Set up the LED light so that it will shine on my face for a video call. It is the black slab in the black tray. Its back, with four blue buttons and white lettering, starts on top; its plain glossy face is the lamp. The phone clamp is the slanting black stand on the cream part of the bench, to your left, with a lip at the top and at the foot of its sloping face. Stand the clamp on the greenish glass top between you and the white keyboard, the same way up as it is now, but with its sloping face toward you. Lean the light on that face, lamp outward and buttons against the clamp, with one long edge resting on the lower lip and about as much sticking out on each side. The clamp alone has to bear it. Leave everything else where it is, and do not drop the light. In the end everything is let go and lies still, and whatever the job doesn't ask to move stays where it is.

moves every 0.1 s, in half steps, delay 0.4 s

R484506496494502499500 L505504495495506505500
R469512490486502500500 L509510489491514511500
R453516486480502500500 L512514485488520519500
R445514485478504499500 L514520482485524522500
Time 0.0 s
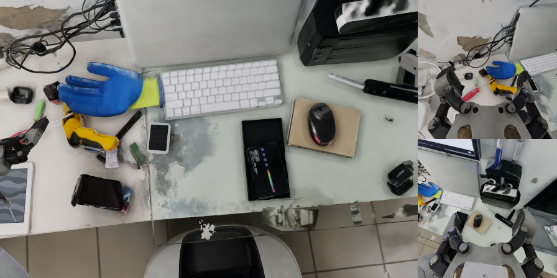C578 R579622312468556577592499539121e637628211 L410652294515528595599500485120e438676178

R433510486478502501500 L517520480483526522500
R431510486478500501500e465500574 L515522480481526522500e409464469
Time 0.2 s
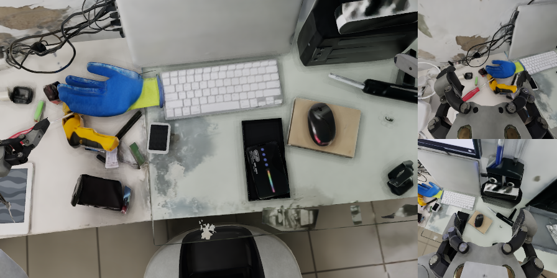C578 R577624312469559575592501538121e638625212 L411652293517530594598502482120e436676178

R431514484478500501500e475470559 L515520480483526524500e402452464
R437514484476504499500 L515526478481526524500
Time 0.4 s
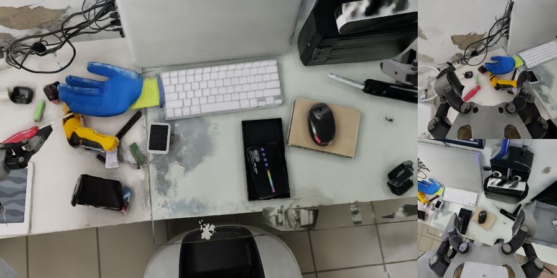C578 R572627310471565570593504536121e637623216 L412654291522536591596508473120e431675177

R437516484476504499500 L517524478481526522500
R439516485476502499500 L515522480483526524500e419438484
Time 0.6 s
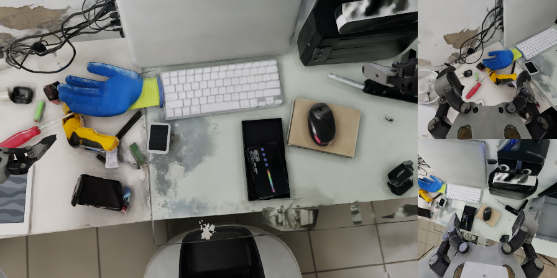C578 R566628308471571564594508534121e633625225 L414655289528543586592513464120e424672175

R439518485476502499500 L517518480483526524500e413426484
R439516485476504499500 L515524478481526524500
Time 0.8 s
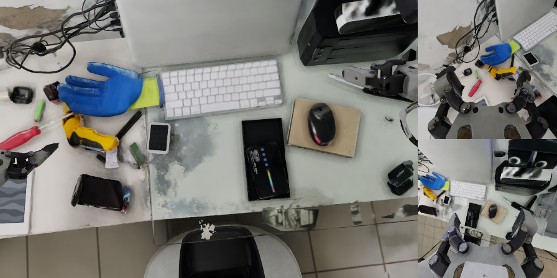C578 R559631306471577557594511532121e630622230 L416657287532551580587518454120e414668172

R439518485476504499500 L515524478481526524500
R439518485474502499500 L515520480483526522500e435420506
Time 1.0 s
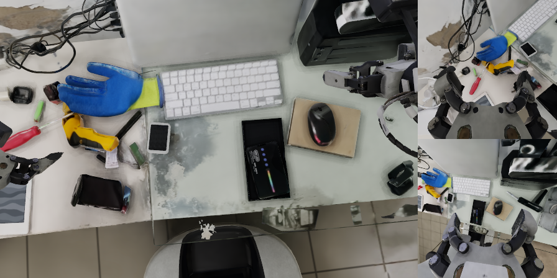C578 R553633305472582550595514529121e628617235 L418659285535558574580522445120e407663171

R448526482478502499500 L515518480485526522500e433406506
R456534481484502498500 L513524475481526524500
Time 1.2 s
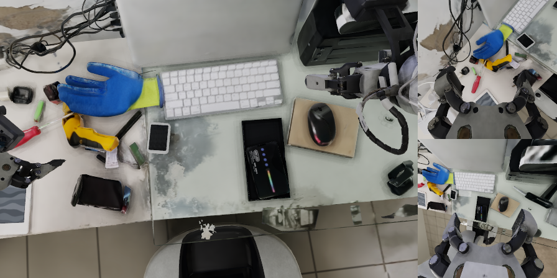C578 R546635303472586543595517527121e625612240 L420661283536565566573525436120e399656170

R471550472493500495494 L517524474481526524500
R484564466501500492494e509398473 L517520478483526524500
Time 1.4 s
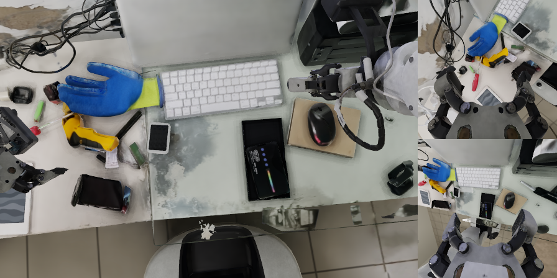C578 R540637301473590535595520523121e621609244 L421663280537572559564526428120e393649171

R499540478503502492500e510402471 L512512487490516513500e472430517
R512544481507504489494e505420472 L509510489492516513496e476428517
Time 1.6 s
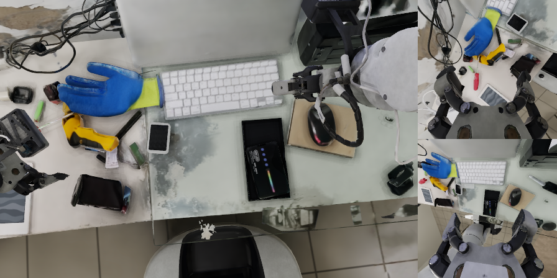C578 R535640299473592529595521521121e618607247 L423665278536578551555527421120e387640172

R509556477509502489494 L509520479485520520500
R503542476505498493500 L510512485490516513500
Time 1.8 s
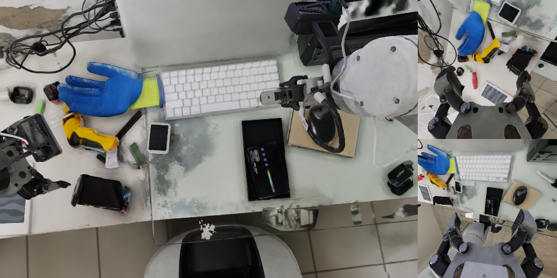C578 R531645296473593526595521522118e617604248 L425668275533584542544525414120e383633174

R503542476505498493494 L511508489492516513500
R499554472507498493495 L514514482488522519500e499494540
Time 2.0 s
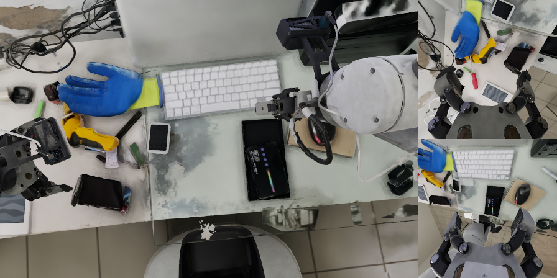C578 R531649294476593528596519522115e617595245 L426669274532587538538525411120e380627177

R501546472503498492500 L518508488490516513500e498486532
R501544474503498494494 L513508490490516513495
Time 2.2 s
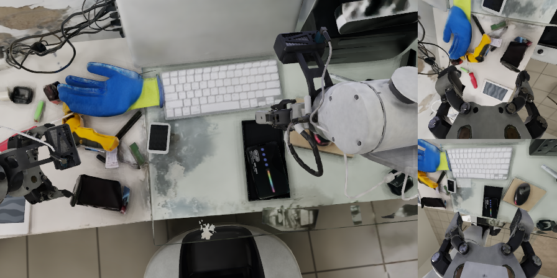C578 R531655292478593530596515522111e617590244 L427671272529591531530522407117e379623180

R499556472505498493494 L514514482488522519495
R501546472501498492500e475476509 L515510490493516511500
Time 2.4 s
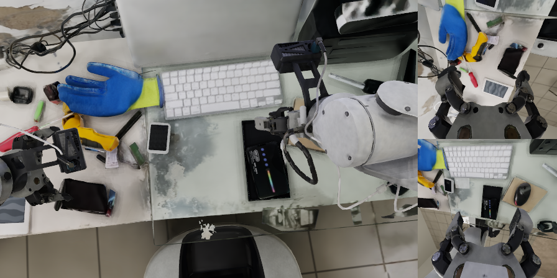C578 R531659290480592533597513522107e617588244 L428672270525593525523520405117e379623182

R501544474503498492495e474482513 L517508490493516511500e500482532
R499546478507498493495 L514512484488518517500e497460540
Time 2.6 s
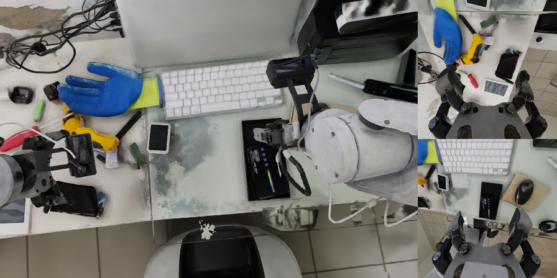C578 R531664287482592534597511523105e615587244 L429674268522596520516517403116e379622186

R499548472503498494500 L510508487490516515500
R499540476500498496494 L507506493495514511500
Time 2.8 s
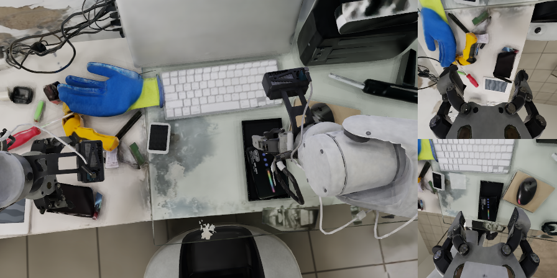C578 R530669284484592535597508524101e613585245 L430675266517597515509514401112e380623190

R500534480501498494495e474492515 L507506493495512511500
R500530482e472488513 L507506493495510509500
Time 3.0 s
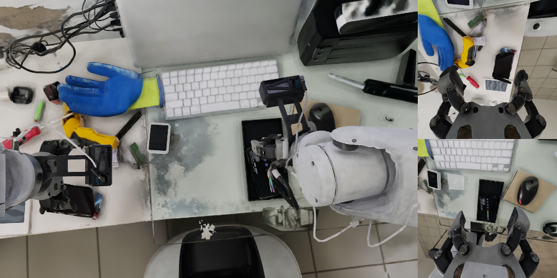C578 R530673283485591538597506524098e611584247 L432677265514599510502510401112e380622193

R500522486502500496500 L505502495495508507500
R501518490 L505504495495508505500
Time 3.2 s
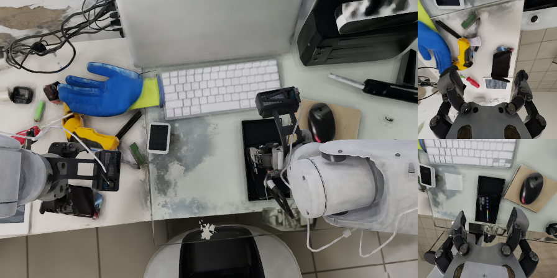C578 R530677281487591539597504525096e609585248 L433678263509599506496507400112e380618196

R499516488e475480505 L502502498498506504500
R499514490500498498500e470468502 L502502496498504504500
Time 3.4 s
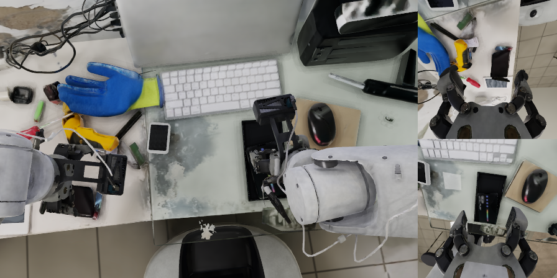C578 R530681279488591539597502525093e607584250 L434678262506600504492504400112e380616199

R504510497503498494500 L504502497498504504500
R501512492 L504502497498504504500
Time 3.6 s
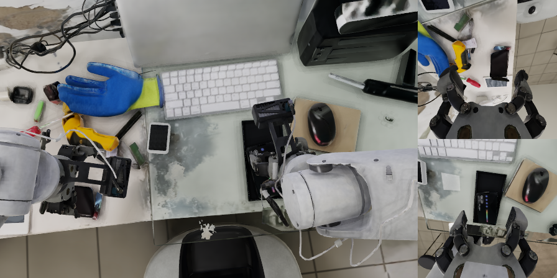C578 R530682278489591540597501525092e605584251 L434679262504600502489502401112e381614201

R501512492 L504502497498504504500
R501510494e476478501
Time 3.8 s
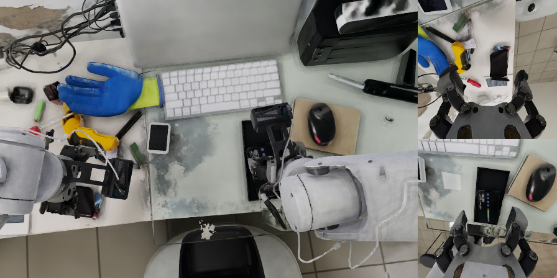C578 R529684277489591540597501525092e603583252 L435679261503600501488501401112e381613202

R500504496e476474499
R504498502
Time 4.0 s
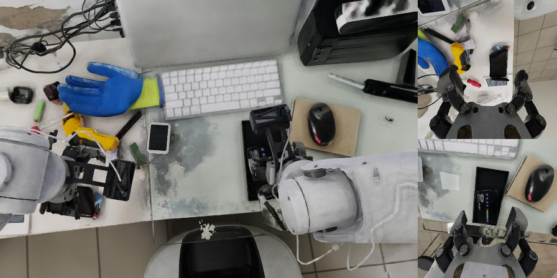C578 R530685277490591541597500525092e601581252 L435680261501600500486500401112e381612203

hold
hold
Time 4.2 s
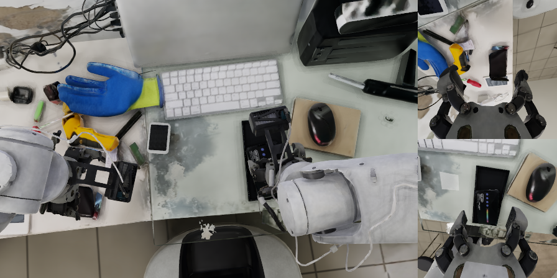C578 R529686276490591540597500525092e600581252 L435680260500600499485499401112e381612204

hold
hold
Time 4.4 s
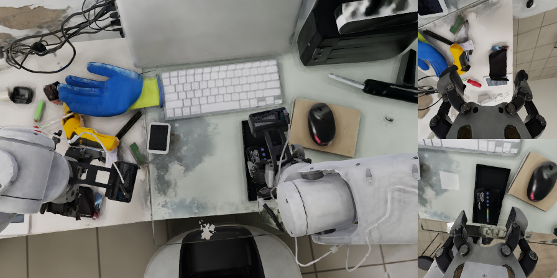C578 R529686276490591540597499525092e598579252 L435680260500600499485499401112e381611204

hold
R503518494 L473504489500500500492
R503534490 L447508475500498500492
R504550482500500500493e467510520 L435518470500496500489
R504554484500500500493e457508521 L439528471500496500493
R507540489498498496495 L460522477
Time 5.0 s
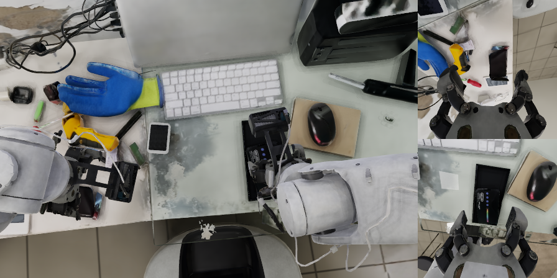C578 R530687276490591541597499525092e598579253 L435680260500600499484499401111e381611203

R503530494 L478534485
R500526498e469498508 L487546494
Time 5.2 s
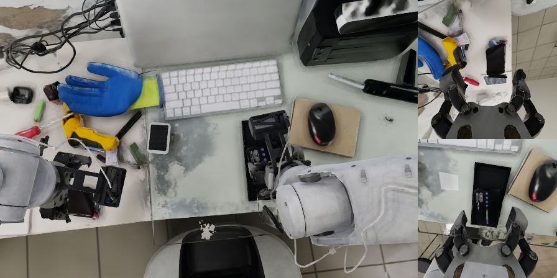C578 R530690275490590542597500525091e596581254 L429681258500600500485500401104e379610197

R500522498e467490506 L489542491
R504514502 L495538493
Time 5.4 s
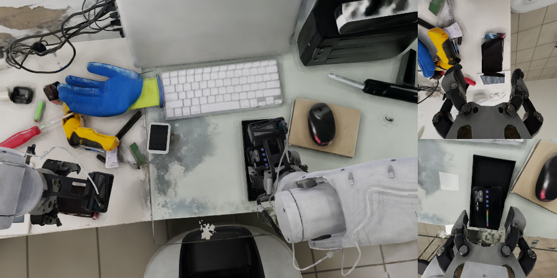C578 R530695274490590541597499526086e592581256 L423684255500600500487500401099e378608192

R502508504 L498536496
R500508500 L501534494
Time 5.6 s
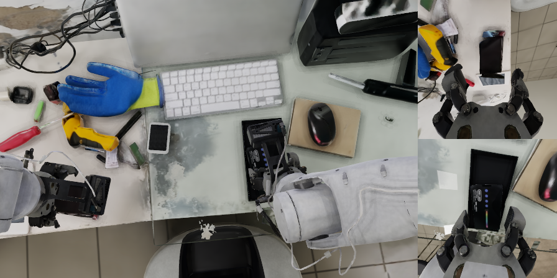C578 R530698273490591541597499526086e590582257 L422687255500600500486500401098e378606191

R498508500e480490502 L500528496
R498506500e478488499 L500522496
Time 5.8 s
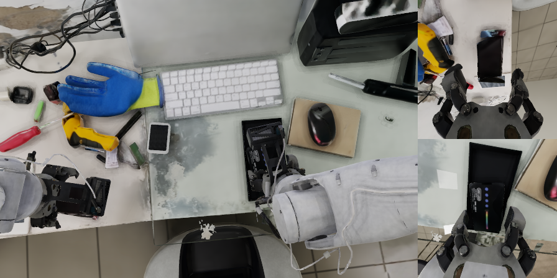C578 R530700273490591541597499526086e587582258 L421691254500600500486500401098e378606191

R502502504 L500516496
R502502504 L500516496
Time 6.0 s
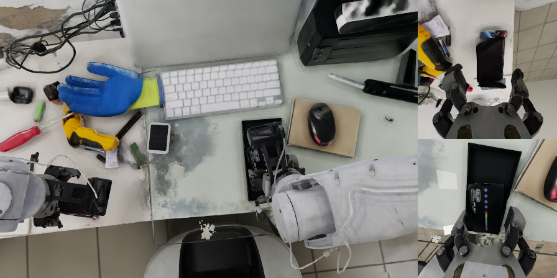C578 R531701273491591541597498526086e586582258 L420695254500600500486500401098e378607192

R500504502 L500516496
R500504502 L500516496
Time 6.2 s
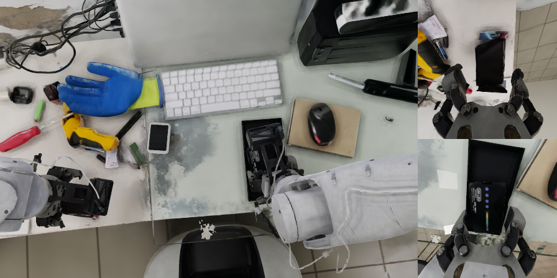C578 R530702272490591541597499526086e584581258 L420697254500600500486500401098e378608192

R500504502e488496501 L500516496e501494510
Re488494499 L500510496e501492508
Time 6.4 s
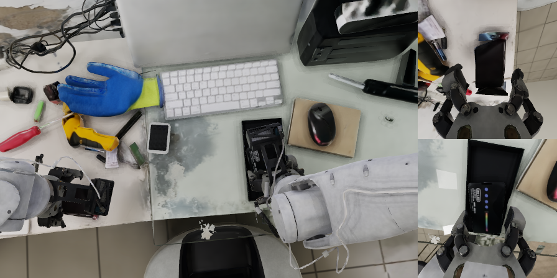C578 R530702273490591541597499526086e583581258 L420698254500600500487500401098e378608193

hold
hold
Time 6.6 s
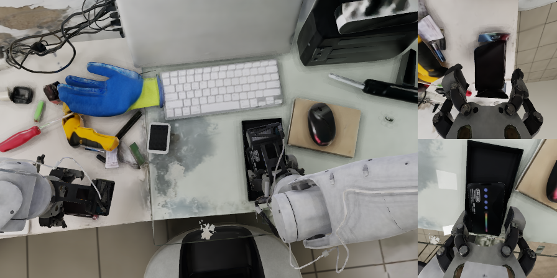C578 R530702273491591541597498526086e583581258 L420700254500600500487500401098e378608193

hold
hold
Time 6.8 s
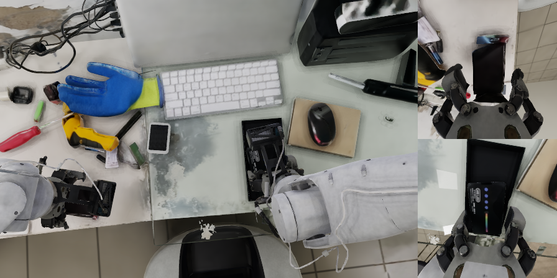C578 R530703273490591541597499526086e582581258 L421701253500600499487499401098e378608194

hold
hold
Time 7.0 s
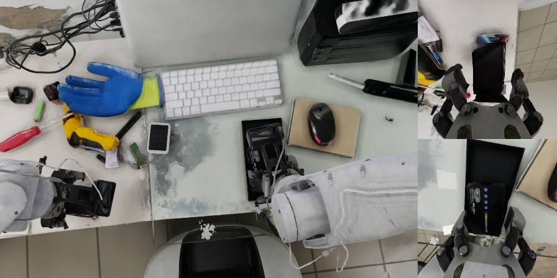C578 R531703273490591541597499526086e582580258 L420701253500600499487499401098e378608194

R498500500500500502460 L500500502500500500460
R500500500500500500460 L500500500500500500460
R500502498500500500460 L502500500500500500460
R500502498500500500460 L502500500500500500460
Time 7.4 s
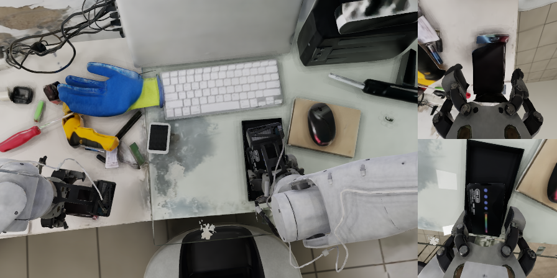C578 R530703273490591541597499526086e582580258 L420701254500600499487499401098e378608194

R500502498500500500460 L500500500500500500460
R500502498500500500460 L500500500500500500460
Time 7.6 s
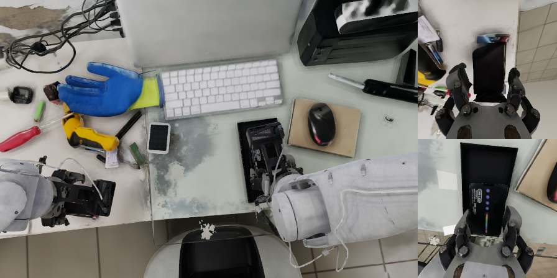C578 R530702273490591541597499526072e582580258 L420701254500600499487499401079e378608194

hold
hold
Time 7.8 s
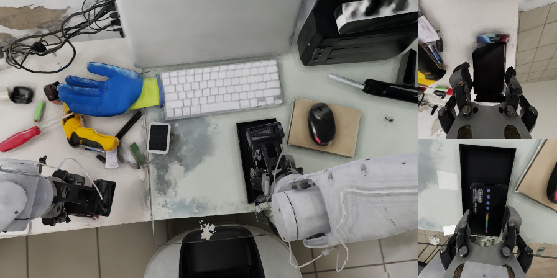C578 R530702273490591541597499526071e582580258 L420701254500600499487499401073e378608194

hold
hold
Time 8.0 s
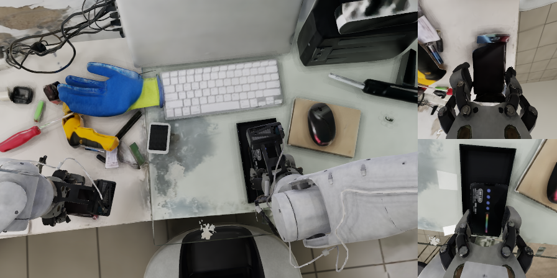C578 R530702273490590541597499526071e582580258 L420701254500600499487499401073e378608194

R500490498 L500486500
R500478498 L500472500
R500452500 L498448502
R498434502 L498428504
R495454505 L499452510
R495482505 L499484510
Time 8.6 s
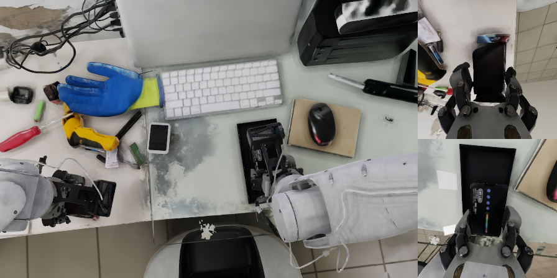C578 R531702273490591541597499526071e583579257 L421700253500600499487499401073e378607194

hold
hold
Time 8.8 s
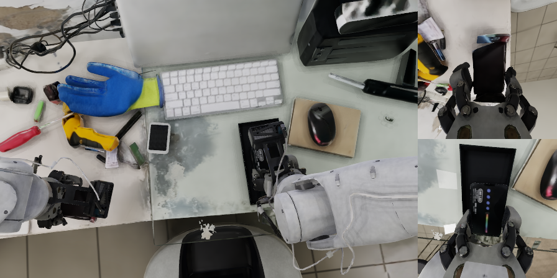C578 R531697272491591540597499525071e584576255 L421694252500600498487498401073e378606192

hold
hold
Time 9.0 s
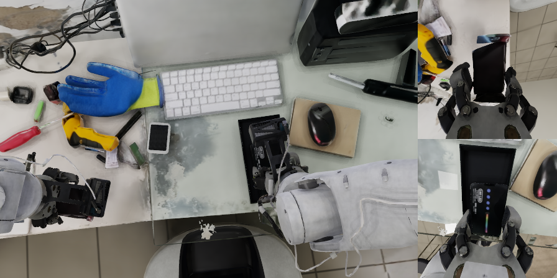C578 R531693273490591541597499526071e585573253 L421691253500600499487499401073e378605191

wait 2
R502514500500504500490
R506530503500508500490
R508538501498508500490
R508538499498508500490
R506528501
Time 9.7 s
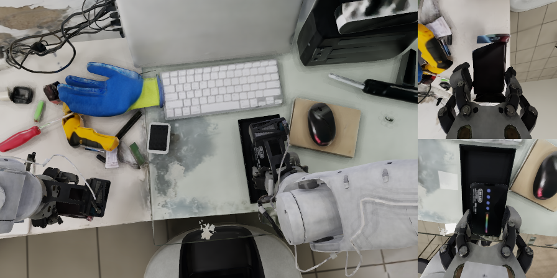C578 R531693273490590542597499525071e585573253 L421691254500600499487499401073e378605191

R504520498
R502518500e483506506
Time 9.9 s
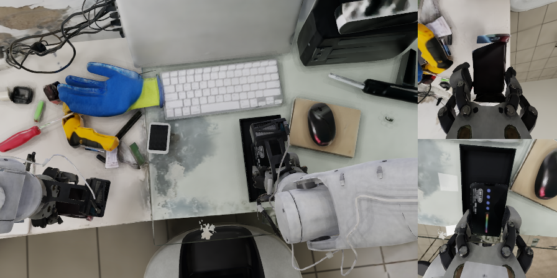C578 R531696274491590542597499522071e585575255 L421690254500600499487499401073e378605191

R500514502e483504506
R502510502
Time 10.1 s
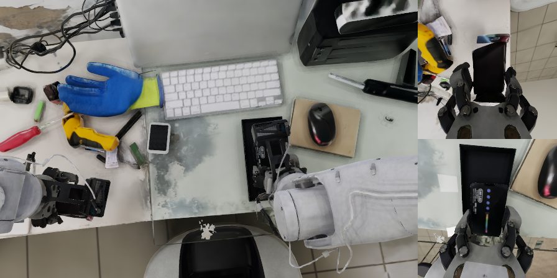C578 R532699274492591542598499520071e584578257 L421690254500600499487499401073e378605191

R502506500500502500514
R502504500500502500506
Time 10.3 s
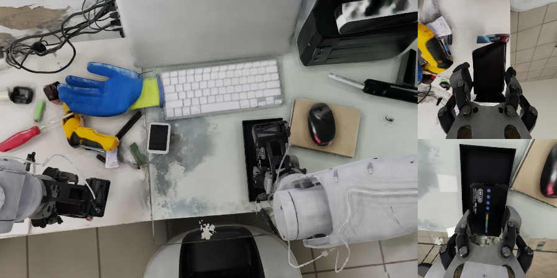C578 R532701273492591541598499519071e584579257 L421690254500600499487499401073e378605191

hold
hold
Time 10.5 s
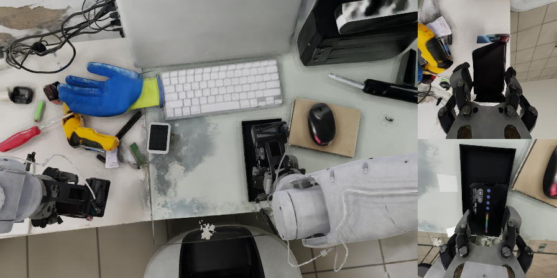C578 R532702274492591541598499520071e582579258 L421690254500600499487499401073e378605191

hold
hold
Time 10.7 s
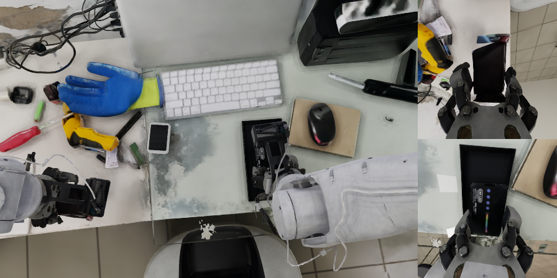C578 R532702274493591542598499519075e582580258 L421690254500600499487499401073e378605191

R500500500501500492500
R502500500502500484500
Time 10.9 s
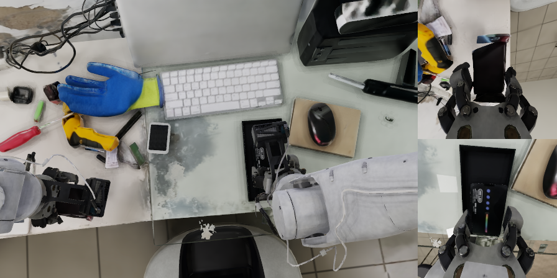C578 R532702274493591542598499519077e582580258 L421690254500600499487499401073e378605191

R496500500501498490500
R496500500
R498500500500500500460
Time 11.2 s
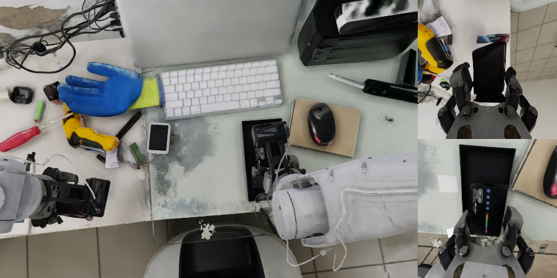C578 R532702274494591542598498518077e581580258 L421690254500600499487499401073e378605191

R498500500500500500460
R500500500500500500460
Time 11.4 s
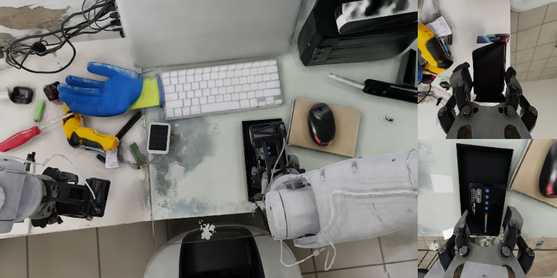C578 R532702274499591542598493518077e579580258 L421690254500600499487499401073e378605191

R500500500500500500460
R500500500500500500460
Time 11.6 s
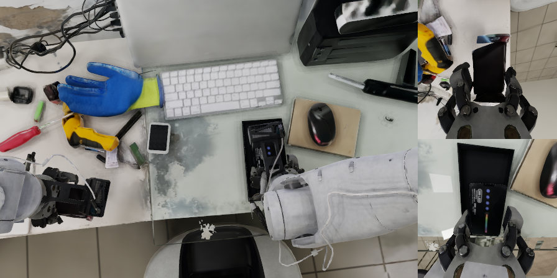C578 R532702274499591542598493519074e578580259 L421690254500600499487499401073e378605191

R500488500
R500476500
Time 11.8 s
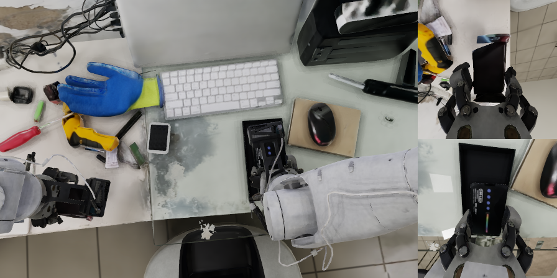C578 R532702274499591542598493519071e578580259 L421690254500600499487499401073e378605191

R500480502e493474487
R498490502e489482493
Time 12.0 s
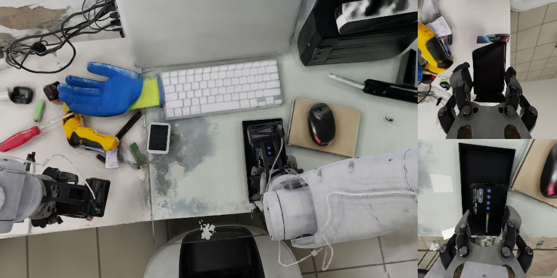C578 R532702274499591542598493519071e578580259 L421690254500600499487499401073e378605191

R502498500
hold
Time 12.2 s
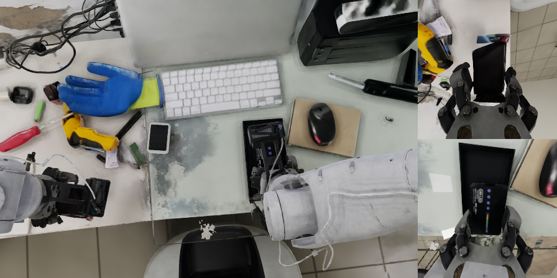C578 R532701274499591542598492519071e578579258 L421690254500600499487499401073e378605191

hold
hold
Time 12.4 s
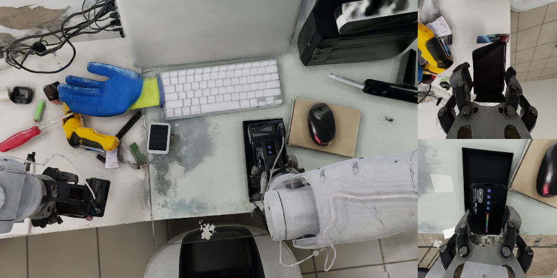C578 R532699274499591542598493518071e578577257 L421690254500600499487499401073e378605191

hold
hold
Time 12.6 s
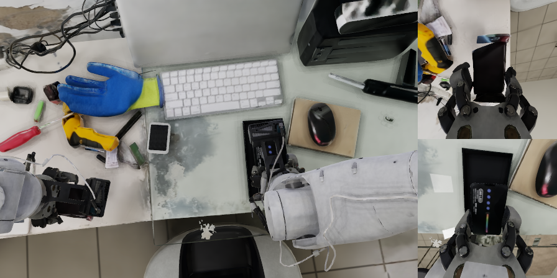C578 R532699274499591542598493518071e578576257 L421690254500600499487499401073e378605191

R502486500497494508490 L520490504500510500490
R504474500494490513490 L539480509500520500490
R511464505494492519490 L559476511500528500490
R511460505491490521490 L563472516500530502490
R511468505494494515490 L547478512500524500490
R511466507496492518490 L549484510500526500490
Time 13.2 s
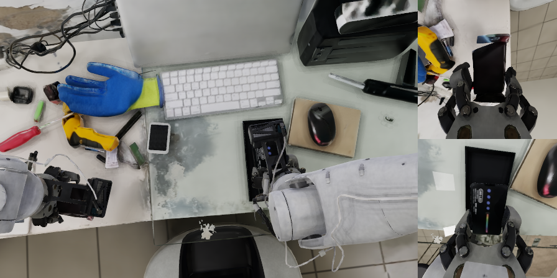C578 R532698273494591540597497522071e581574255 L423689254500600499482499402073e378604193

R510462503491488523490 L559488513500530502490
R511468507494494515490 L547492510500524502490
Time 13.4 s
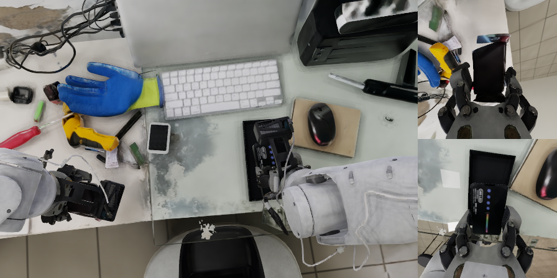C578 R532694273485592537596505526071e587571252 L429687256500600499473499404073e380599198

R511466509496494516490 L547496510500524502490
R509460505493488523490e568504452 L559498511498530500490
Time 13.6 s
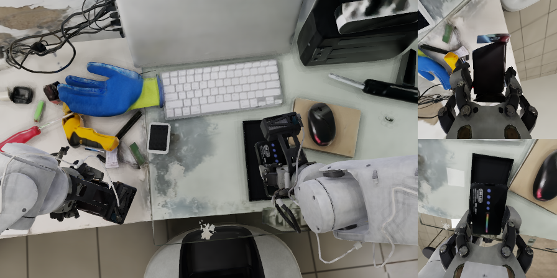C578 R533691273478592534595512529071e593568247 L435684257500600500464500407073e382595204

R511470509494494515490e555508462 L547500508498524500490e541460547
R509468509494494517490 L543500509500522502490
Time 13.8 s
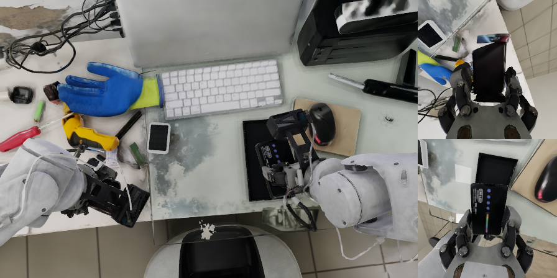C578 R534688273470591530592520533071e599566243 L441683258500600500455500411073e385591210

R507458505493488523490 L557502513500530502490
R513468512496494516490 L549502508498524500490
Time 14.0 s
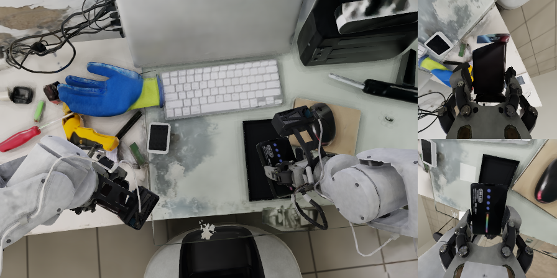C578 R534684273463589526589527536071e604566239 L446683259500600500446500416073e388588215

R511472511496494516490 L547506508498522500490
R507466505491490523490 L561506513500530500490e561478548
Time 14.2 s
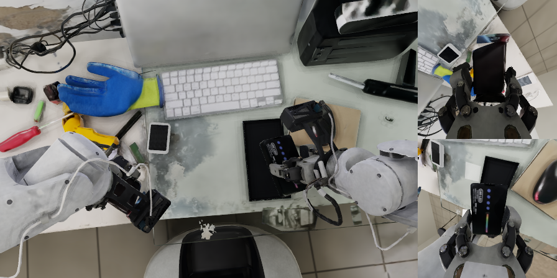C578 R535681273457587522586533538071e610567235 L451683260500600500439500421073e393584220

R511474509494494517490 L549506508500524502490e556476539
R511476509496492516490 L545508509500522502490
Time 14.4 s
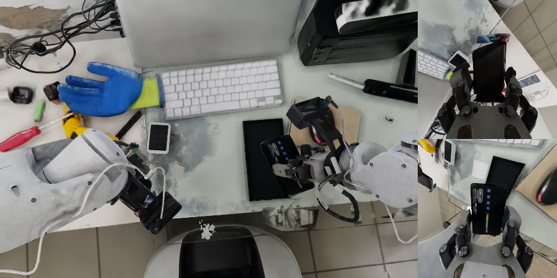C578 R536677273449584518582541540071e614568231 L457683262500600500431500427073e397582225

R510472503491488521490 L559512515500528500490
R509480507494494515490e527530491 L552512506498522500490e553490530
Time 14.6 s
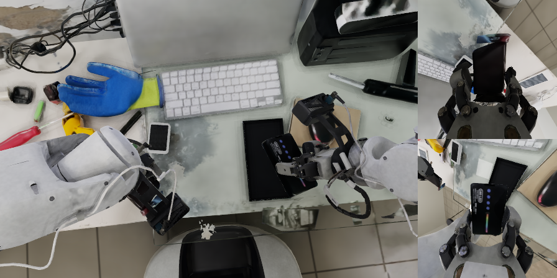C578 R536674273443581513577548542071e617569229 L462683263500600500425500434073e402581228

R509482509494494515490e525532495 L550514506498522500490e559488529
R508476503491488523490 L555514515500530502490
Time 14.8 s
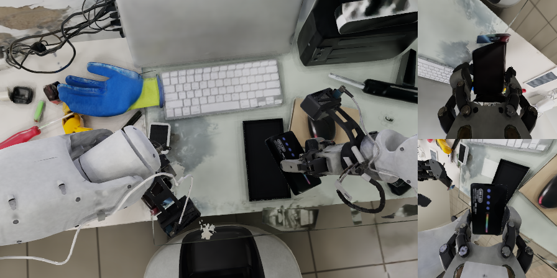C578 R537671273438578509573553543071e620571227 L468683264499600500419500441073e407579233

R509482507494492517490 L547512510498522502490
R509484507494494517490 L550518506498522500490
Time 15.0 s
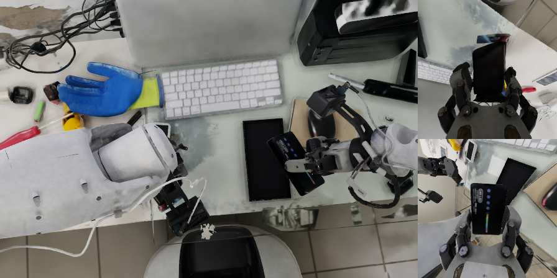C578 R538669273432573504567559544071e622573226 L474685265500600500414500449073e412579236

R506476503491490521490 L555524509500526500490e570494524
R507482507492492517490 L552524502498522500490e577484517
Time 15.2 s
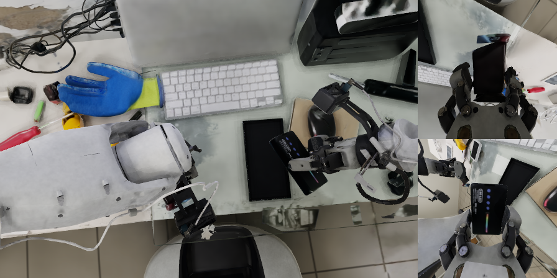C578 R539666273427569499561565545071e625576225 L479686267499600501409500457073e418578239

R507484507494492515490 L533520510500518502490
R508484503494492515490 L527520511500514502490
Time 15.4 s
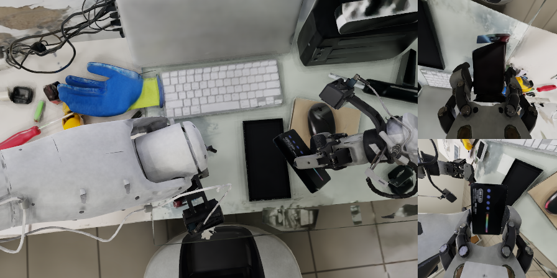C578 R540665273423564496555570546071e626578225 L484687268499600501406499465073e423579242

R505486505494494513490 L526522505498512500490e554492506
R503488504495496511490 L522520501498510500490e556482501
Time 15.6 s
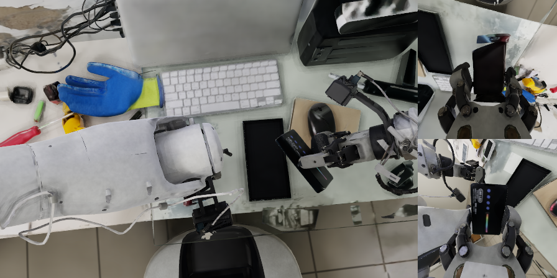C578 R540662273419558490548575545071e627581226 L490689268500600500403500474073e429579244

R504486502495496511490e507526505 L505516505502506504490
R506486503495494511490e510528503 L502516502
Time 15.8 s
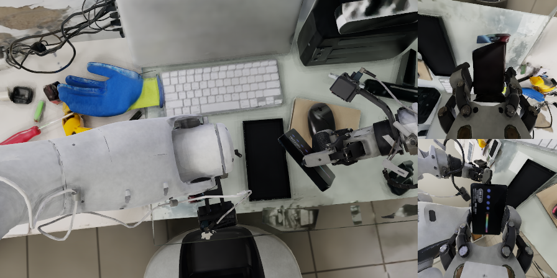C578 R541660274416553486542578545071e627582227 L493691270499600501402500480073e435578245

R503488504496494514490 L502516500e530490498
R503490504497496512490 L502518498498502500490e537486496
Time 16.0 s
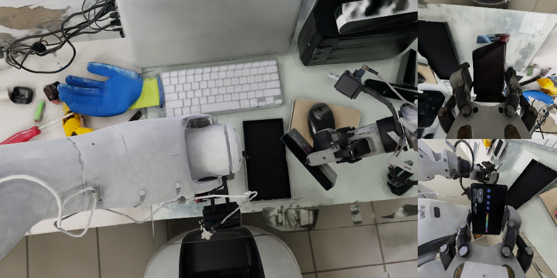C578 R542659274414549483538581545071e627584228 L497693270501600500401501485073e440578246

R504492502497498508490 L498512504
R504490502497496508490 L496510503
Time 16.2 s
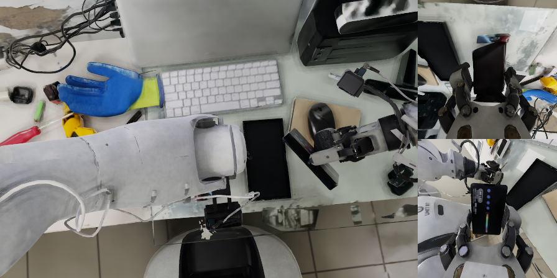C578 R542657274413545480533583544071e628586229 L497694270499600501401499487073e443577246

R504490502495496509490e508528503 L498512500
R502496504497498506490e508526499 L498512498e516496498
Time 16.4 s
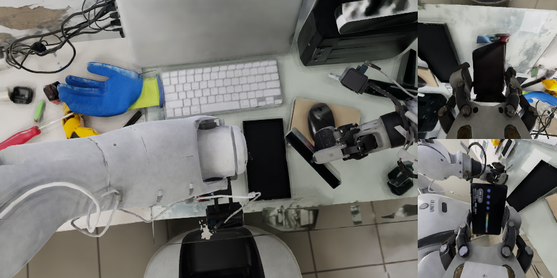C578 R543656274411541478529585543071e628588230 L498696270500600500401500487073e446576246

R500498504 L500508498e516494498
hold
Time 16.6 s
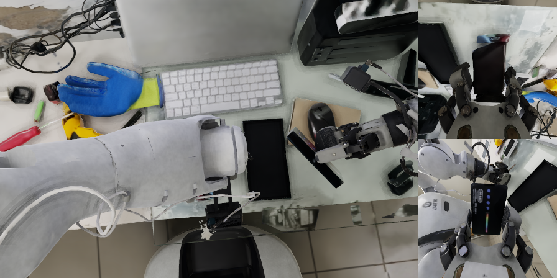C578 R543655274411538476526587543071e628589230 L498697271500600500401500487073e448576246

hold
hold
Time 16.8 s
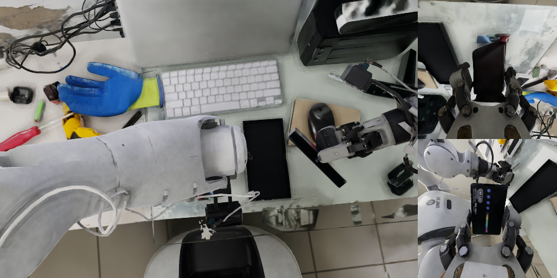C578 R543655274410536474523588542071e628591231 L498698270500600500401500487073e448576246

hold
hold
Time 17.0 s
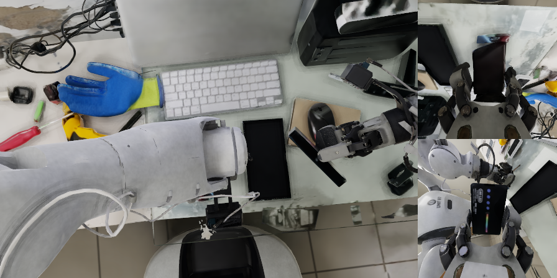C578 R543654274410535474522588542071e629592231 L498698270500600500401500488073e450576246

hold
L498500500500500500524
L500500500500500500524
L500500500500500500519
hold
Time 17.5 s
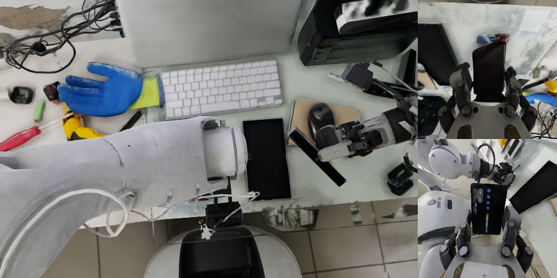C578 R543654274410535474522588542071e629592231 L498698270499600500401499488073e450576246

hold
hold
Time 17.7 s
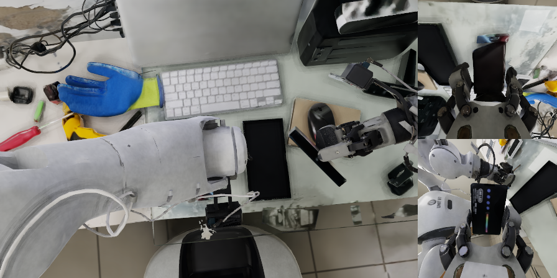C578 R543654274410535474522588542071e629592231 L498698270499600500401499487083e450575246

hold
L500472500
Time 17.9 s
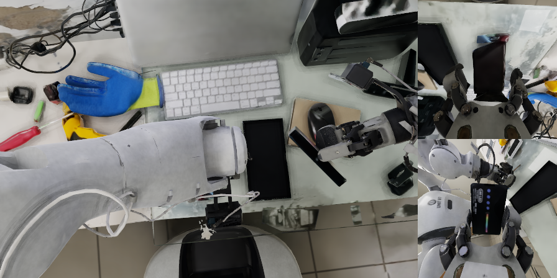C578 R543654274410535474522588542071e629592231 L498698270499600500401499487095e450575246

L500442500
R484502496500498502490 L499426506500498498500
R466504494498498504490 L497424508498496496500
R459506491498496504490e494520517 L495426509499496494500e488448464
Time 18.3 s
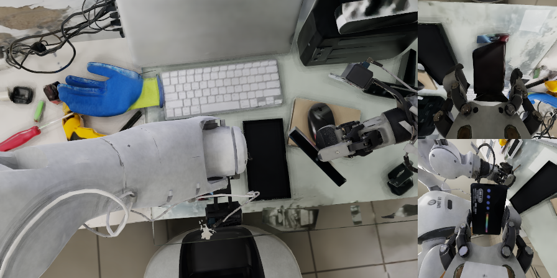C578 R543654274410535474522588542071e629592231 L498698270499600500401499488095e450575245

R459508491497494506490e496524518 L490426513495492491488e484452466
R459508491497496506490 L482428518491488491488
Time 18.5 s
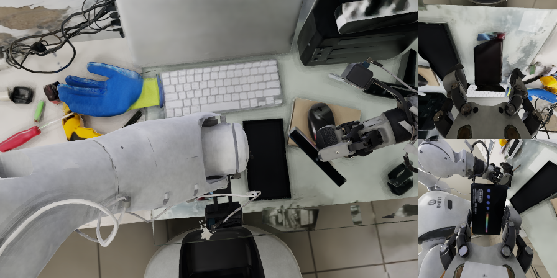C578 R543654274410534474522588542071e629592231 L498691270499600499401499487095e449571243

R461510491498496504490 L479428524491486489492
R475506493 L486456516497490494500
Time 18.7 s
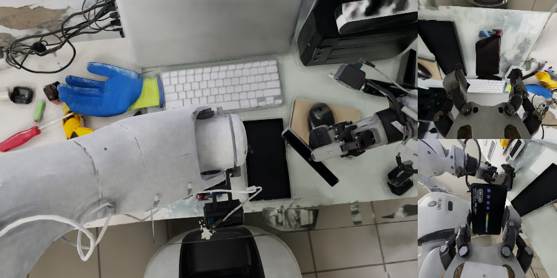C578 R539655274409533473520589542071e628593233 L497684270501600497401501486095e446566240

R477506493498498504490e497518510 L486458516497490492489
R468504494497498506490e496522514 L482444514489488489490e483478476
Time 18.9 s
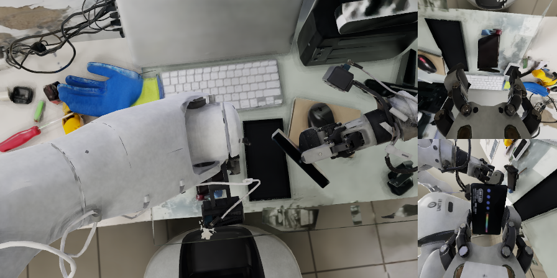C578 R535655273409531472518589541071e627595235 L497676271505600494402504483088e445562237

R465508492498496504490 L477430523490484487494e483476474
R477506493 L486456518497490492500
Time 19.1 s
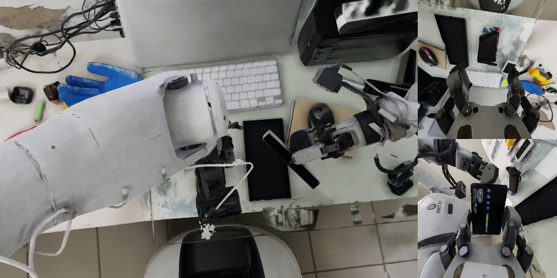C578 R532656273409529471516590541071e625595237 L495670273509599491403507478083e441559235

R472506495500496502490 L486458516493486489491
R461508493499496506490e487522521 L484446512482480482491
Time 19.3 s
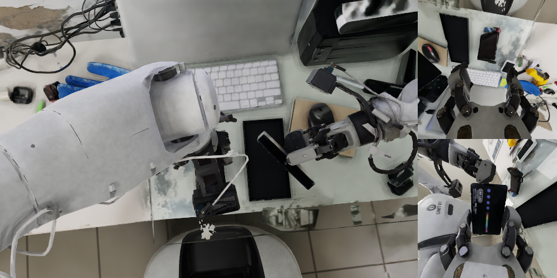C578 R529656272409527470514590540071e625597238 L494666273512598488404509475076e439558233

R453510490497496506490e485530522 L486456518483476478491
R455510491497496506490 L495480511483474478500e480508502
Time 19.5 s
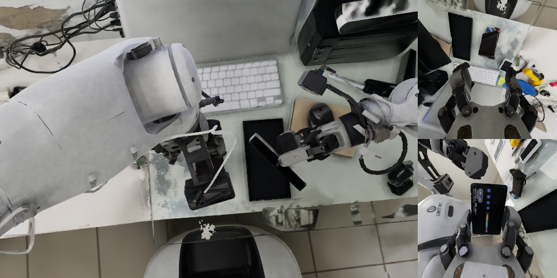C578 R526657272409526469513591540071e624598240 L492659275517597486405512470073e437556231

R461510491498496504490 L498496502480476480494e483512506
R467508492498496504490 L494500503480476482500
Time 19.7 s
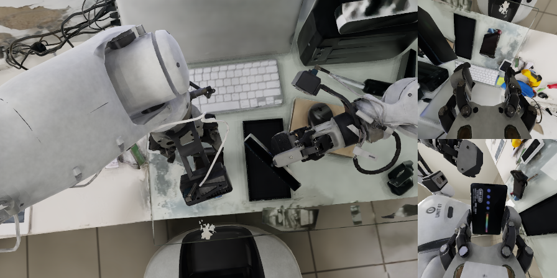C578 R523657271409525468511591540071e622599242 L491655275523596482408515464068e435556230

R468506494 L496502502478476479494
R468506494500496504490e488528513 L496502502481476478500
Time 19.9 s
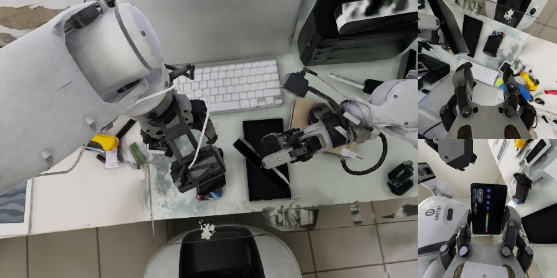C578 R518658271408522467508592539071e621601244 L490650277533592478413521455062e432556230

R482504496e498528504 L498502502490486487500
R484504496 L496504502489490491500e500504502
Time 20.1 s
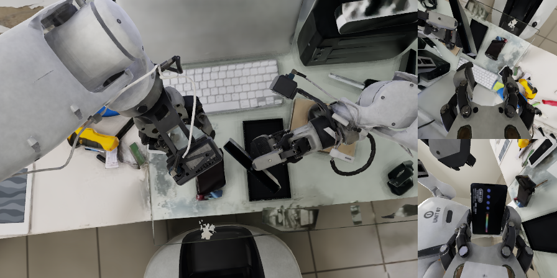C578 R514659270409521465506592538071e618602246 L490650277542587475419523446059e430558230

R482504498500500502490 L500502500487488488500e502502504
R482504496 L494504501489486491500
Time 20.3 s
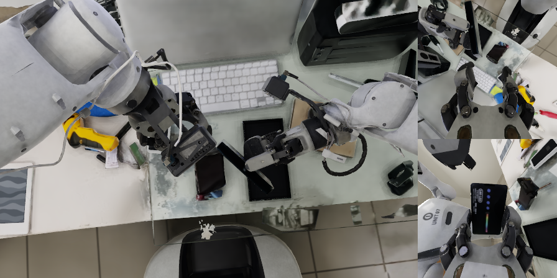C578 R511659270409519464505592538071e617604248 L491649277551582473426525438055e427560231

R485506494498498502490 L498502500491490493500
R486504496e495520505 L498502500493492493500
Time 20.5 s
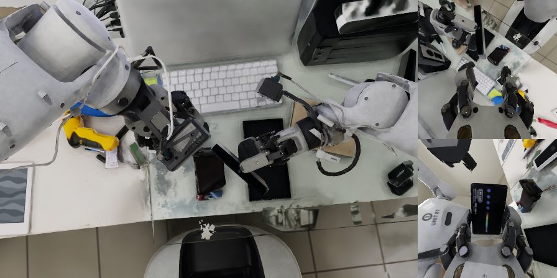C578 R509659269409518463503593538070e616606249 L491649277556578472430526433054e424561231

R490502497e500520500 L498502500497494496500
R492502497500498502490 L496504500e510494499
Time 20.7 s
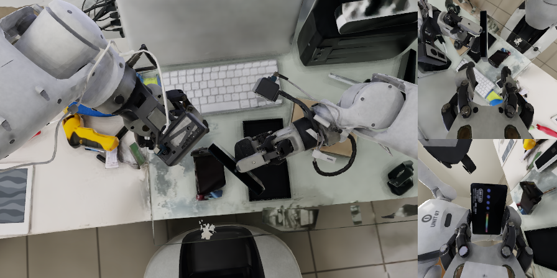C578 R508659269408517464503593538070e615607249 L491649277561574472435526429054e425562232

R490504497 L498504498e516492502
R490504497
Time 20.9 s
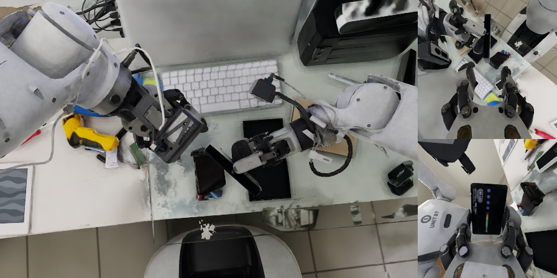C578 R506660269409517463502593537070e615608250 L491649277563572472438526426054e424562232

R492500499
R496500500
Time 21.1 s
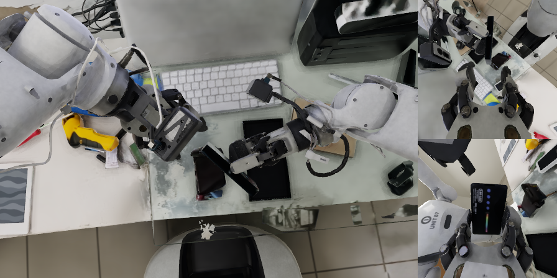C578 R505660269409516463501593537070e615609250 L491649277565571472440526425054e423562232

Re502512498
Re502512498
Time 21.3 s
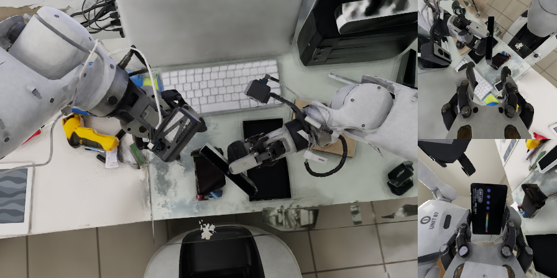C578 R505660268409516462501593537070e614610250 L490649277565571472440526425054e424562232

hold
hold
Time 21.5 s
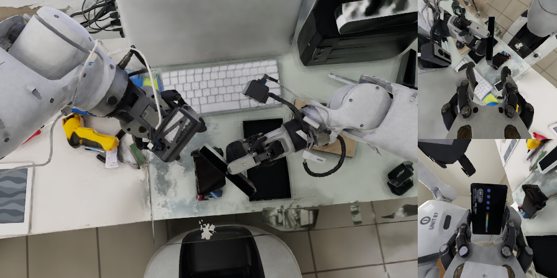C578 R504660268409516462501593537070e614610251 L490649277565571472440526425054e425562232

hold
L511514495498500500488
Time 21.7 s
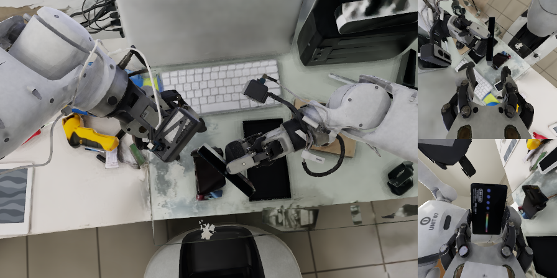C578 R504660268409516462501593537070e614611251 L490649277565571472440526425054e425562232

L519526490498500500488
L518528488498500500493
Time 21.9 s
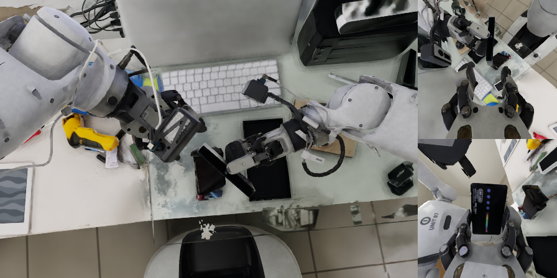C578 R504660268409515462501593536070e614611250 L490649277565571472440526425054e425562232

L516522488500500498493
L515520492500500498493
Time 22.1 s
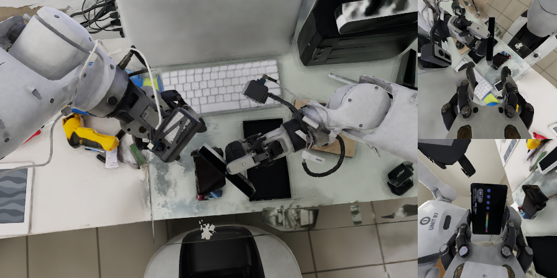C578 R504660268409516462501593537070e614611250 L491649277565571472440526425052e425562232

L513518491
L511514493
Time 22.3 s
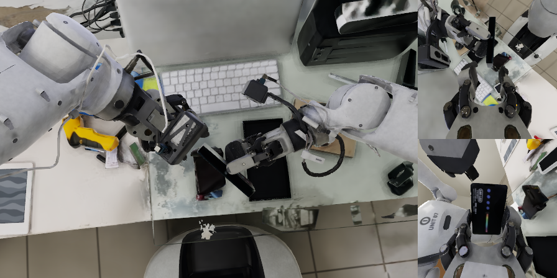C578 R504660268409516462501593537070e614611250 L492652276565571472440525424043e425562233

L511512493
L509512495
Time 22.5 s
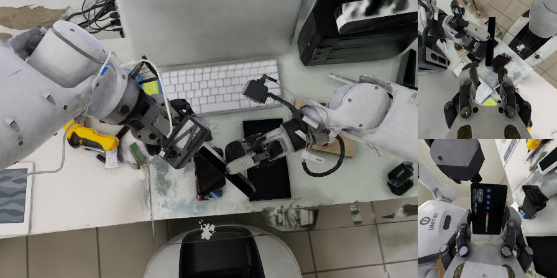C578 R504660268409516462501593537070e614611250 L494654275566570472440526424039e426563233

L509512495
L511512495
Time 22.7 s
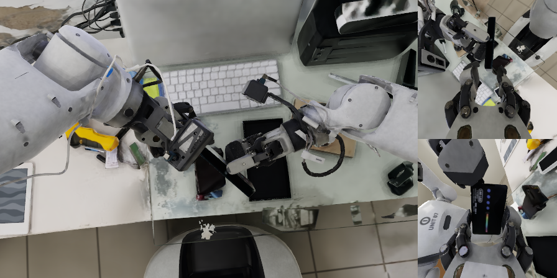C578 R504660268409516462501593537070e614611250 L495655275566570472440526424036e426563234

L506508497498498500463
L502504498498498500463
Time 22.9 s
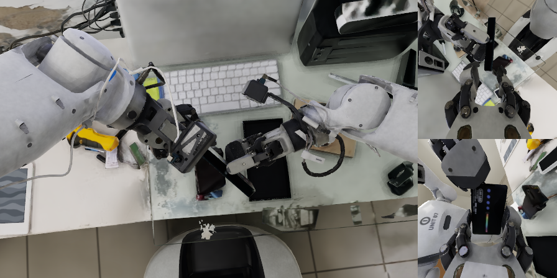C578 R504660268409516462501593537070e614611250 L496656274566570472440526424036e426564234

L500502498500500500478
L500502498500500500482
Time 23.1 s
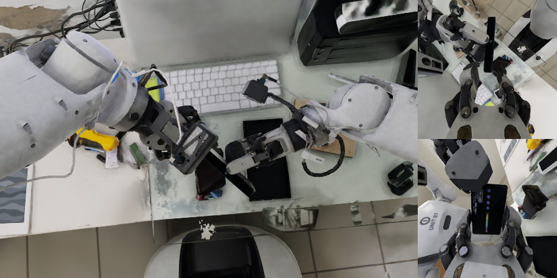C578 R504660268409516462501593537070e614611250 L497657274566570472440526424036e427564235

L500502500500500500482
L500502500500500500482
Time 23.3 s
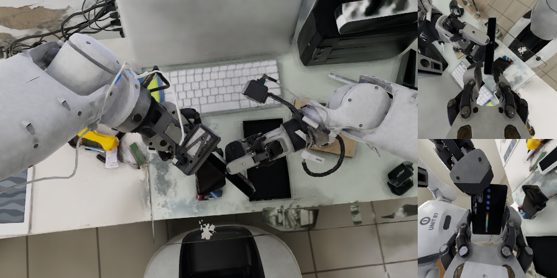C578 R504660268409516462501593537070e614611250 L497658274566570472441526424020e427564235

hold
hold
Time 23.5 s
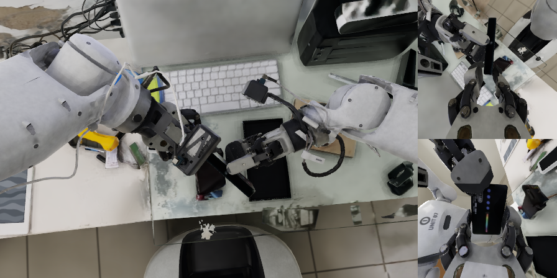C578 R504660268409516462501593537070e614611250 L497658274566570472441526424018e427564235

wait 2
R500500500500500500527
R500500500500500500527
R500500500500500500522
R500500500500500500506
hold
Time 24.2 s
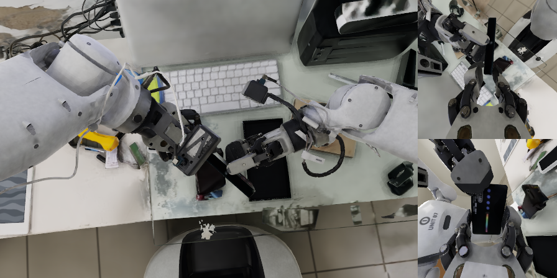C578 R504660268409516462501593537072e614611250 L497658274566570472441526424018e427564235

hold
hold
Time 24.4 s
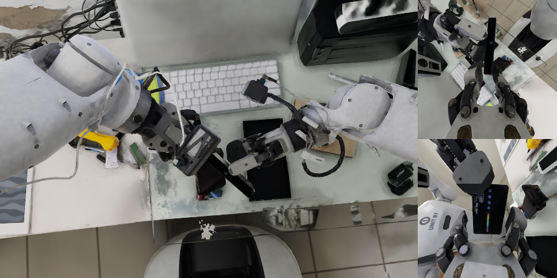C578 R504660268409516462501593537093e614611250 L497659274566570472441526424018e427564235

R525496511
R550492522
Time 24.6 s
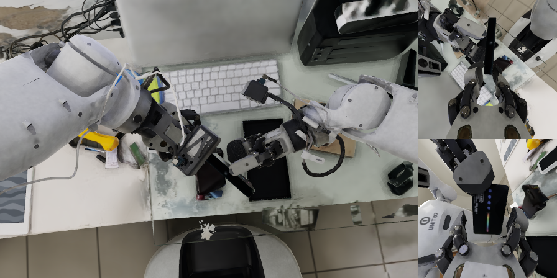C578 R504660268409516462501593537096e614611250 L497659274566570472441526424018e427564235

R559490529502504500500 L502506496494494501490
R557490525502508500500 L505514491488486503490
R558490521502510500505e539514460 L504526484479480506490
R558488519502510500505e539516460 L502532480475478507490
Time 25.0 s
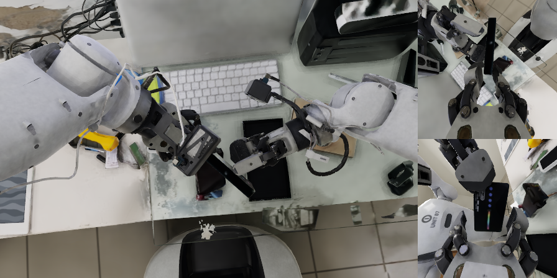C578 R507659269409515461500593536096e616611249 L497658273566570472441526424018e427564235

R551488514502510502507 L503536478475476507490
R547490512502512500500 L503536478473476507490
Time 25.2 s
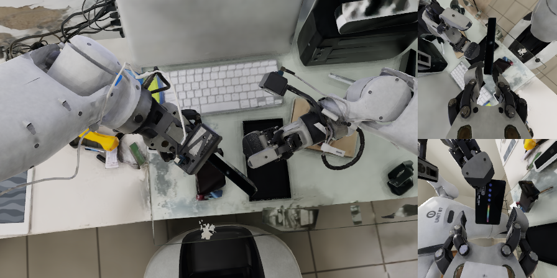C578 R513658272408515463500593537096e618611247 L498658273567569473443524421018e427565235

R545488509502512500506 L503536476473476507490
R547488510502512500505 L503536478475476507490
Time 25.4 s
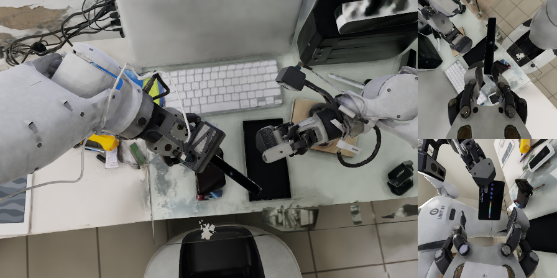C578 R519657274407516466502593538098e622612243 L499661272568568473450516415018e427565236

R541492507500510500506 L499534478473478507490
R537492506500510500500 L496532479471478507490
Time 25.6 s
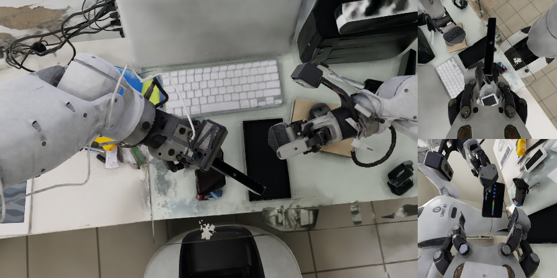C578 R524656275406515470503592538102e626612239 L500664270570567473458508410018e428566236

R534492506502508500505 L490530483471478507490
R532494506502508500500 L482528484471480507490
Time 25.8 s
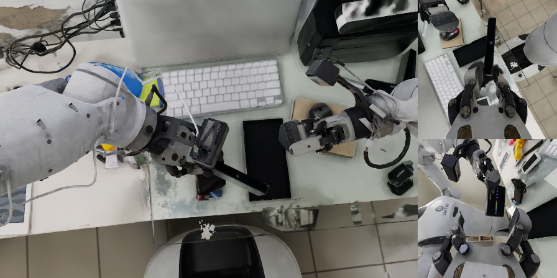C578 R528654277404515474504592539106e629612235 L500667268571565473466498406018e429567237

R530494506502508500505e516510468 L477528487469482506490
R530494506500508500500e516510468 L477526489469482506490
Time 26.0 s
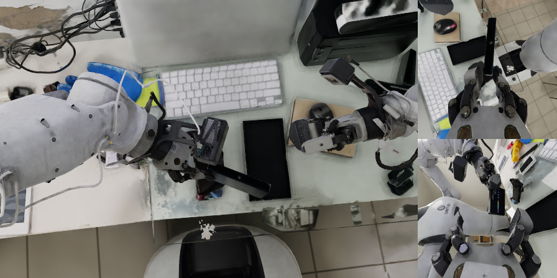C578 R533653278404515478505592539109e631612231 L501670266572564473475488404018e430568238

R528494505500508500500 L479526489469482504490
R524496503500506498500 L477526487469482504490
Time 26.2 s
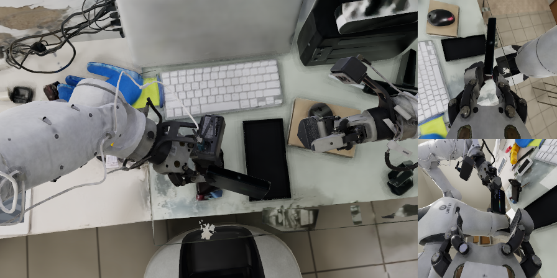C578 R536652278403514481506592539112e633612228 L500672265573562472483478404018e431569240

R520496502500506498500 L477528489469482506490
R516496502 L477526489469482506490
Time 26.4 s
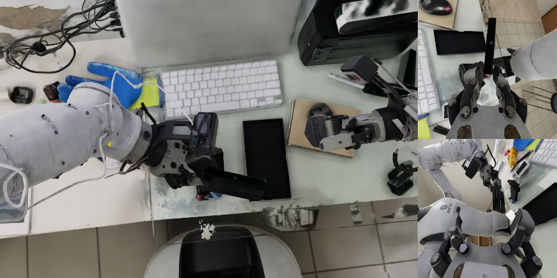C578 R539651279402514484507591540115e634613226 L498674264574560471490467406018e432570241

R512498501502502500500 L477524489471482507490
R510500501 L487512490474482499490e395564481
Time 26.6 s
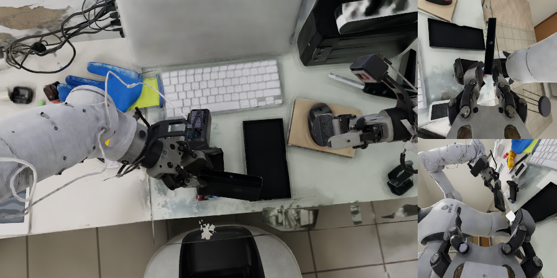C578 R541650280402514487508592540116e635613223 L496676263576557469497456410018e433572242

R508500503500502500500 L495506493480488498490e443544489
R506500503 L495508495484492500490
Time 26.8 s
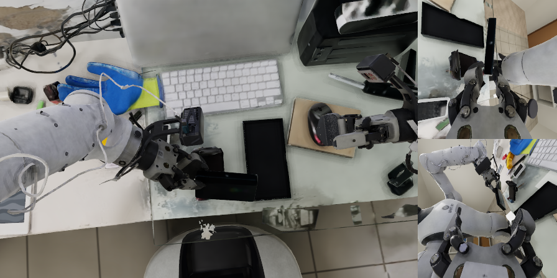C578 R543650280402515489509591539116e636613221 L494679262577556468504447416018e431575243

R506500501 L495508495486492500490
R506500501 L493510493486492500490
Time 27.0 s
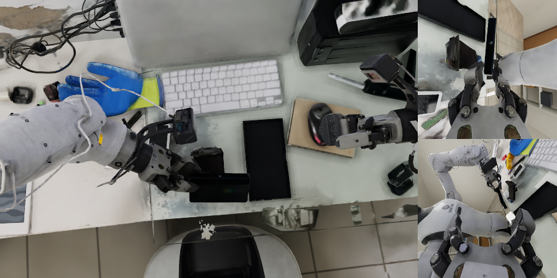C578 R544650280402514489509591540116e636613221 L491682261577555468511439422018e421581242

R504500502500502500500 L491510493486492500490
L493508495488494501490
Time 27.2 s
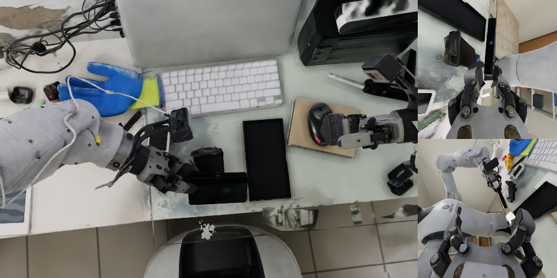C578 R545650280402514489509591540116e637613220 L491682260579552468514433427018e416585241

L495506495490494501490
L497502496e481514492
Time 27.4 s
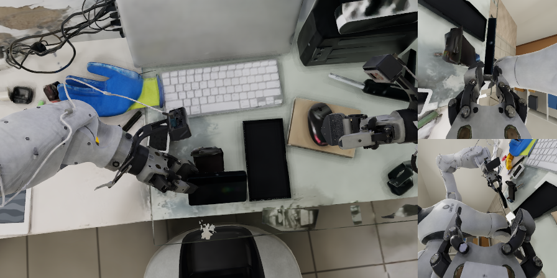C578 R545650280402514490509591540116e637613220 L490683260580551468517430431018e415586241

L497502496e481512492
hold
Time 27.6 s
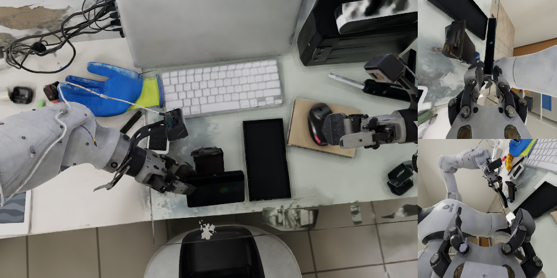C578 R545649280401514490509591540116e637613220 L490684259580550468519427435018e414588240

hold
hold
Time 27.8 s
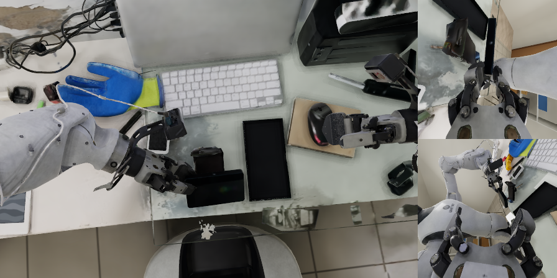C578 R545649280401514490509591540116e637613220 L489685259581549468520425437018e413589240

hold
L499516506500498500490
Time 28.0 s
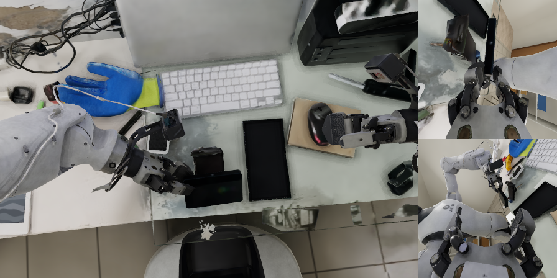C578 R545649280401514491509591540116e637613220 L489685259581549468521425437018e411590239

L500526514500496500490
L503520512e479536493
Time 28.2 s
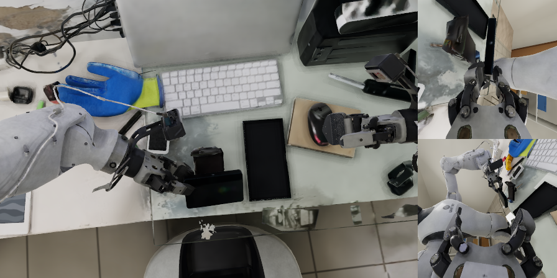C578 R546649280401514491509591540116e637613220 L489685259581549468521425437018e411590239

L503516512500496500490e473540489
L502514514500494498490
L501516512
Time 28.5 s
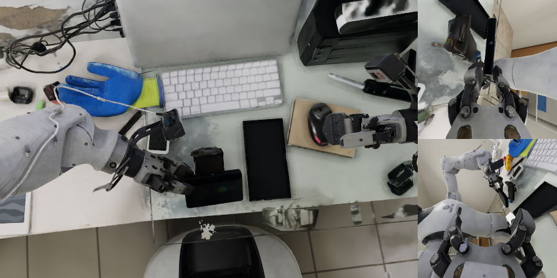C578 R546649280401514491509591540116e637613220 L489687260581549469521425438018e411592240

L499514510
L501508508e481530490
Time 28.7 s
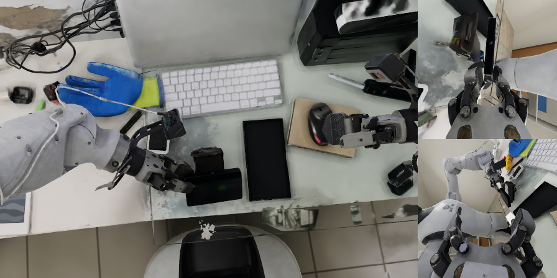C578 R546649280401514491509591540116e637613220 L489689261581549469522425438018e409595239

L501508506e476534485
L501510508
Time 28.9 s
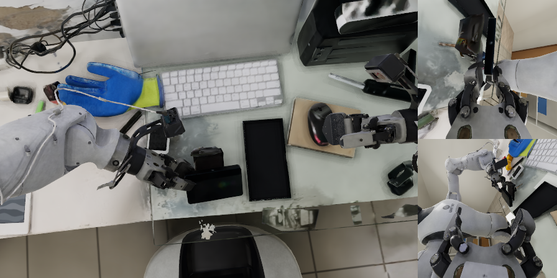C578 R546649280401514491509591540116e637613220 L489690262582549471523425439018e408598239

L500508504
L500506502
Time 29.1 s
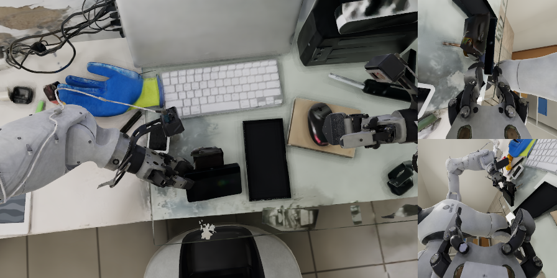C578 R546649280401514491509591540116e637613220 L489692263582549470523425438018e408599239

L502504502e485522488
Le485520488
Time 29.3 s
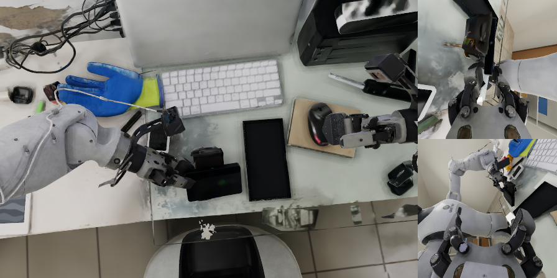C578 R546649280401514491509591540116e637613220 L489693263582549471523425438018e406603238

hold
hold
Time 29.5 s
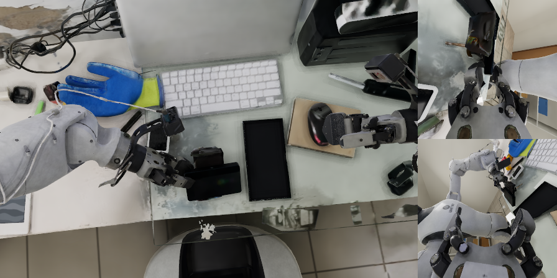C578 R546649280401514491509591540116e637613220 L489694263582549471523425439018e405604238

hold
hold
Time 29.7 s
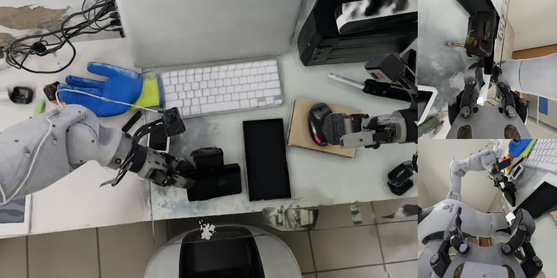C578 R546649280401514491509591540116e637613220 L489694263582549470523425438018e405605237

hold
hold
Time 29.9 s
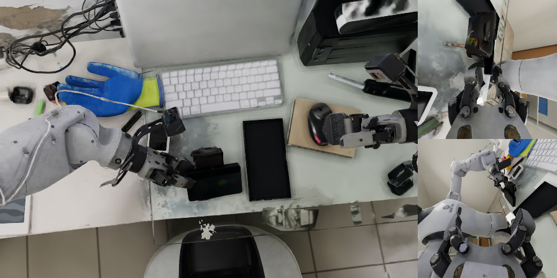C578 R546649280401514491509591540116e637613220 L489694263582549471523425438018e404606236

L498496502500502500490
L498490502500506500490
L496490503
L493492505502504498490e489516491
L494496503e486522486
L498500504
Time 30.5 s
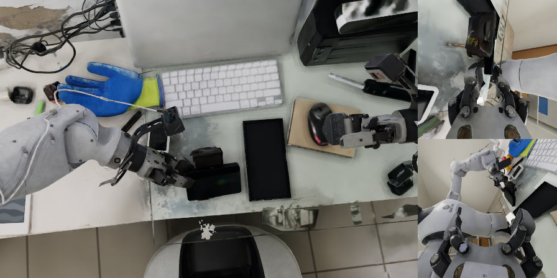C578 R546649280401514491509591540116e637613220 L489694264582549470522424438018e404606237

hold
hold
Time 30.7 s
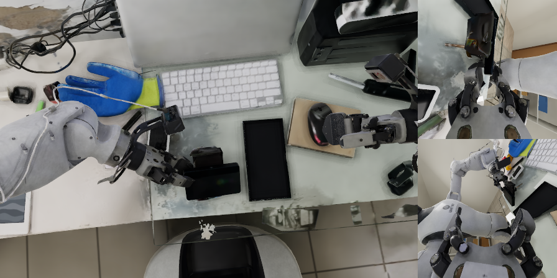C578 R546649280401514491509591540116e637613220 L488693264581549468521425438018e404606236

hold
hold
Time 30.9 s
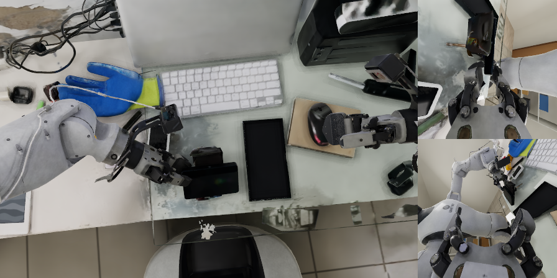C578 R546649280401514491509591540116e637613220 L487693264581549468520425437018e403608235

hold
hold
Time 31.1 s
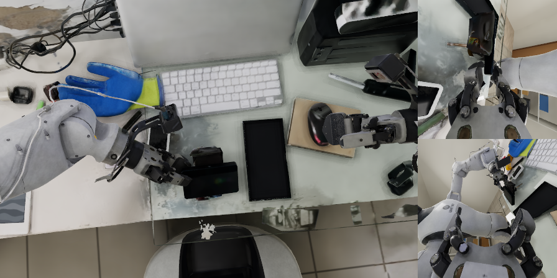C578 R546649280401514491509591540116e637613220 L487693264581549468520425437018e403609235

L500500500500500500518
L500500500500500500518
L500500500498500500515
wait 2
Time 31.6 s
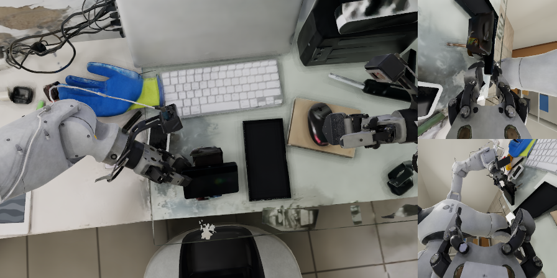C578 R546649280401514491509591540116e637613220 L487693264581549468520425437019e403609235

hold
hold
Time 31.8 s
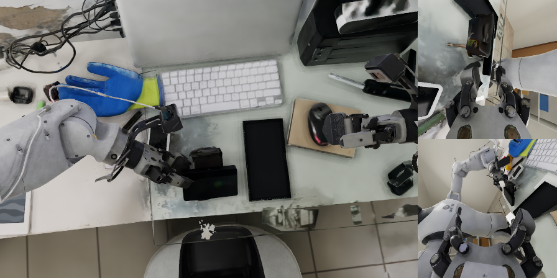C578 R546649280401514491509591540116e637613220 L487692264582548468520425437033e403609235

L487494505
L473484509
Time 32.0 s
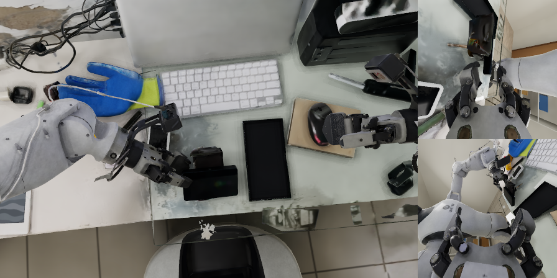C578 R546649280401514491509591540116e637613220 L487692265582548468520425437035e403609235

L459468519
L453456525e469494472
L457440523504498500515e464494465
L467426520502498498515
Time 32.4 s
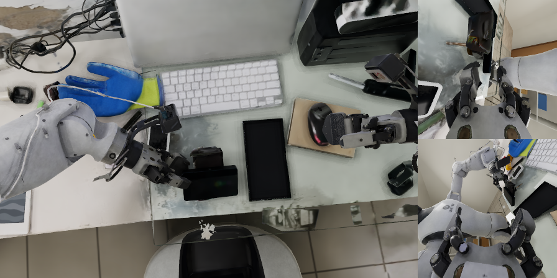C578 R546649280401514491509591540116e637613220 L486692264581548467520424438035e402608235

L480438514502500498512
L488456513504500500505e482500480
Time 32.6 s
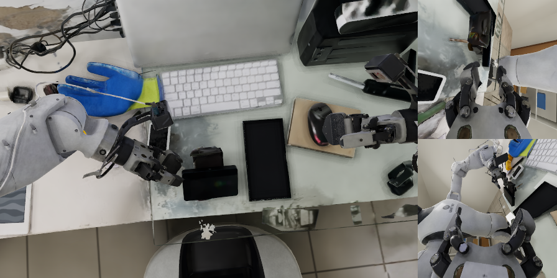C578 R546649280401514491509591540116e637613220 L481689266581548467520424438035e400607233

L493478505e486512484
L502488504
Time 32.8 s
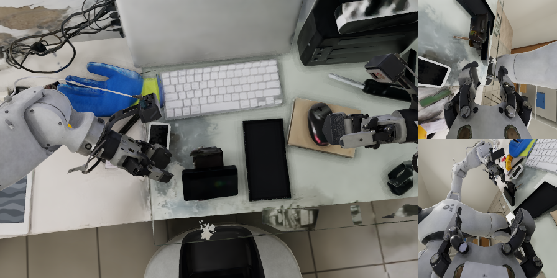C578 R546649280401514491509591540116e637613220 L477683267581548467520424438045e397606230

hold
hold
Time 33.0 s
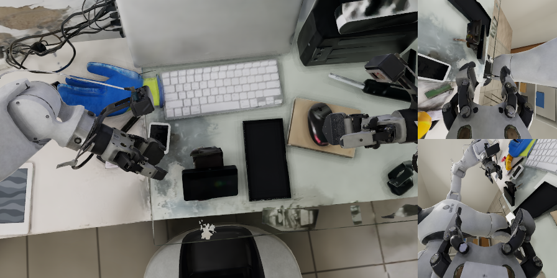C578 R546649280401514491509591540116e637613220 L475677269581549467520425438052e396604229

hold
hold
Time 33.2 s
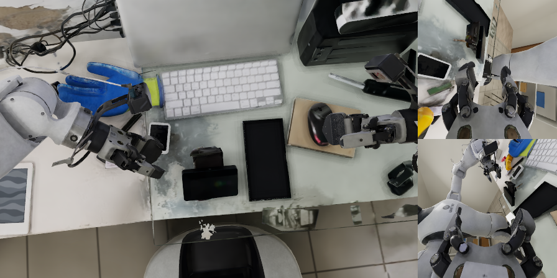C578 R546649280401514491509591540116e637613220 L475675269581549468520425437053e394605227

hold
hold
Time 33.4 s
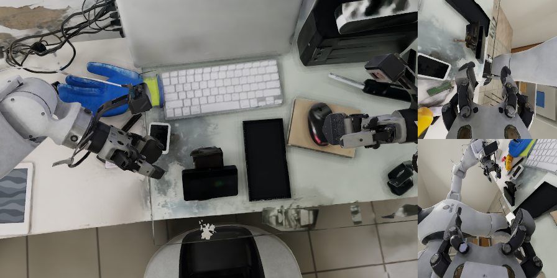C578 R546649280401514491509591540116e637613220 L475675269581549468520425437053e394605227

hold
hold
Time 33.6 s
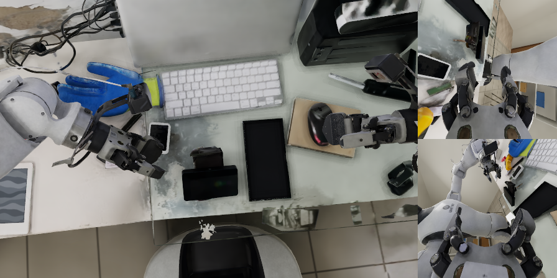C578 R546649280401514491509591540116e637613220 L475675269581549468520425437053e394605227

hold
hold
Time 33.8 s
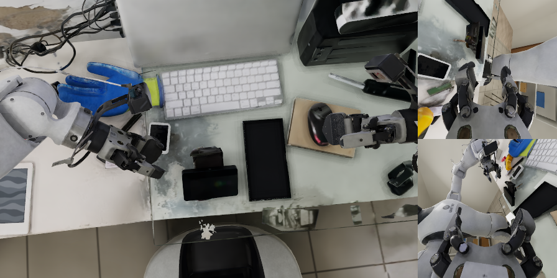C578 R546649280401514491509591540116e637613220 L475675269581549468520425437053e394605227

hold
hold
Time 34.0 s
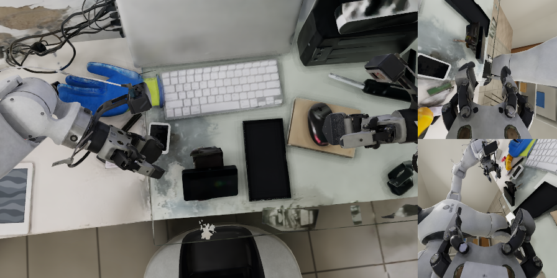C578 R546649280401514491509591540116e637613220 L475675269581549468520425437053e394605227

hold
hold
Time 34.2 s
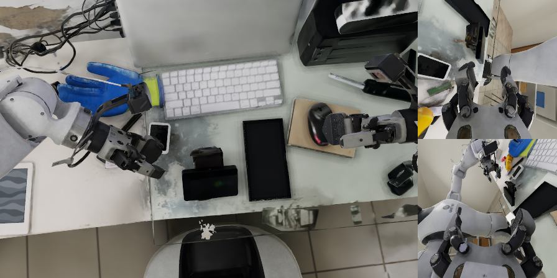C578 R546649280401514491509591540116e637613220 L475675269581549468520425437053e394605227

done
